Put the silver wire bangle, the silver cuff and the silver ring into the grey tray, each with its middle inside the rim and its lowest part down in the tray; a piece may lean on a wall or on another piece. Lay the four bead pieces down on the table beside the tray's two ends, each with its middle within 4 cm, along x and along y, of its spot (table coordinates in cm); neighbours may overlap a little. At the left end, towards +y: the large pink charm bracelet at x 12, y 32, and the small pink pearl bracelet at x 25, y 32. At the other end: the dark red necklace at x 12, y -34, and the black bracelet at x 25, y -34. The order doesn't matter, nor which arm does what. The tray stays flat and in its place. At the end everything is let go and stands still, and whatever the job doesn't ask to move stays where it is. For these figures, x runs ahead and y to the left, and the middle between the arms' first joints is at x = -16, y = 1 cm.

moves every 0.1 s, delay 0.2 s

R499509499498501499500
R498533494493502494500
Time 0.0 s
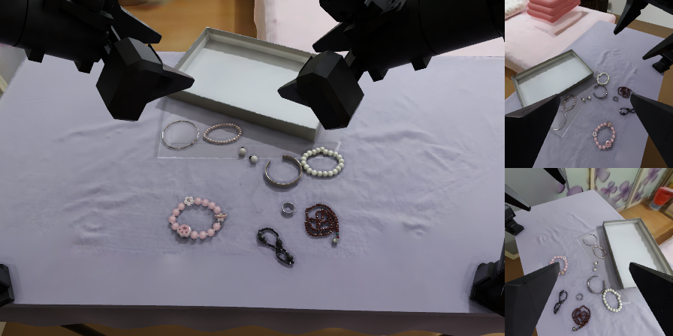C556 R515570333435565539550499586086 L479566333565564541553500415085

R500564487487505489500
R507587479483508484500
R517597473482510481500
R527595469484510479500
R533584470487510480500
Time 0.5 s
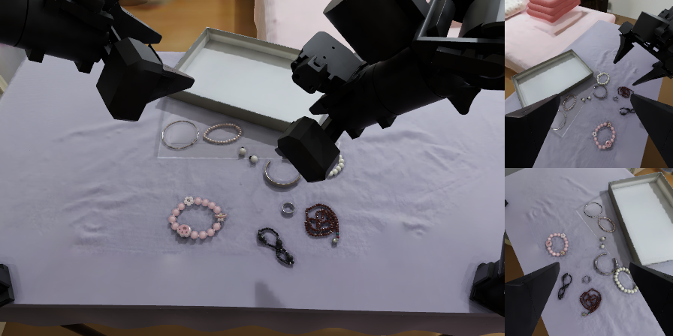C556 R518602324454584528559505581086 L479566333565564541553500415085

R533564475491508484500
R524539485495505490500
R510515494499502496500
R502502499
hold
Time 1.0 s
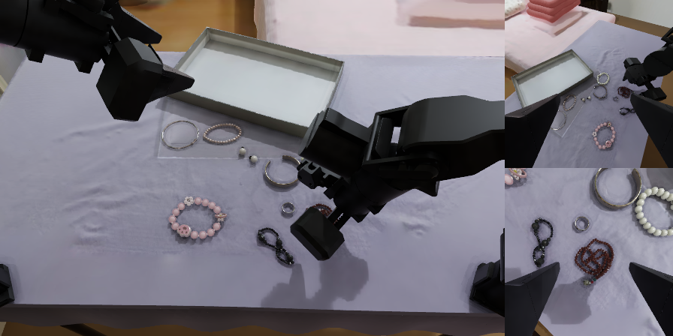C556 R531629314478595520568500573086 L479566333565564541553500415085

hold
hold
R498506502500501500493
R496511504500501500493
R497509503
R498509502
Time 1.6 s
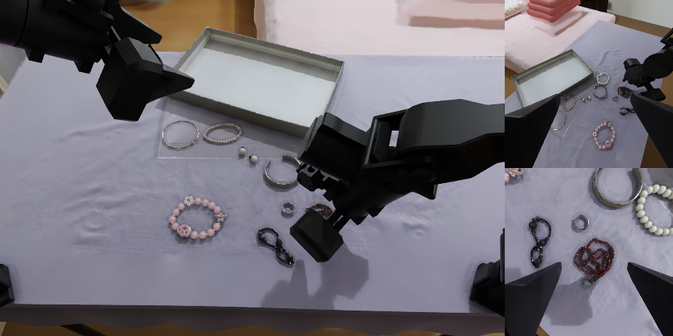C556 R530631315478595521569500573076 L479566333565564541553500415085

R497511503
R498509502
R499506502
R499507502
R499505501499501500471
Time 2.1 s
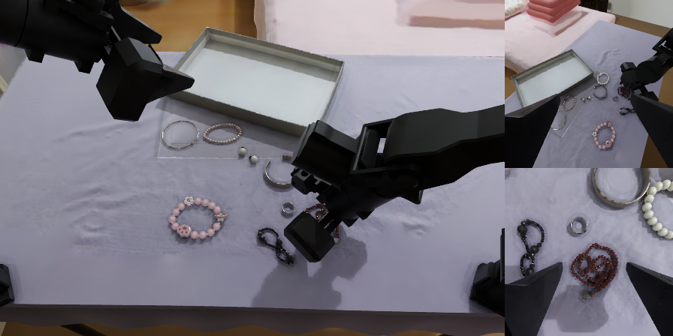C556 R529634316478595521569500572079 L479566333565564541553500415085

R500502500500501500471
R500500500500500500484
hold
hold
hold
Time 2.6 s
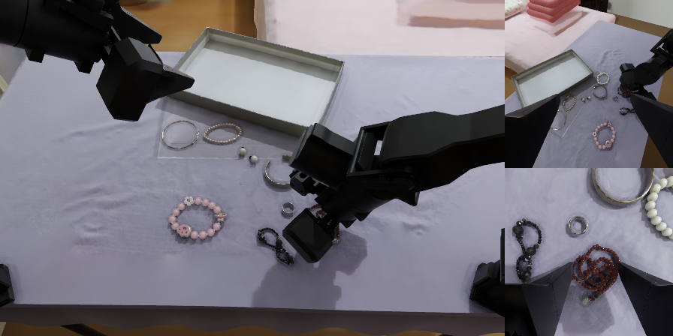C556 R529636316478595521570500572053 L479566333565564541553500415085

R500493500500500500506
R500486500
R500466500
R500450500
R500465500
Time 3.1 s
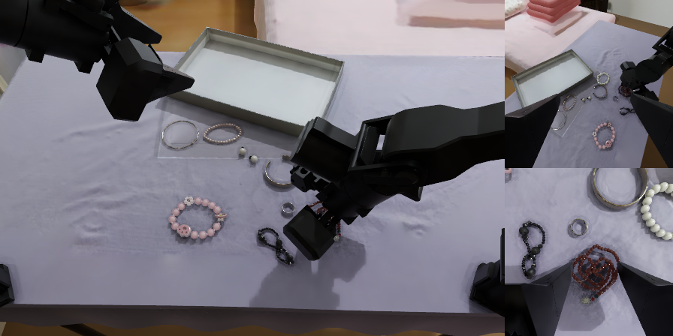C556 R528630317478595521569500572053 L479566333565564541553500415085

R500488500
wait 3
R501500503500501500500
R505502512500504500500
R512504523500509500500
R519506533500513500500
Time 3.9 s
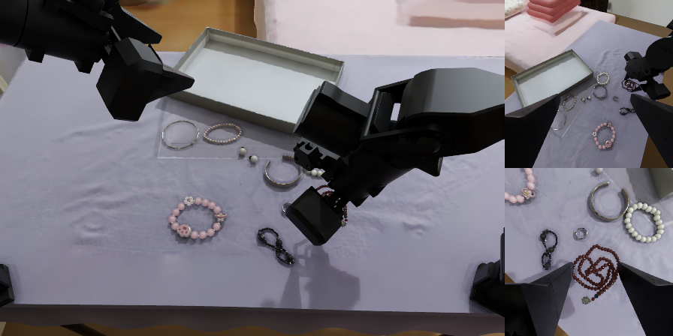C556 R529621318479595521571500570053 L479566333565564541553500415085

R526508540500516500500
R533509545500518500500
R541509547500520500500
R548510546500521499500
R554510542500522499500
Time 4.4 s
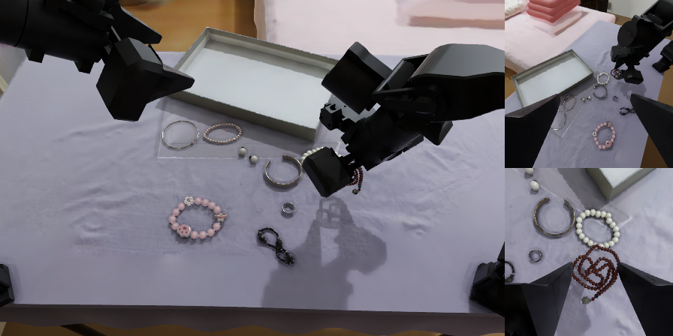C556 R543624338486595527588500547053 L479566333565564541553500415085

R557509536500522500500
R559509530500521500500
R555509522500519500500
R551508516500517500500
R543507510500515500500
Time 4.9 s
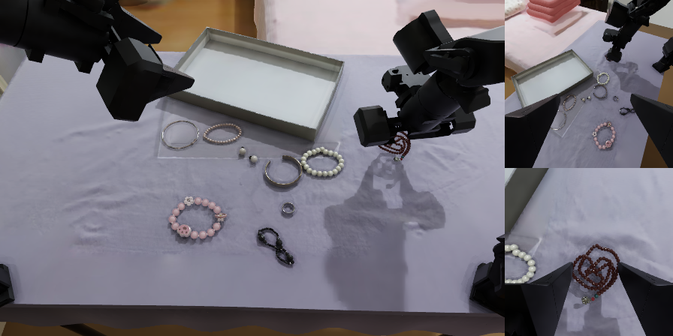C556 R571629355497595530599499511053 L479566333565564541553500415085

R533505506500511500500
R519503503500506500500
R508501501
hold
hold
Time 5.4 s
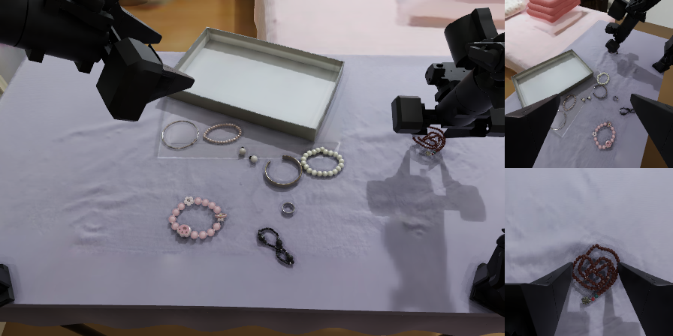C556 R584631359502595530600500495053 L479566333565564541553500415085

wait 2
R500506500
R500512500
R500512500
R500509500
R500505500500500500521
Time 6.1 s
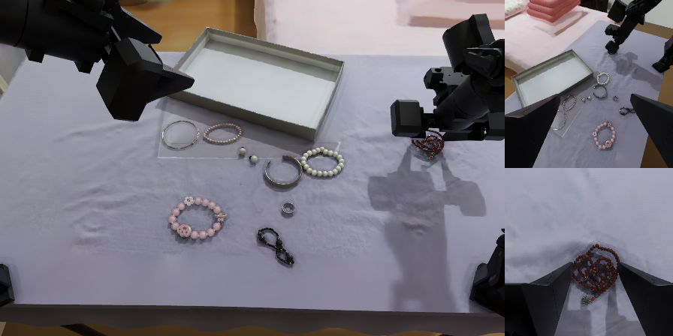C556 R584634358502595530600500495053 L479566333565564541553500415085

R500503500500500500521
R500500500500500500512
R500498500
R500492500
R500487500
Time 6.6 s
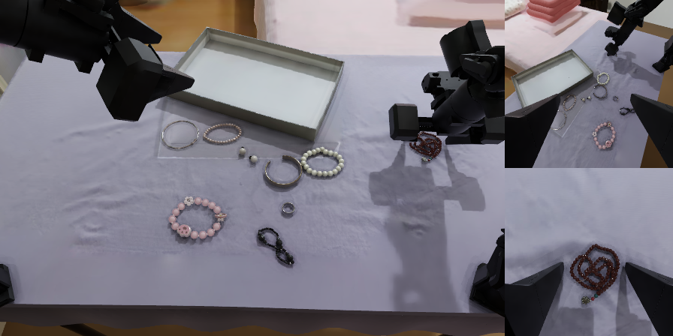C556 R584635358502595530600500495074 L479566333565564541553500415085

R500467500500500500462
R500450500500500500462
R500465500500500500477
R500489500
R500501499500500500506
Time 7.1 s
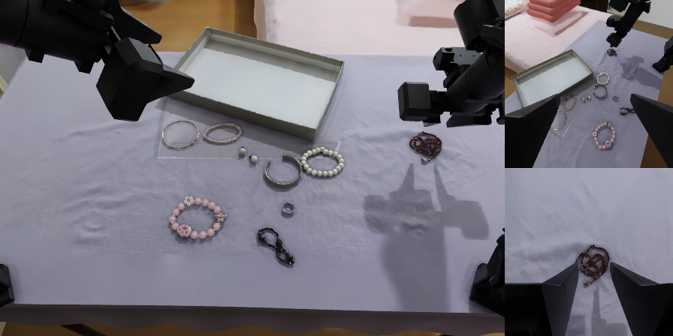C556 R584620359502595530600500495029 L479566333565564541553500415085

hold
hold
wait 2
L506519496498503505500
L517566483493510517500
L519619464488519530500
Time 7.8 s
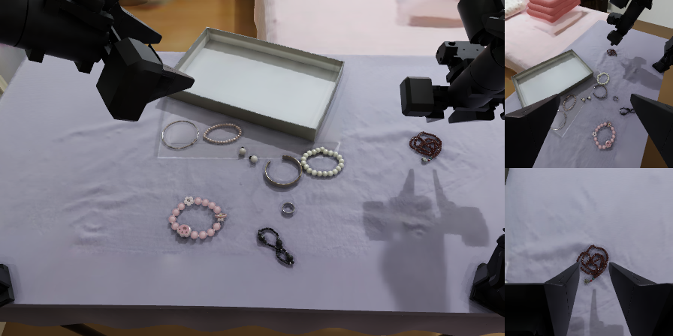C556 R584621358502595530600500495035 L480567332565565540552500415085

L504643447486524537500
L485629443487523535500
L480584458492516524500
L488534483497506510500
L498506497
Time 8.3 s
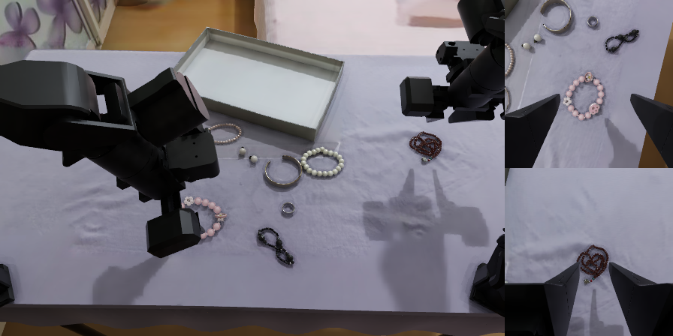C556 R584621358502595530600500495035 L478624310528596507519501402085

hold
hold
hold
L502504500500500500460
L504508501500500500460
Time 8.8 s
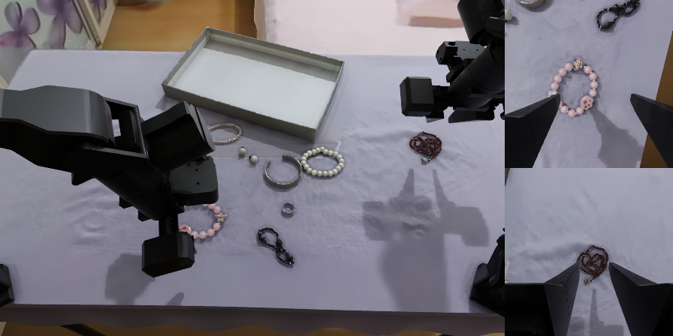C556 R584621358502595530600500495035 L478625310527596506519501402085

L505511501500500500460
L505511501500500500482
L505511501
L505511500
L505511500
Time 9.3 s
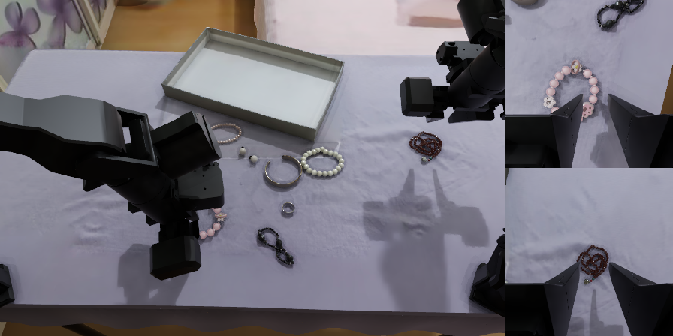C556 R584621358502595530600500495035 L480630310528596506518501402033

L504511501
L503509501
L502508500
L501504500500500499478
L501501500500500499478
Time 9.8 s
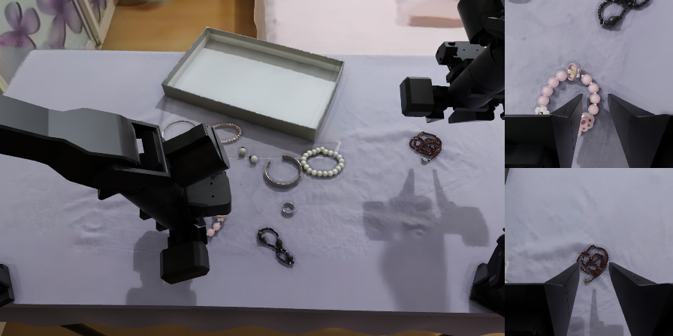C556 R584621358502595530600500495035 L482635310528596506518501402030

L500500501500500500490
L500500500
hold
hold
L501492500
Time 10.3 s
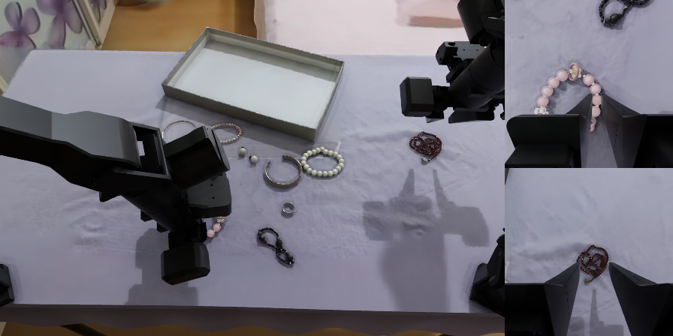C556 R584621358502595530600500495035 L482635310528596506519501402009

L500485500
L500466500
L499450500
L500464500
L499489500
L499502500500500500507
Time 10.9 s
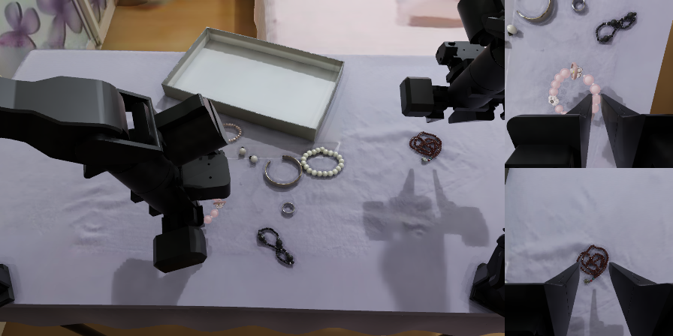C556 R584621358502595530600500495035 L482619310528596506519501402000

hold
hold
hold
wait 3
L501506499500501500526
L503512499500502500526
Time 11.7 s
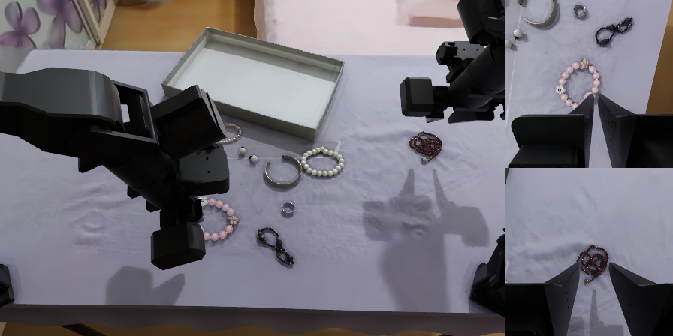C556 R584621358502595530600500495035 L482620310528596506519501402005

L505514499500504500514
L505515499500504501500
L504514498500504501500
L504514498500503500500
L504515498
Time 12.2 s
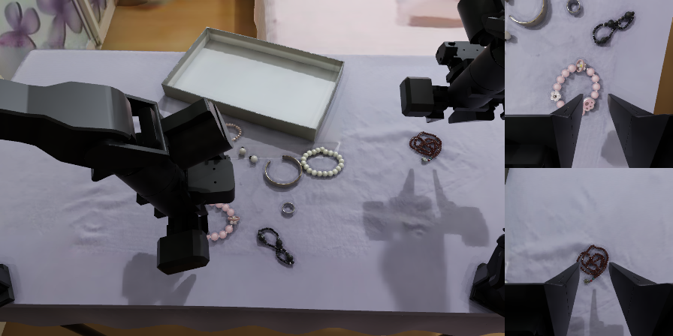C556 R584621358502595530600500495035 L484626310528596505514501401029

L505515499500502500500
L504514500
L504514501
L503512500
L503509500
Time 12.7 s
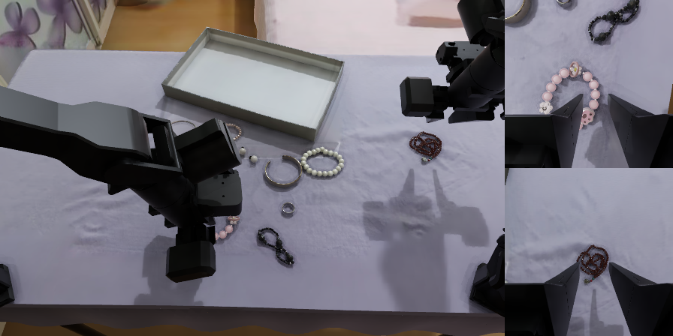C556 R584621358502595530600500495035 L486633309528596504511501401029

L501505500500500500479
L500502500500500500479
L500500500500500500491
hold
hold
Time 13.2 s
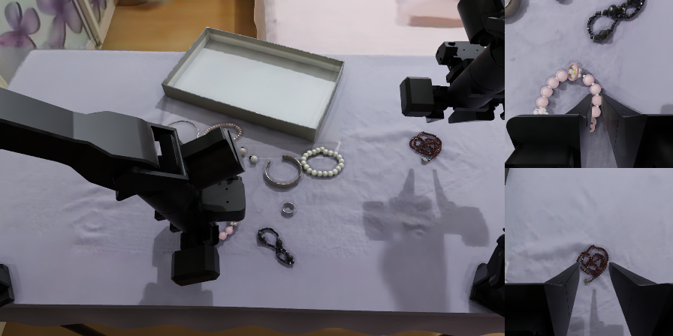C556 R584621358502595530600500495035 L487636309529596504511501401009

hold
L501493500
L500486500
L499466500
L498450500
L500464500
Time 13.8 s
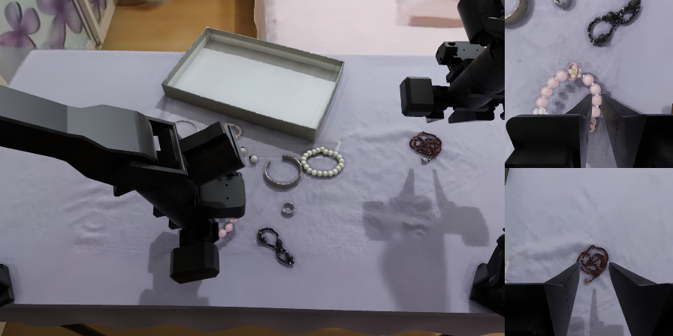C556 R584621358502595530600500495035 L487630309529596504511501401009

L500489499
hold
hold
hold
hold
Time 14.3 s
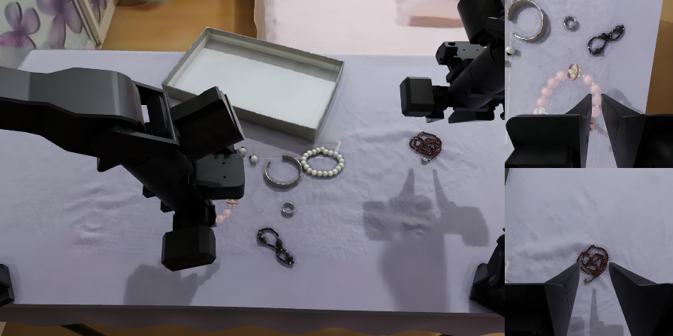C556 R584621358502595530600500495035 L487620309529596504511501401009

L498501504500499500500
L492502516500494500500
L485504530500487500500
L476505543500481500500
L467508551500476500500
L458508555500472500500
L449510555499469500500
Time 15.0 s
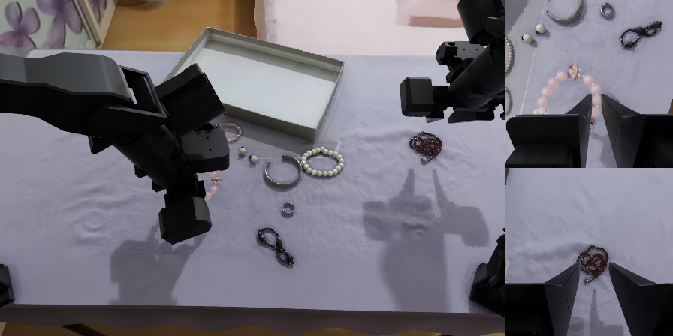C556 R584621358502595530600500495035 L478623325526596511534501406009

L442510552500468500500
L437510547500468500500
L436510539500469500500
L438509530500471499500
L444508521500474499500
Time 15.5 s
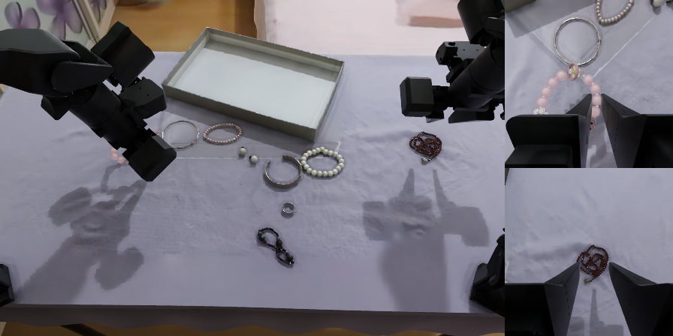C556 R584621358502595530600500495035 L449628349517596523579501438009

L452507515500478500500
L464505509500483500500
L479503504501490500500
L491501501500496500500
L498500501
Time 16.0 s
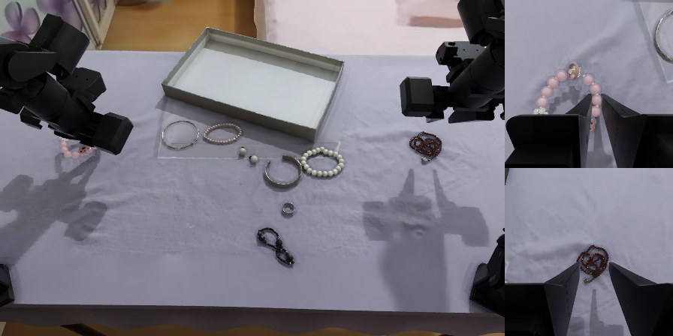C556 R584621358502595530600500495035 L428631355508596527595501469009

hold
hold
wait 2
L501505500
L501511501
L500512500
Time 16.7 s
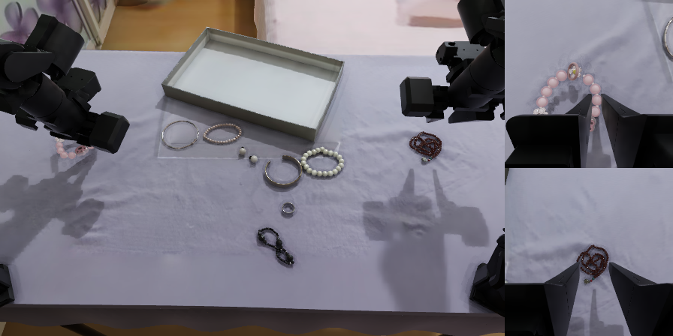C556 R584621358502595530600500495035 L427631356508596528595501469009

L500510499
L500506499500500500517
L500503499500500500517
L499500500500500500510
L499498499
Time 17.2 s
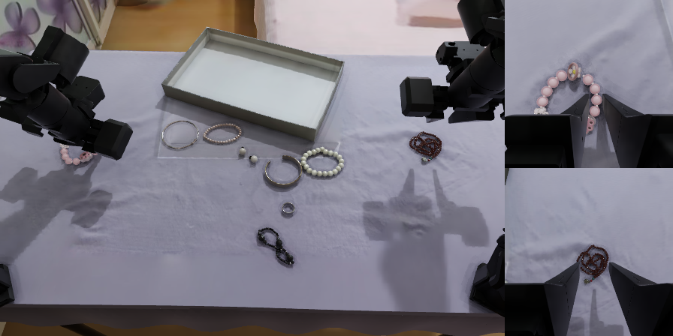C556 R584621358502595530600500495035 L427635356508596528595501469029

L500492499
L500487500
L500467499500500500505
L500450499500500500505
L500464500
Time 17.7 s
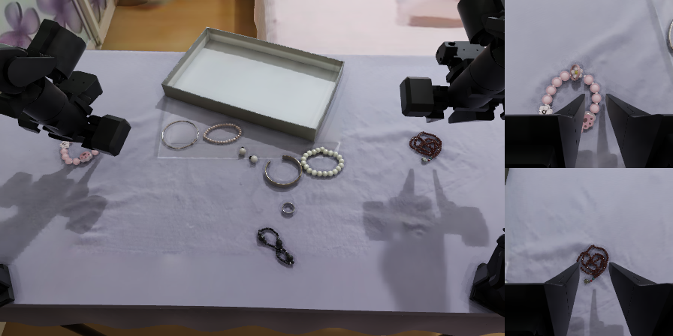C556 R584621358502595530600500495035 L427629356508596528595501469026

L499489499
hold
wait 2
L509501502500503500500
L532503508500511500500
L562507511500520500500
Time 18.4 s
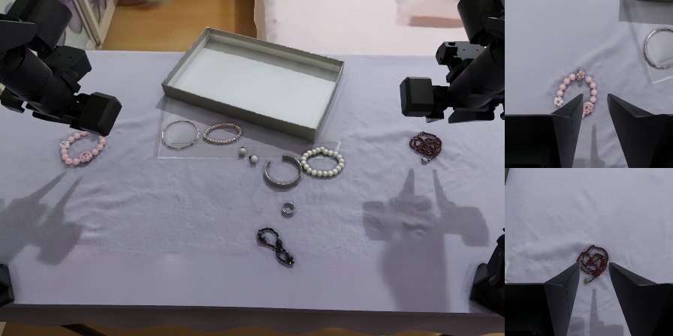C556 R584621358502595530600500495035 L428620356508596527595501469028

L583512508501525500500
L591516500501526499500
L581517492500523500500
L554513491500515500500
L523507495500506500500
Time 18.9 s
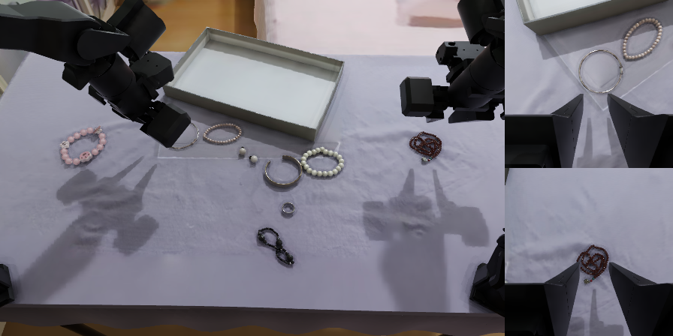C556 R584621358502595530600500495035 L465627358518596523576501434028

L504502499
hold
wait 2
L500505502500500500492
L502511504500500500492
L501508504
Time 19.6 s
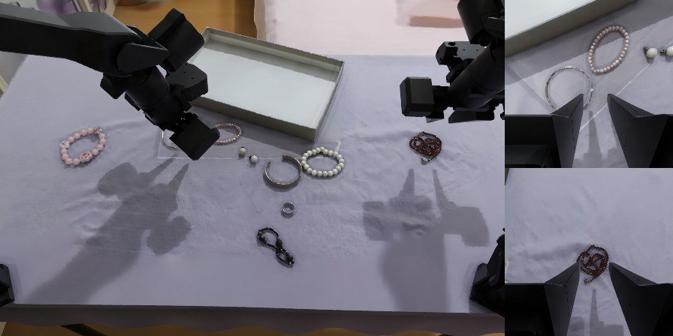C556 R584621358502595530600500495035 L471629357520596522572501430024

L501509503
L502511503
L502512502
L502509502
L501505502500500500480
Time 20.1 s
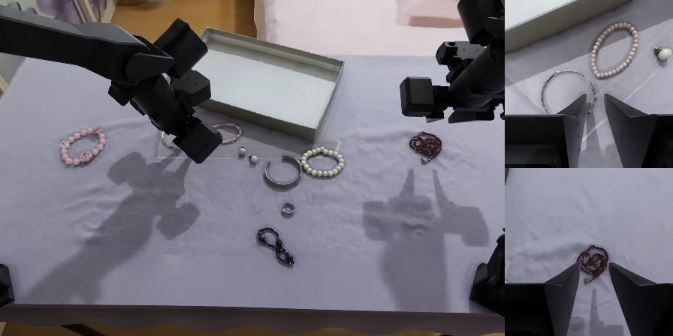C556 R584621358502595530600500495035 L472634358519596522572501431021

L500502500500500500480
L499501500500500500494
hold
hold
hold
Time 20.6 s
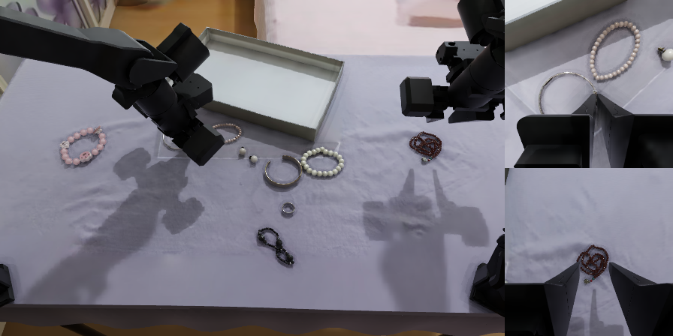C556 R584621358502595530600500495035 L472635359520596522572500431001

L499494500
L500486500
L500465500
L500448499
L501463500
L500488500
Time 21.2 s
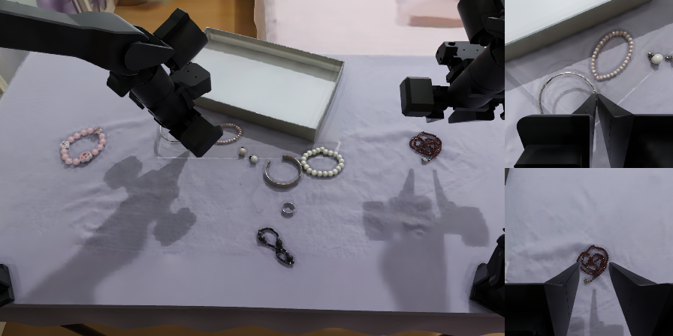C556 R584621358502595530600500495035 L472624359519596521572501431001

hold
hold
L501498501
hold
hold
hold
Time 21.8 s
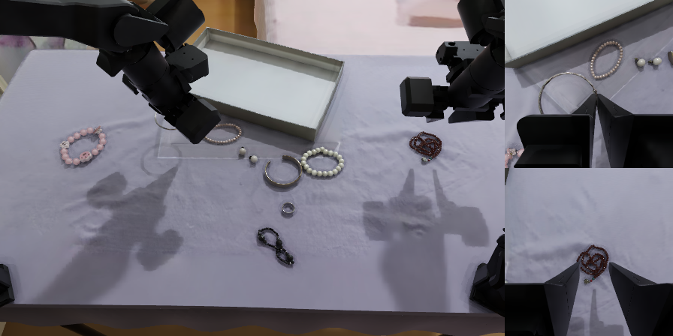C556 R584621358502595530600500495035 L472621359520596521572501431001

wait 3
L501500503
L505498510500499500500
L510497521500497500500
L513496531500495500500
L515498538500494500500
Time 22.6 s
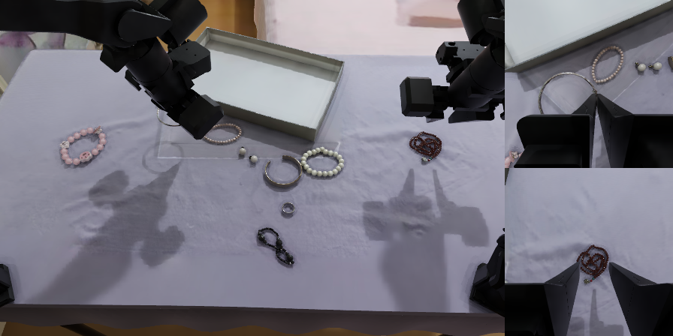C556 R584621358502595530600500495035 L474620363519596522573501431001

L515500542500493500500
L513502542501493500500
L511504541501493499500
L508507537500494499500
L506507531500495500500
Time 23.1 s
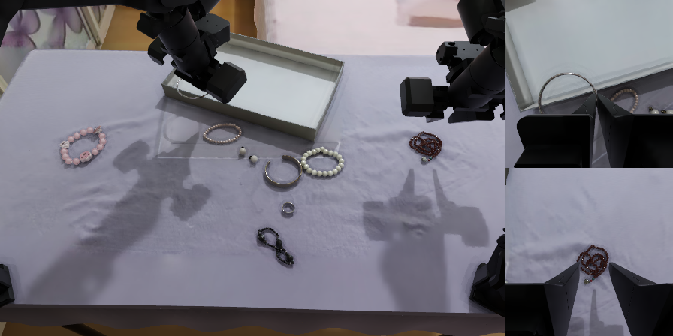C556 R584621358502595530600500495035 L481621383517595524580501440001

L503507523500496500500
L502504514500497500500
L501502506
hold
hold
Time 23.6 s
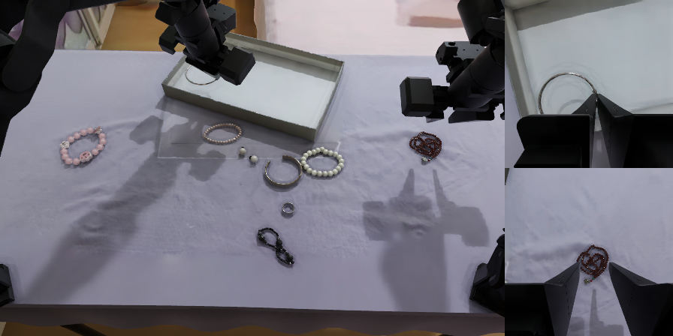C556 R584621358502595530600500495035 L482624393515596525584501445001

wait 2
L500507500
L500513500
L500515500
L500515500
L500515500
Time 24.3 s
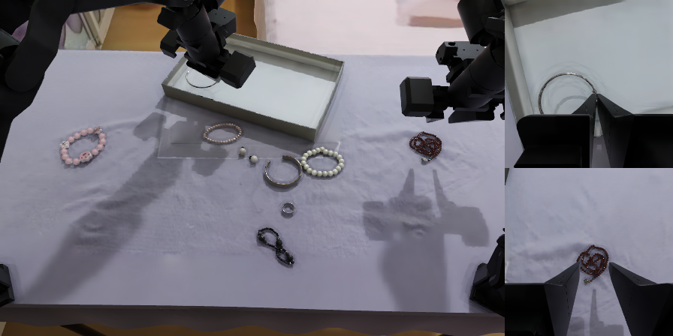C556 R584621358502595530600500495035 L482628393515596525584501445001

L500515500
L501512501
L500509501
L500505500500500500515
L500503500500500500515
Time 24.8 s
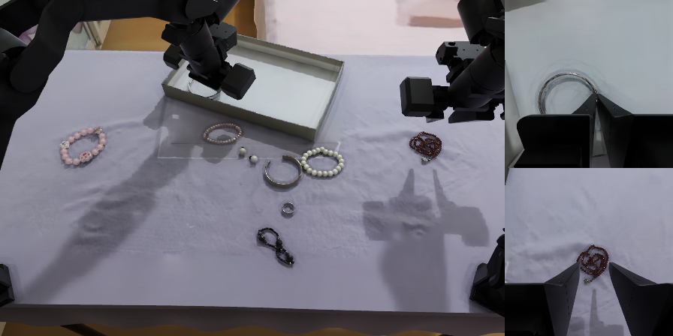C556 R584621358502595530600500495035 L483634393515596525584501445001

L500499500500500500513
L500498500
L500492500
L500487500
L500473500
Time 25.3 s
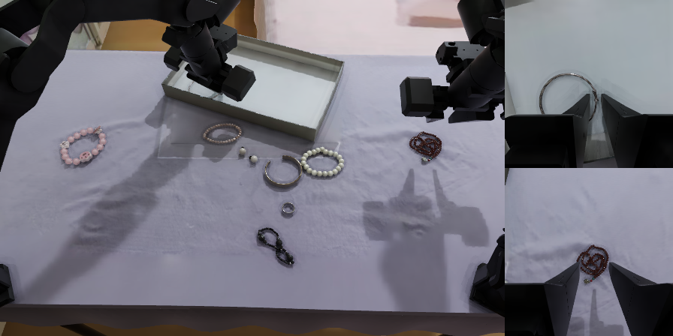C556 R584621358502595530600500495035 L482634393515596525584501445013

L499463499
L499457499500500500517
L499457499500500500517
L499475499500500500506
L499493499
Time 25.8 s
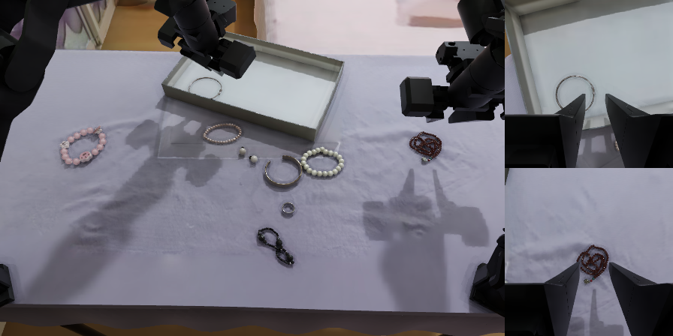C556 R584621358502595530600500495035 L483616393515596525584501445033

L500502500
hold
hold
hold
hold
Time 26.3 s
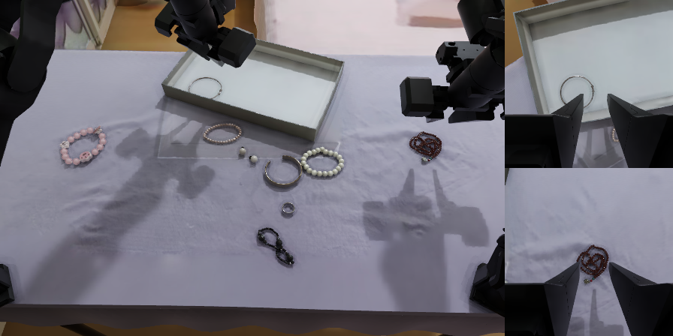C556 R584621358502595530600500495035 L482614393515596525584501445028

L506502495
L523506481501502499500
L544511460503504499500
L559516440504506498500
L562519425504507497500
L557520415504507496500
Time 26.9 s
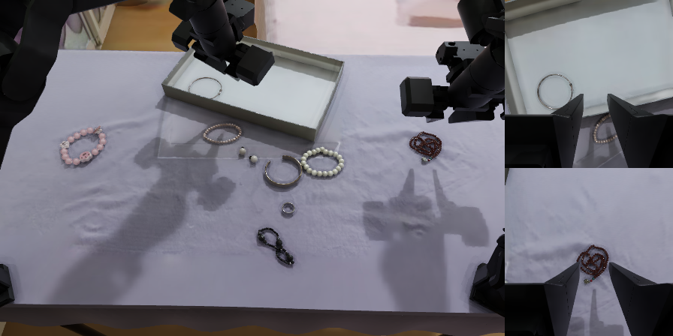C556 R584621358502595530600500495035 L497619378517595527581502441028

L547519412504506495500
L535517417504506495500
L522514433503505495500
L510508460501503497500
L504503484
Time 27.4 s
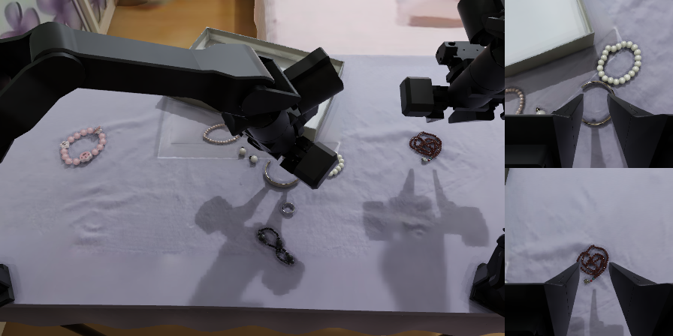C556 R584621358502595530600500495035 L518627338528591532574501432028

L501499498
hold
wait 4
L502505503500498499492
L503510505500497500492
L502509504
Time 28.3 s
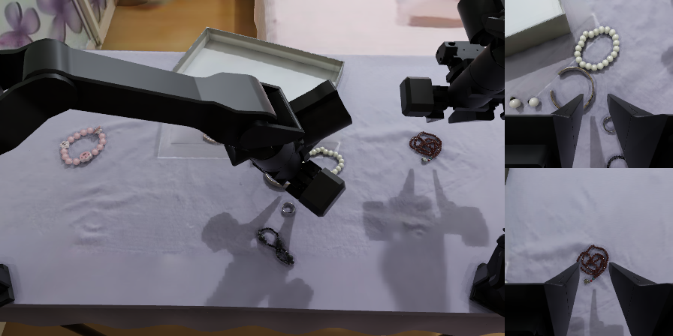C556 R584621358502595530600500495035 L519628334529590532573500432024

L503509503500498500505
L505510504
L503508503
L502506502
L502507502
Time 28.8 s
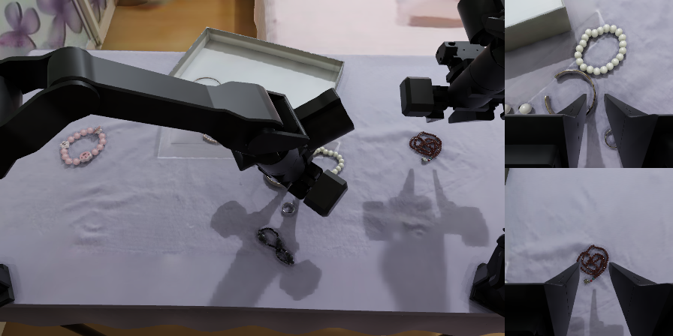C556 R584621358502595530600500495035 L521633336528590533576500435021

L502505501500500500480
L500503500500500500480
L500500500500500500495
hold
hold
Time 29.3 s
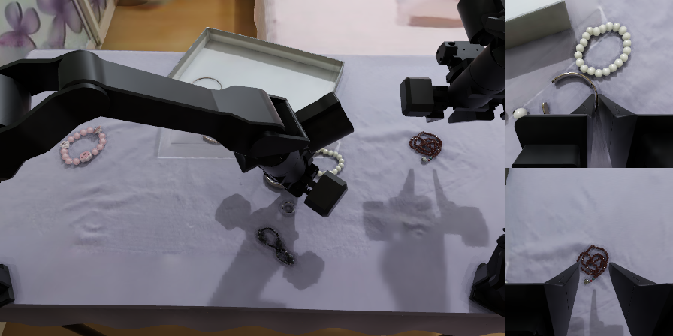C556 R584621358502595530600500495035 L521635337528590533576500435002

hold
L499494498
L496486498
L495472498
L494462498
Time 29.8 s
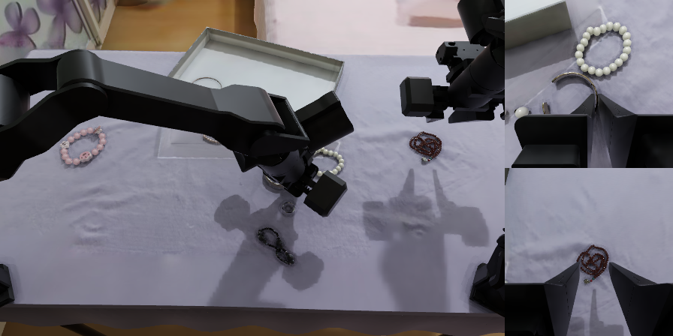C556 R584621358502595530600500495035 L520633337527590533576500435002

L496457498
L498457499
L500474500
L499492500
hold
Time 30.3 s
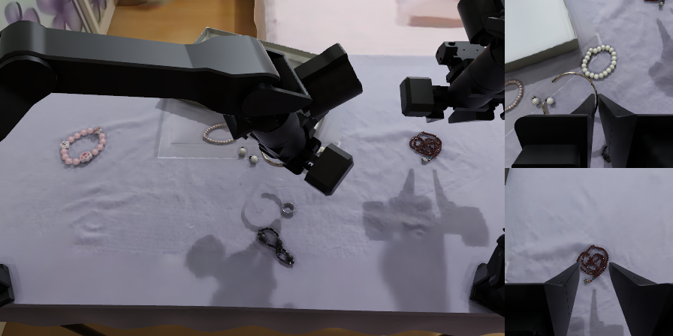C556 R584621358502595530600500495035 L519614336528590533576500435002

hold
hold
hold
L498502516500496500498
L492507554500488500498
L478513597500479500498
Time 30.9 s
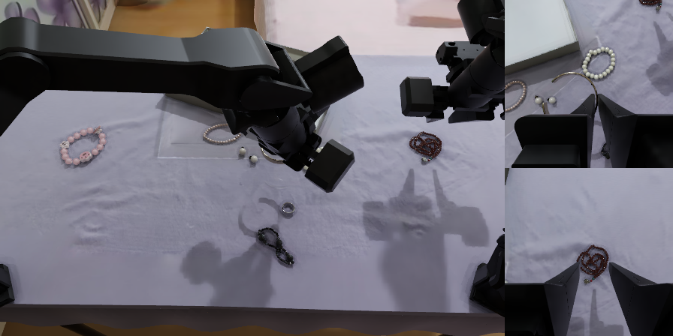C556 R584621358502595530600500495035 L519615337528590533576500436002

L461518618500474500498
L452519610500475500498
L462514574500482500498
L483505530500493500498
L498500504
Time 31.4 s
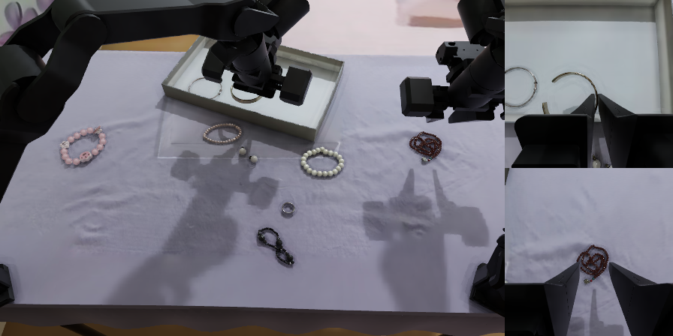C556 R584621358502595530600500495035 L501624386512590541595501469002

L502499498
hold
hold
hold
hold
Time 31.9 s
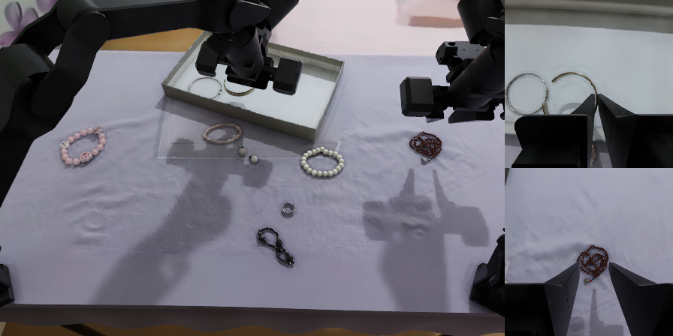C556 R584621358502595530600500495035 L502624386513590541595500470002

L501506500
L501512500
L500515500
L500516500
L500515500
L500516500
L500513500
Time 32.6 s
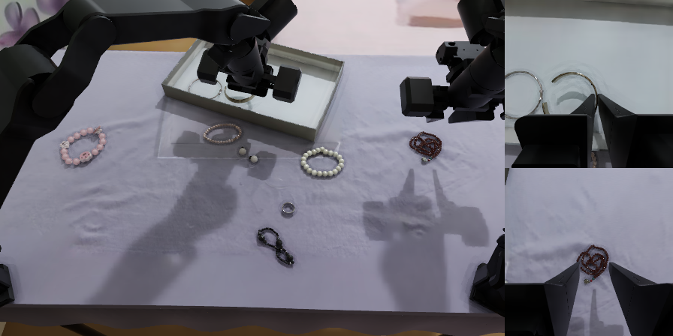C556 R584621358502595530600500495035 L502630386513590541595500470002

L500510500
L500505500500500500514
L500503500500500500513
L499500501500500500512
L499499501
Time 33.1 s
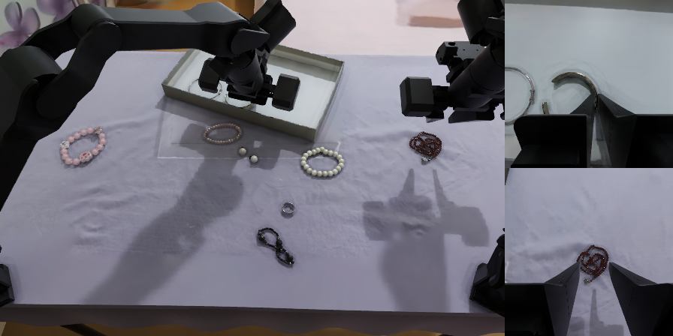C556 R584621358502595530600500495035 L502634386513590541595500470018

L499493500
L499487500
L499467499500499500516
L498451499500499500516
L498464500501500500507
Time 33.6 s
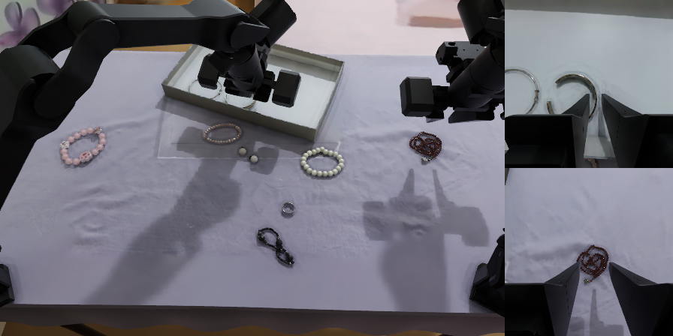C556 R584621358502595530600500495035 L502628386513590541595500470023

L499488501
L500503500
L499503500
hold
hold
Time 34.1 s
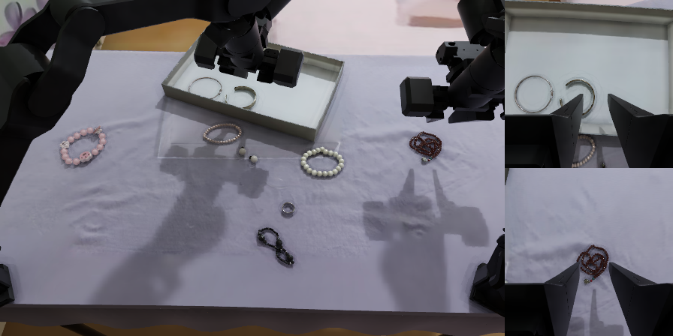C556 R584621358502595530600500495035 L502619386513590541595501470029

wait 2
L498500499499501500500
L494501496498505501500
L488503492498510503500
L482506488497515505500
L477507484496519505500
L474508479495522505500
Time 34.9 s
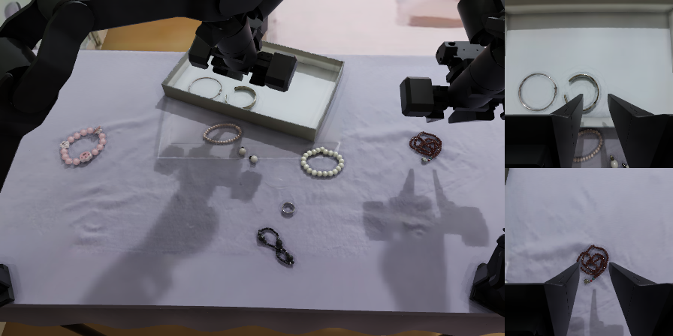C556 R584621358502595530600500495035 L497620383514592537591503459029

L472509476496523504500
L472510474496522503500
L474510475497520502500
L478509476497518501500
L482507481498514500500
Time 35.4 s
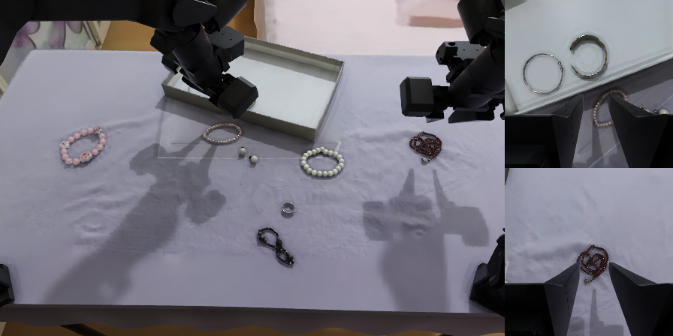C556 R584621358502595530600500495035 L483624372520595523569503428029

L489505488499508500500
L496502495500503500500
hold
hold
hold
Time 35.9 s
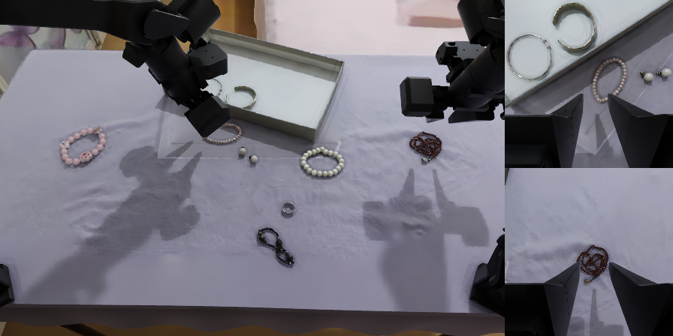C556 R584621358502595530600500495035 L478625367523596518559501419029

hold
L502506501499500500494
L504511502500500500494
L505514502
L504515503500500500505
L504514503
L504514503
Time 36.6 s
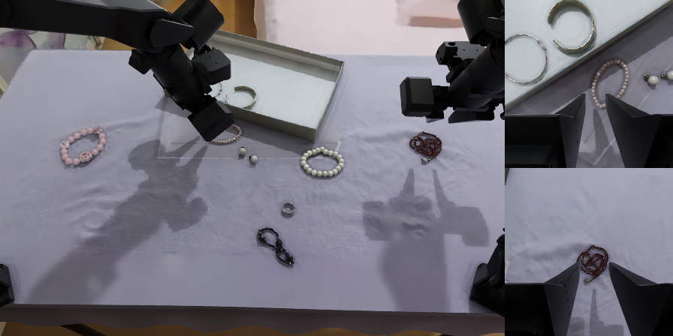C556 R584621358502595530600500495035 L480630367523596518559501419023

L504511502
L503510501
L501505501500500500477
L500502501500500500477
L500501500500500500492
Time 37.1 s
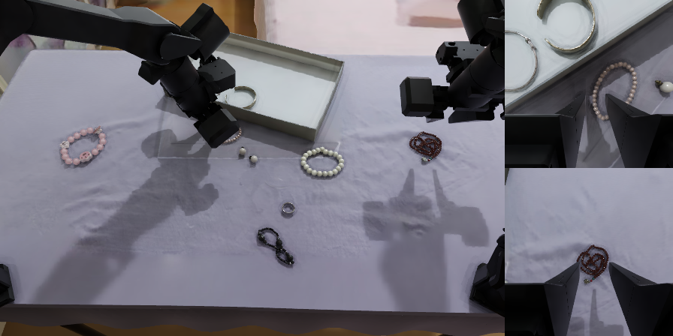C556 R584621358502595530600500495035 L481635368523596518559501419009

hold
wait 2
L500493500
L500486500
L500466500
L499450499
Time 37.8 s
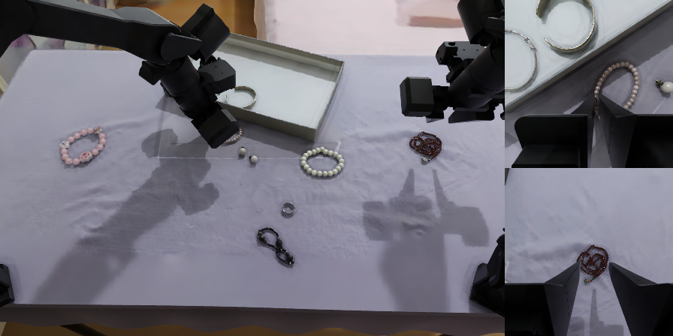C556 R584621358502595530600500495035 L481633368523596518559501419002

L499441499
L499442499
L499466499
L500488500
hold
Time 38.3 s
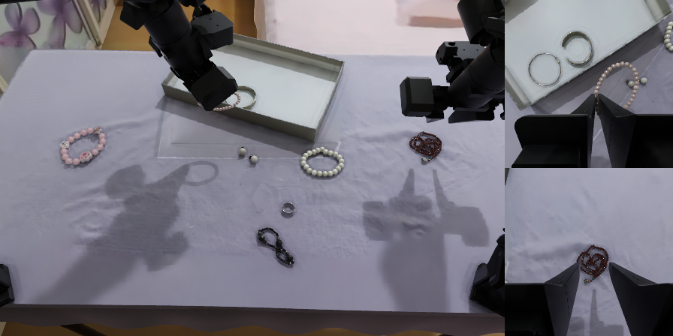C556 R584621358502595530600500495035 L481609368523595518559501419002

hold
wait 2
L493502505500497500499
L474508518500491500499
L449516534500484500499
L425522544500477500499
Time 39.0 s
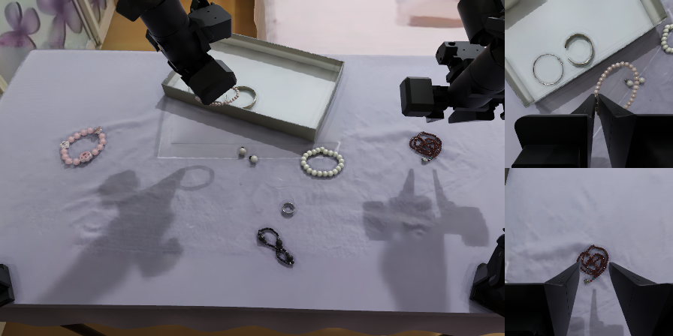C556 R584621358502595530600500495035 L477610371522596519563501422002

L407526543499473500499
L397527534500471500499
L398526522500472500499
L409523510500475500499
L428518502500480500499
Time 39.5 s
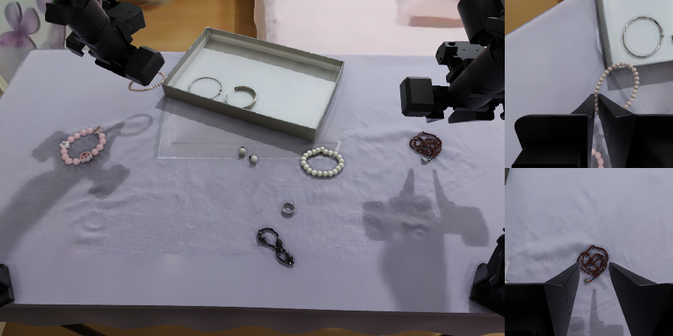C556 R584621358502595530600500495035 L432623388512596526591501458002

L455511498500488500499
L483504499500495500499
L497501500
hold
hold
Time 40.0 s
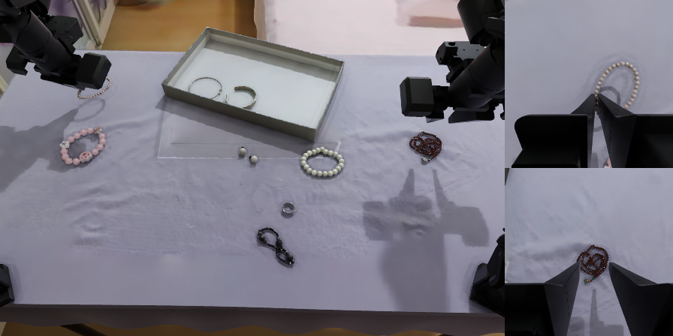C556 R584621358502595530600500495035 L413628388506596528597501476002

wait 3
L500506500
L500512500
L500515500
L500515500
L500513500
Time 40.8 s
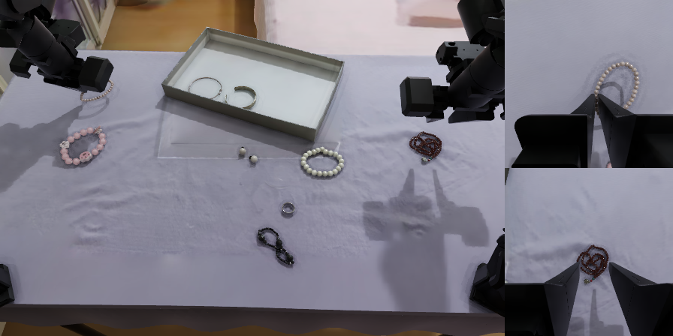C556 R584621358502595530600500495035 L413631388506596528597501476002

L500511500
L500505500500500500516
L500502499500500500516
L500500499500500500514
L500498499
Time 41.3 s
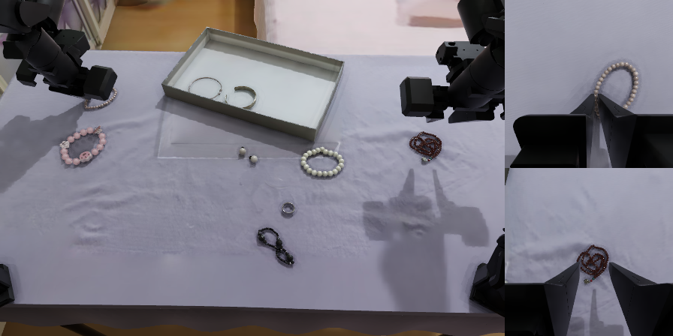C556 R584621358502595530600500495035 L413635388506596528597501476021

L500492500
L500487500
L500468499
L500451499
L500442499501500500534
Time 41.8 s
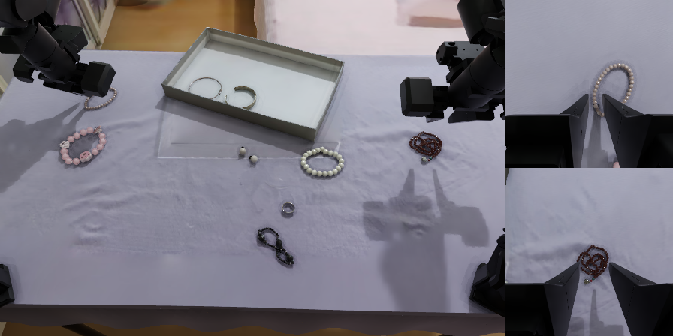C556 R584621358502595530600500495035 L413629389506596528597501476016

L500443498500500500534
L500467498500500500520
L500488500
hold
hold
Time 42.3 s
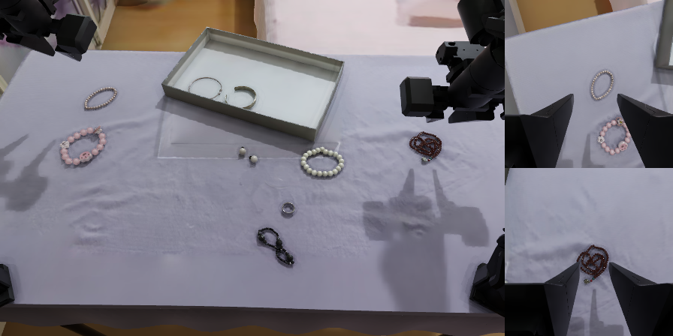C556 R584621358502595530600500495035 L413609388506596529597501476049

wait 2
R496501500500498500500
R486502500500492500500
R470503499500483500500
R455504497499475500500
R443505492499469500500
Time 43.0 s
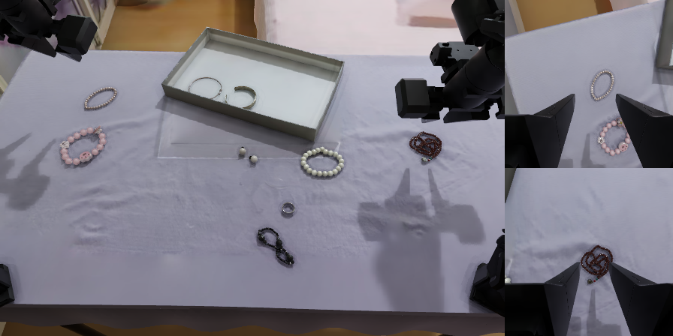C556 R579621358499595530600500506035 L413609388506596529597501476049

R435506485500465500500
R430507477500461500500
R429507469500459499500
R431508461500459500500
R436508455501460500500
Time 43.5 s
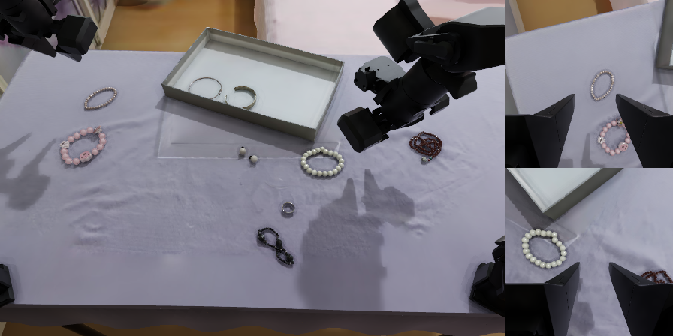C556 R547624349482596522578500563035 L413609388506596529597501476049

R444507453501463501500
R454506453501467500500
R464505458500472500500
R474503466500479500500
R486502480500488501500
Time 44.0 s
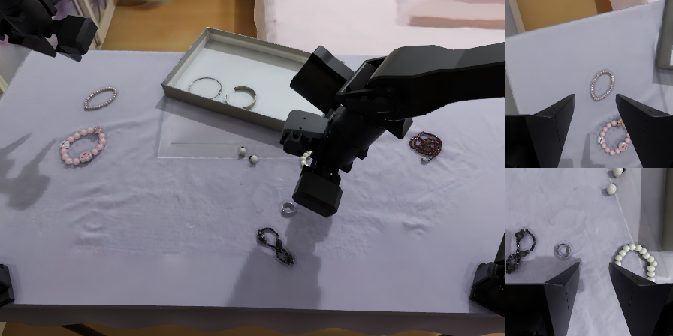C556 R522628327472596508526500596035 L413609388506596529597501476049

R495501492500495501500
hold
hold
hold
hold
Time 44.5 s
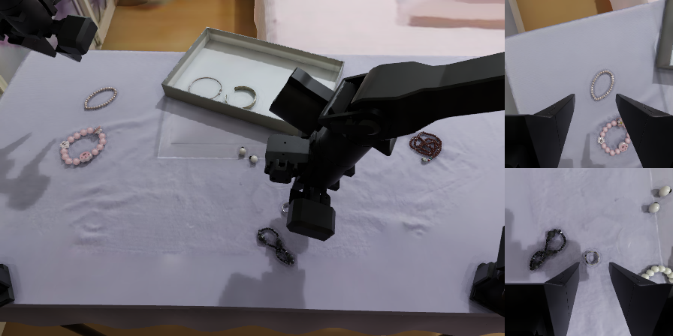C556 R518629322470595505516500599035 L413609388506596528597501476049

R497505500
R495511500
R497509499
R497509500
R496512500
R497509500
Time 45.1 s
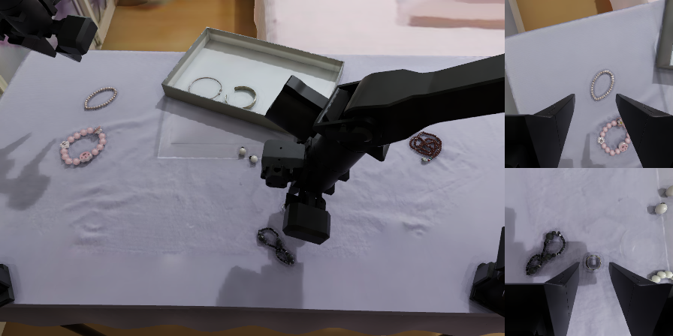C556 R517632321470595504515500599035 L413609388506596528597501476049

R498506500
R498506500
R499505500500500499479
R499502500500500499479
R500500500500500500491
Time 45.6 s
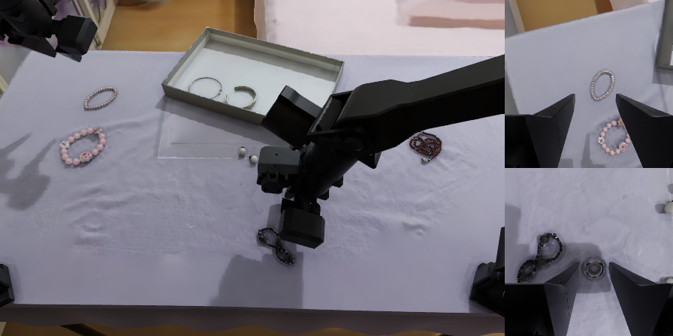C556 R516636322470595504515500599023 L413609388506596528597501476049

hold
hold
hold
R500493500500500500506
R500486500
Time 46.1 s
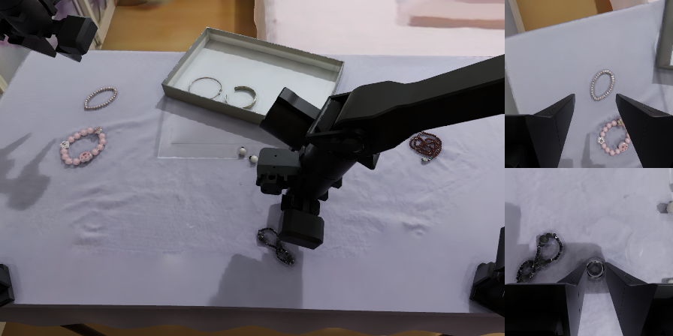C556 R516636321470595505515500599019 L413609388506596528597501476049

R500465500
R501450500
R500464500
R500488500
hold
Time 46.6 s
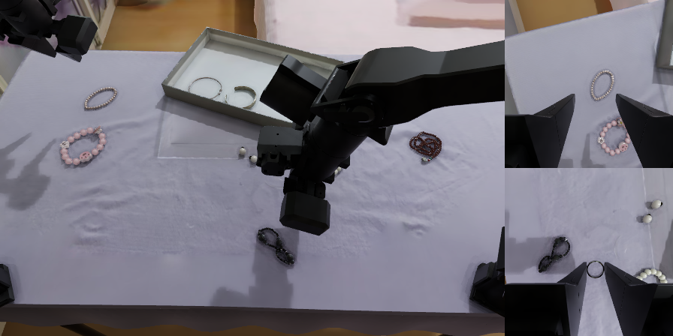C556 R516620322470595505515500599019 L413609388506596528597501476049

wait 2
R498500508
R495498526500502500500
R493497551500504500500
R496498573501506500500
R504501586501507500500
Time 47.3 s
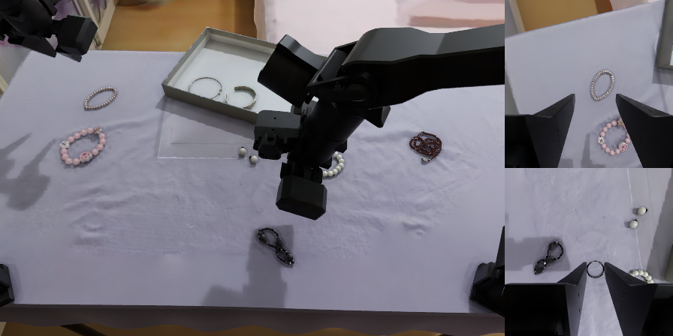C556 R514620331470595505519500598019 L413609388506596528597501476049

R514505591501507500500
R522508585500507500500
R524509569500506500500
R517506542500503500500
R507502516
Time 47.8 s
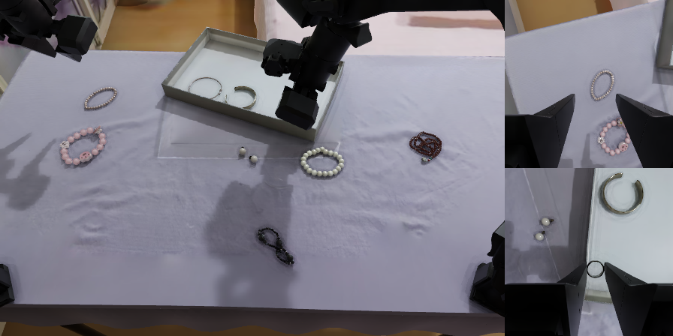C556 R521624373472595509530500595019 L413609388506596528597501476049

R501500503
hold
hold
hold
hold
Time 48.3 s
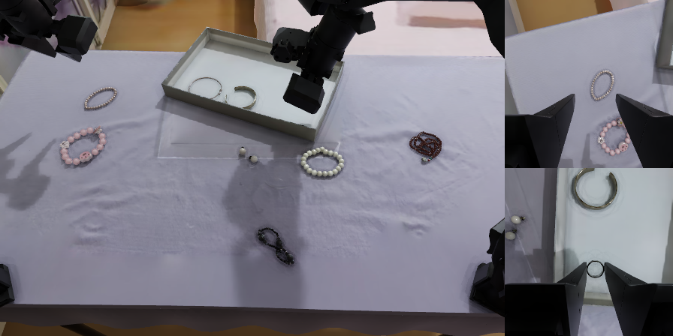C556 R522624376472595509531500595019 L413609388506596528597501476049

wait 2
R500506500
R500512500
R500515500
R500515500
R500515501
R500515500
R500512500
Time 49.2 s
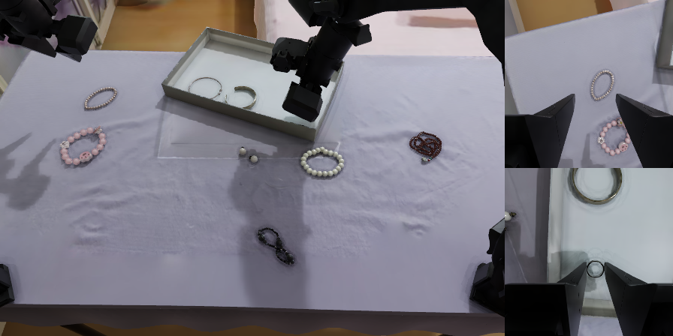C556 R522631377471595509531500595019 L413609388506596528597501476049

R500510500
R500505501500500500516
R500502500500500500516
R501500500500500500509
R501498499
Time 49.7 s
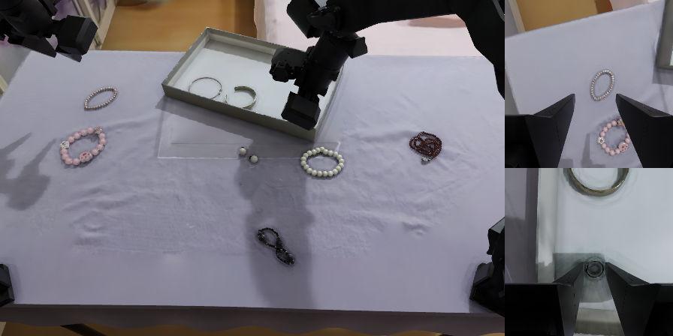C556 R522635377472595509531500595037 L413609388506596528597501476049

R500492500
R500487499
R500467499500500500494
R500450499500500500494
R500465500
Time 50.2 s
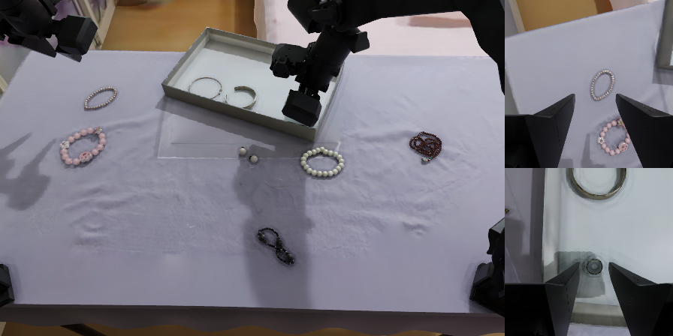C556 R522629377471595509531500595031 L413609388506596528597501476049

R501488500
R501502499
hold
hold
hold
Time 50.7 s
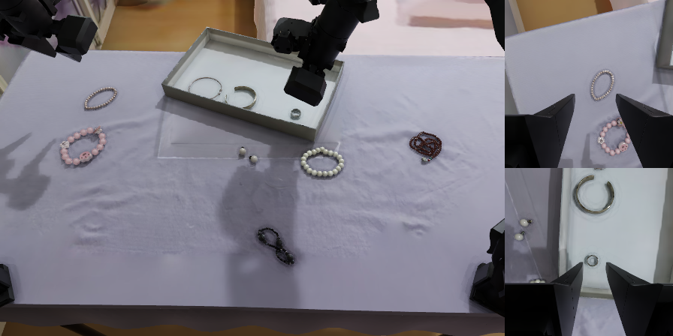C556 R522620376471595509531500595028 L413609388506596528597501476049

R496501493
R483503474500498500500
R470505448500495500500
R465509425499493500500
R469511410499492500500
R478514403500492500500
R490516406500492500500
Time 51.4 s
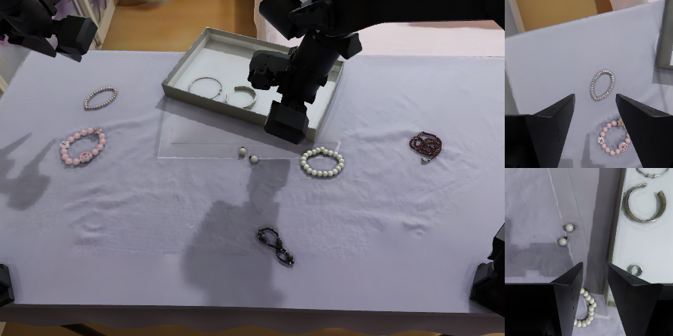C556 R510623349471596506522500598028 L413609388506596528597501476049

R500515418500493501500
R507513438499495501500
R506508462
R503503485
R501500498
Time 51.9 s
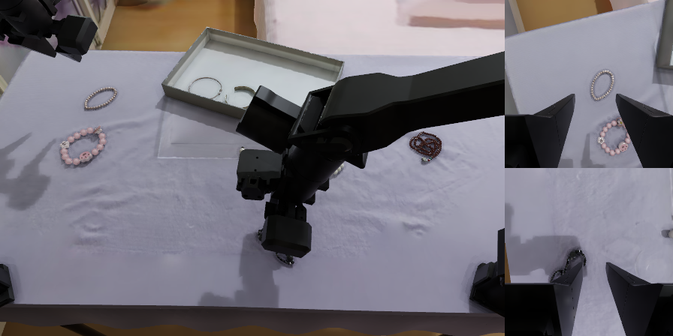C556 R510629312470595503511501599028 L413609388506596528597501476049

hold
hold
hold
hold
R498506500501499500486
R495512500500499500486
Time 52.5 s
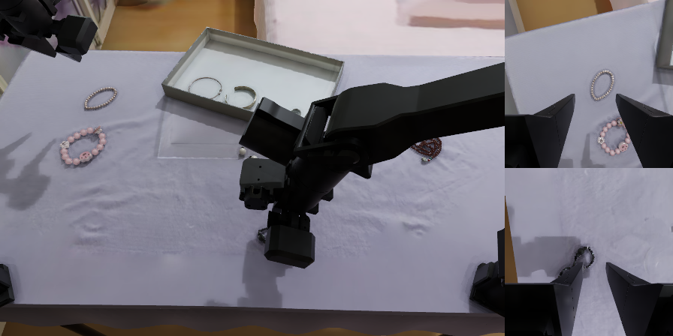C556 R510629312470595503512501599028 L413609388506596528597501476049

R497509500500499500494
R497509500500500500505
R496511500
R496511501
R497509500
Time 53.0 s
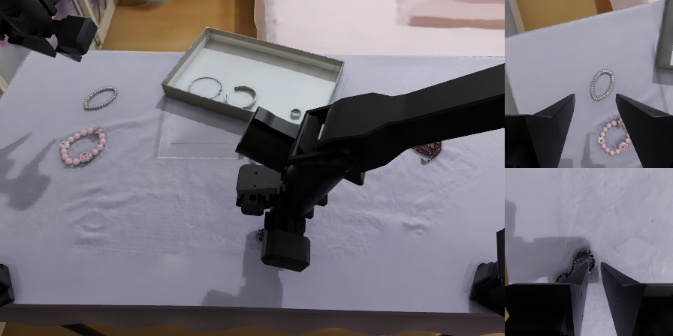C556 R508634312469595503511500599014 L413609388506596528597501476049

R499505500500500499486
R500502500500500499486
hold
hold
hold
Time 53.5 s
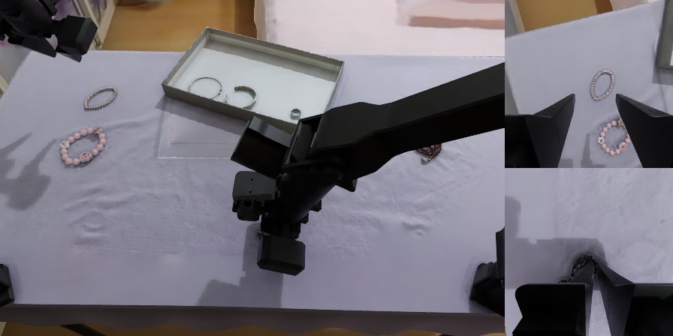C556 R508636312470595503510500599003 L413609388506596528597501476049

R500494500
R500486500
R500466501
R501450500
R501442500
R501443500
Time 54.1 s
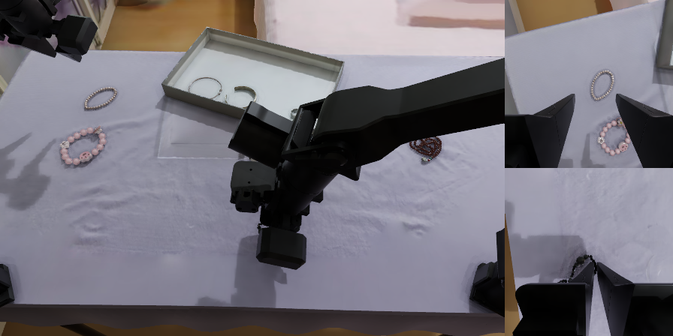C556 R508624312470595503510500599003 L413609388506596528597501476049

R501466500
R501488500
R501501500
hold
hold
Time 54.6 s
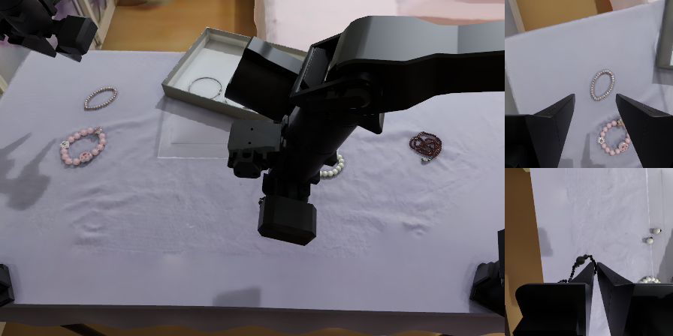C556 R508610312470595503510500599003 L413609388506596528597501476049

R500501504500501500497
R502503515500505500497
R504504529500509501497
R508506543500514501497
R513508556500518500497
R521510566500522500497
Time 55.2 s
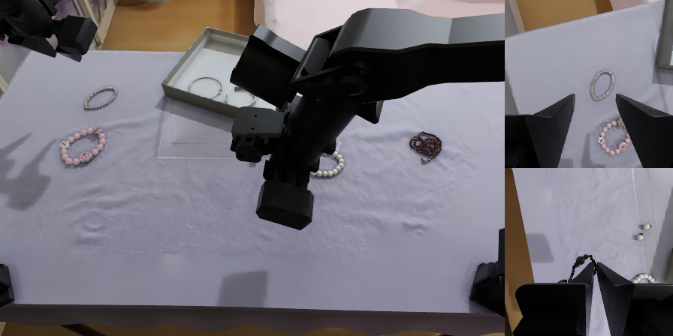C556 R509611322470595507522500598003 L413609388506596528597501476049

R530511573500524500497
R541513577500526500497
R551514577500527500497
R561515575501529501497
R570516570501529500497
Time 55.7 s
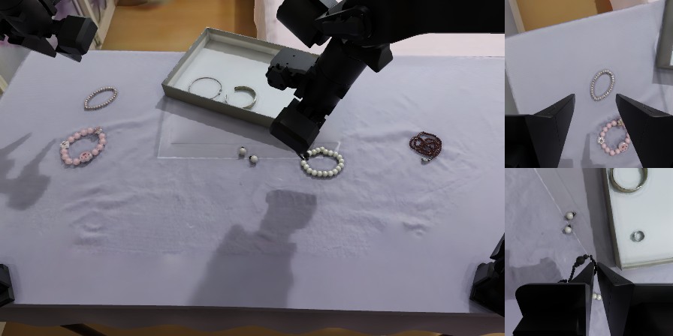C556 R526618358476595518560500580003 L413609388506596528597501476049

R576516562500528500497
R579516553500527500497
R580514544500526500497
R576514533500523500497
R570512523500520500497
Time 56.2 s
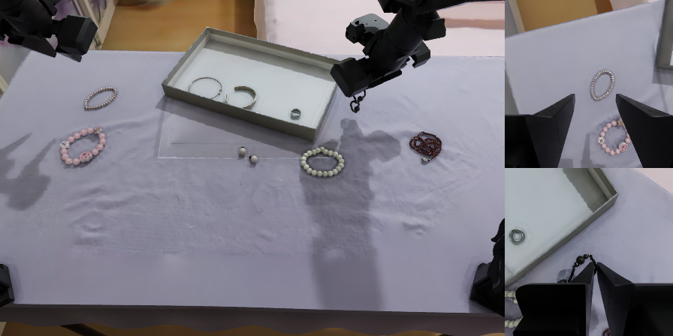C556 R563626387487595527591500542003 L413609388506596528597501476049

R558510516501516500497
R542507510501512500497
R525504505500507500497
R510502502
hold
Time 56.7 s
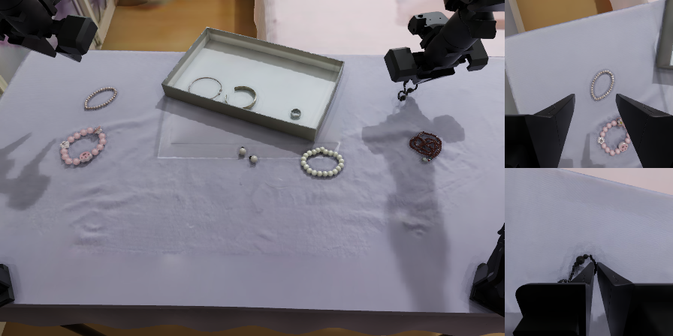C556 R589631395495595530598499518003 L413609388506596528597501476049

hold
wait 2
R500505501
R500511500
R500513500
R500510500
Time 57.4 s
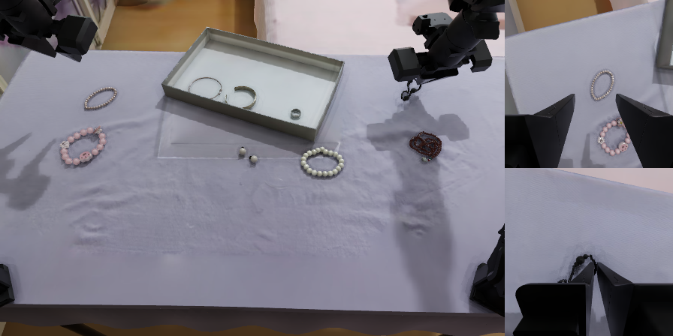C556 R589633395495595530599500517003 L413609388506596528597501476049

R500506499500500500514
R500502500500500500511
R500500499500500500510
R500497500
R500492499
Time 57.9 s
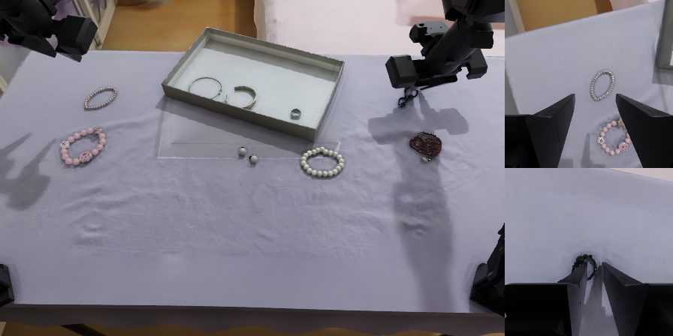C556 R589636395495595530599500517014 L413609388506596528597501476049

R500487500
R500467500
R500451499
R500442499500500500536
R500442499500500500536
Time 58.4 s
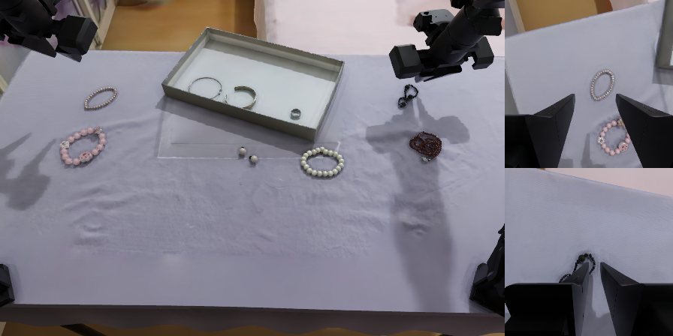C556 R589624395495595530598500517014 L413609388506596528597501476049

R500466499500500500522
R500489499
R500502499
hold
hold
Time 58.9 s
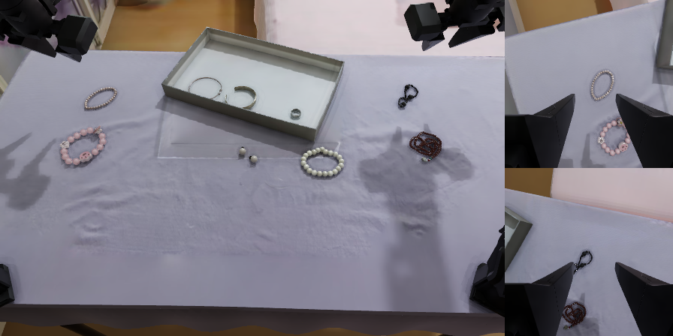C556 R589609395495595530598500517050 L413609388506596528597501476049

hold
hold
hold
hold
hold
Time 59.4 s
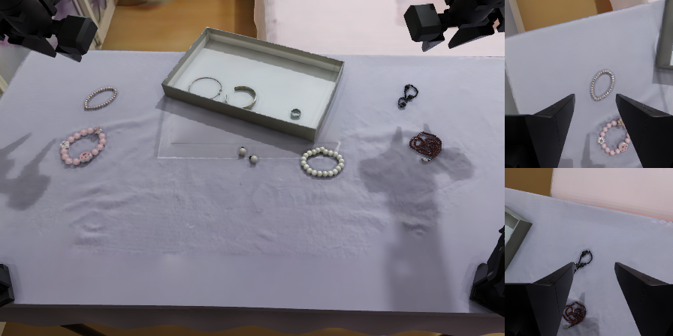C556 R589609395495595530598500517050 L413609388506596528597501476049

hold
hold
hold
hold
hold
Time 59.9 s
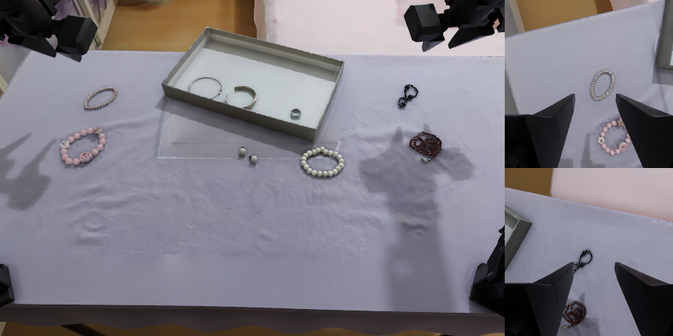C556 R589609395495595530598500517050 L413609388506596528597501476049

hold
hold
hold
hold
hold
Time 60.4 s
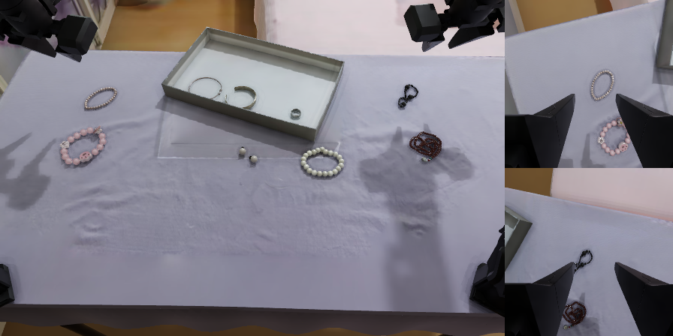C556 R589609395495595530598500517050 L413609388506596528597501476049

done
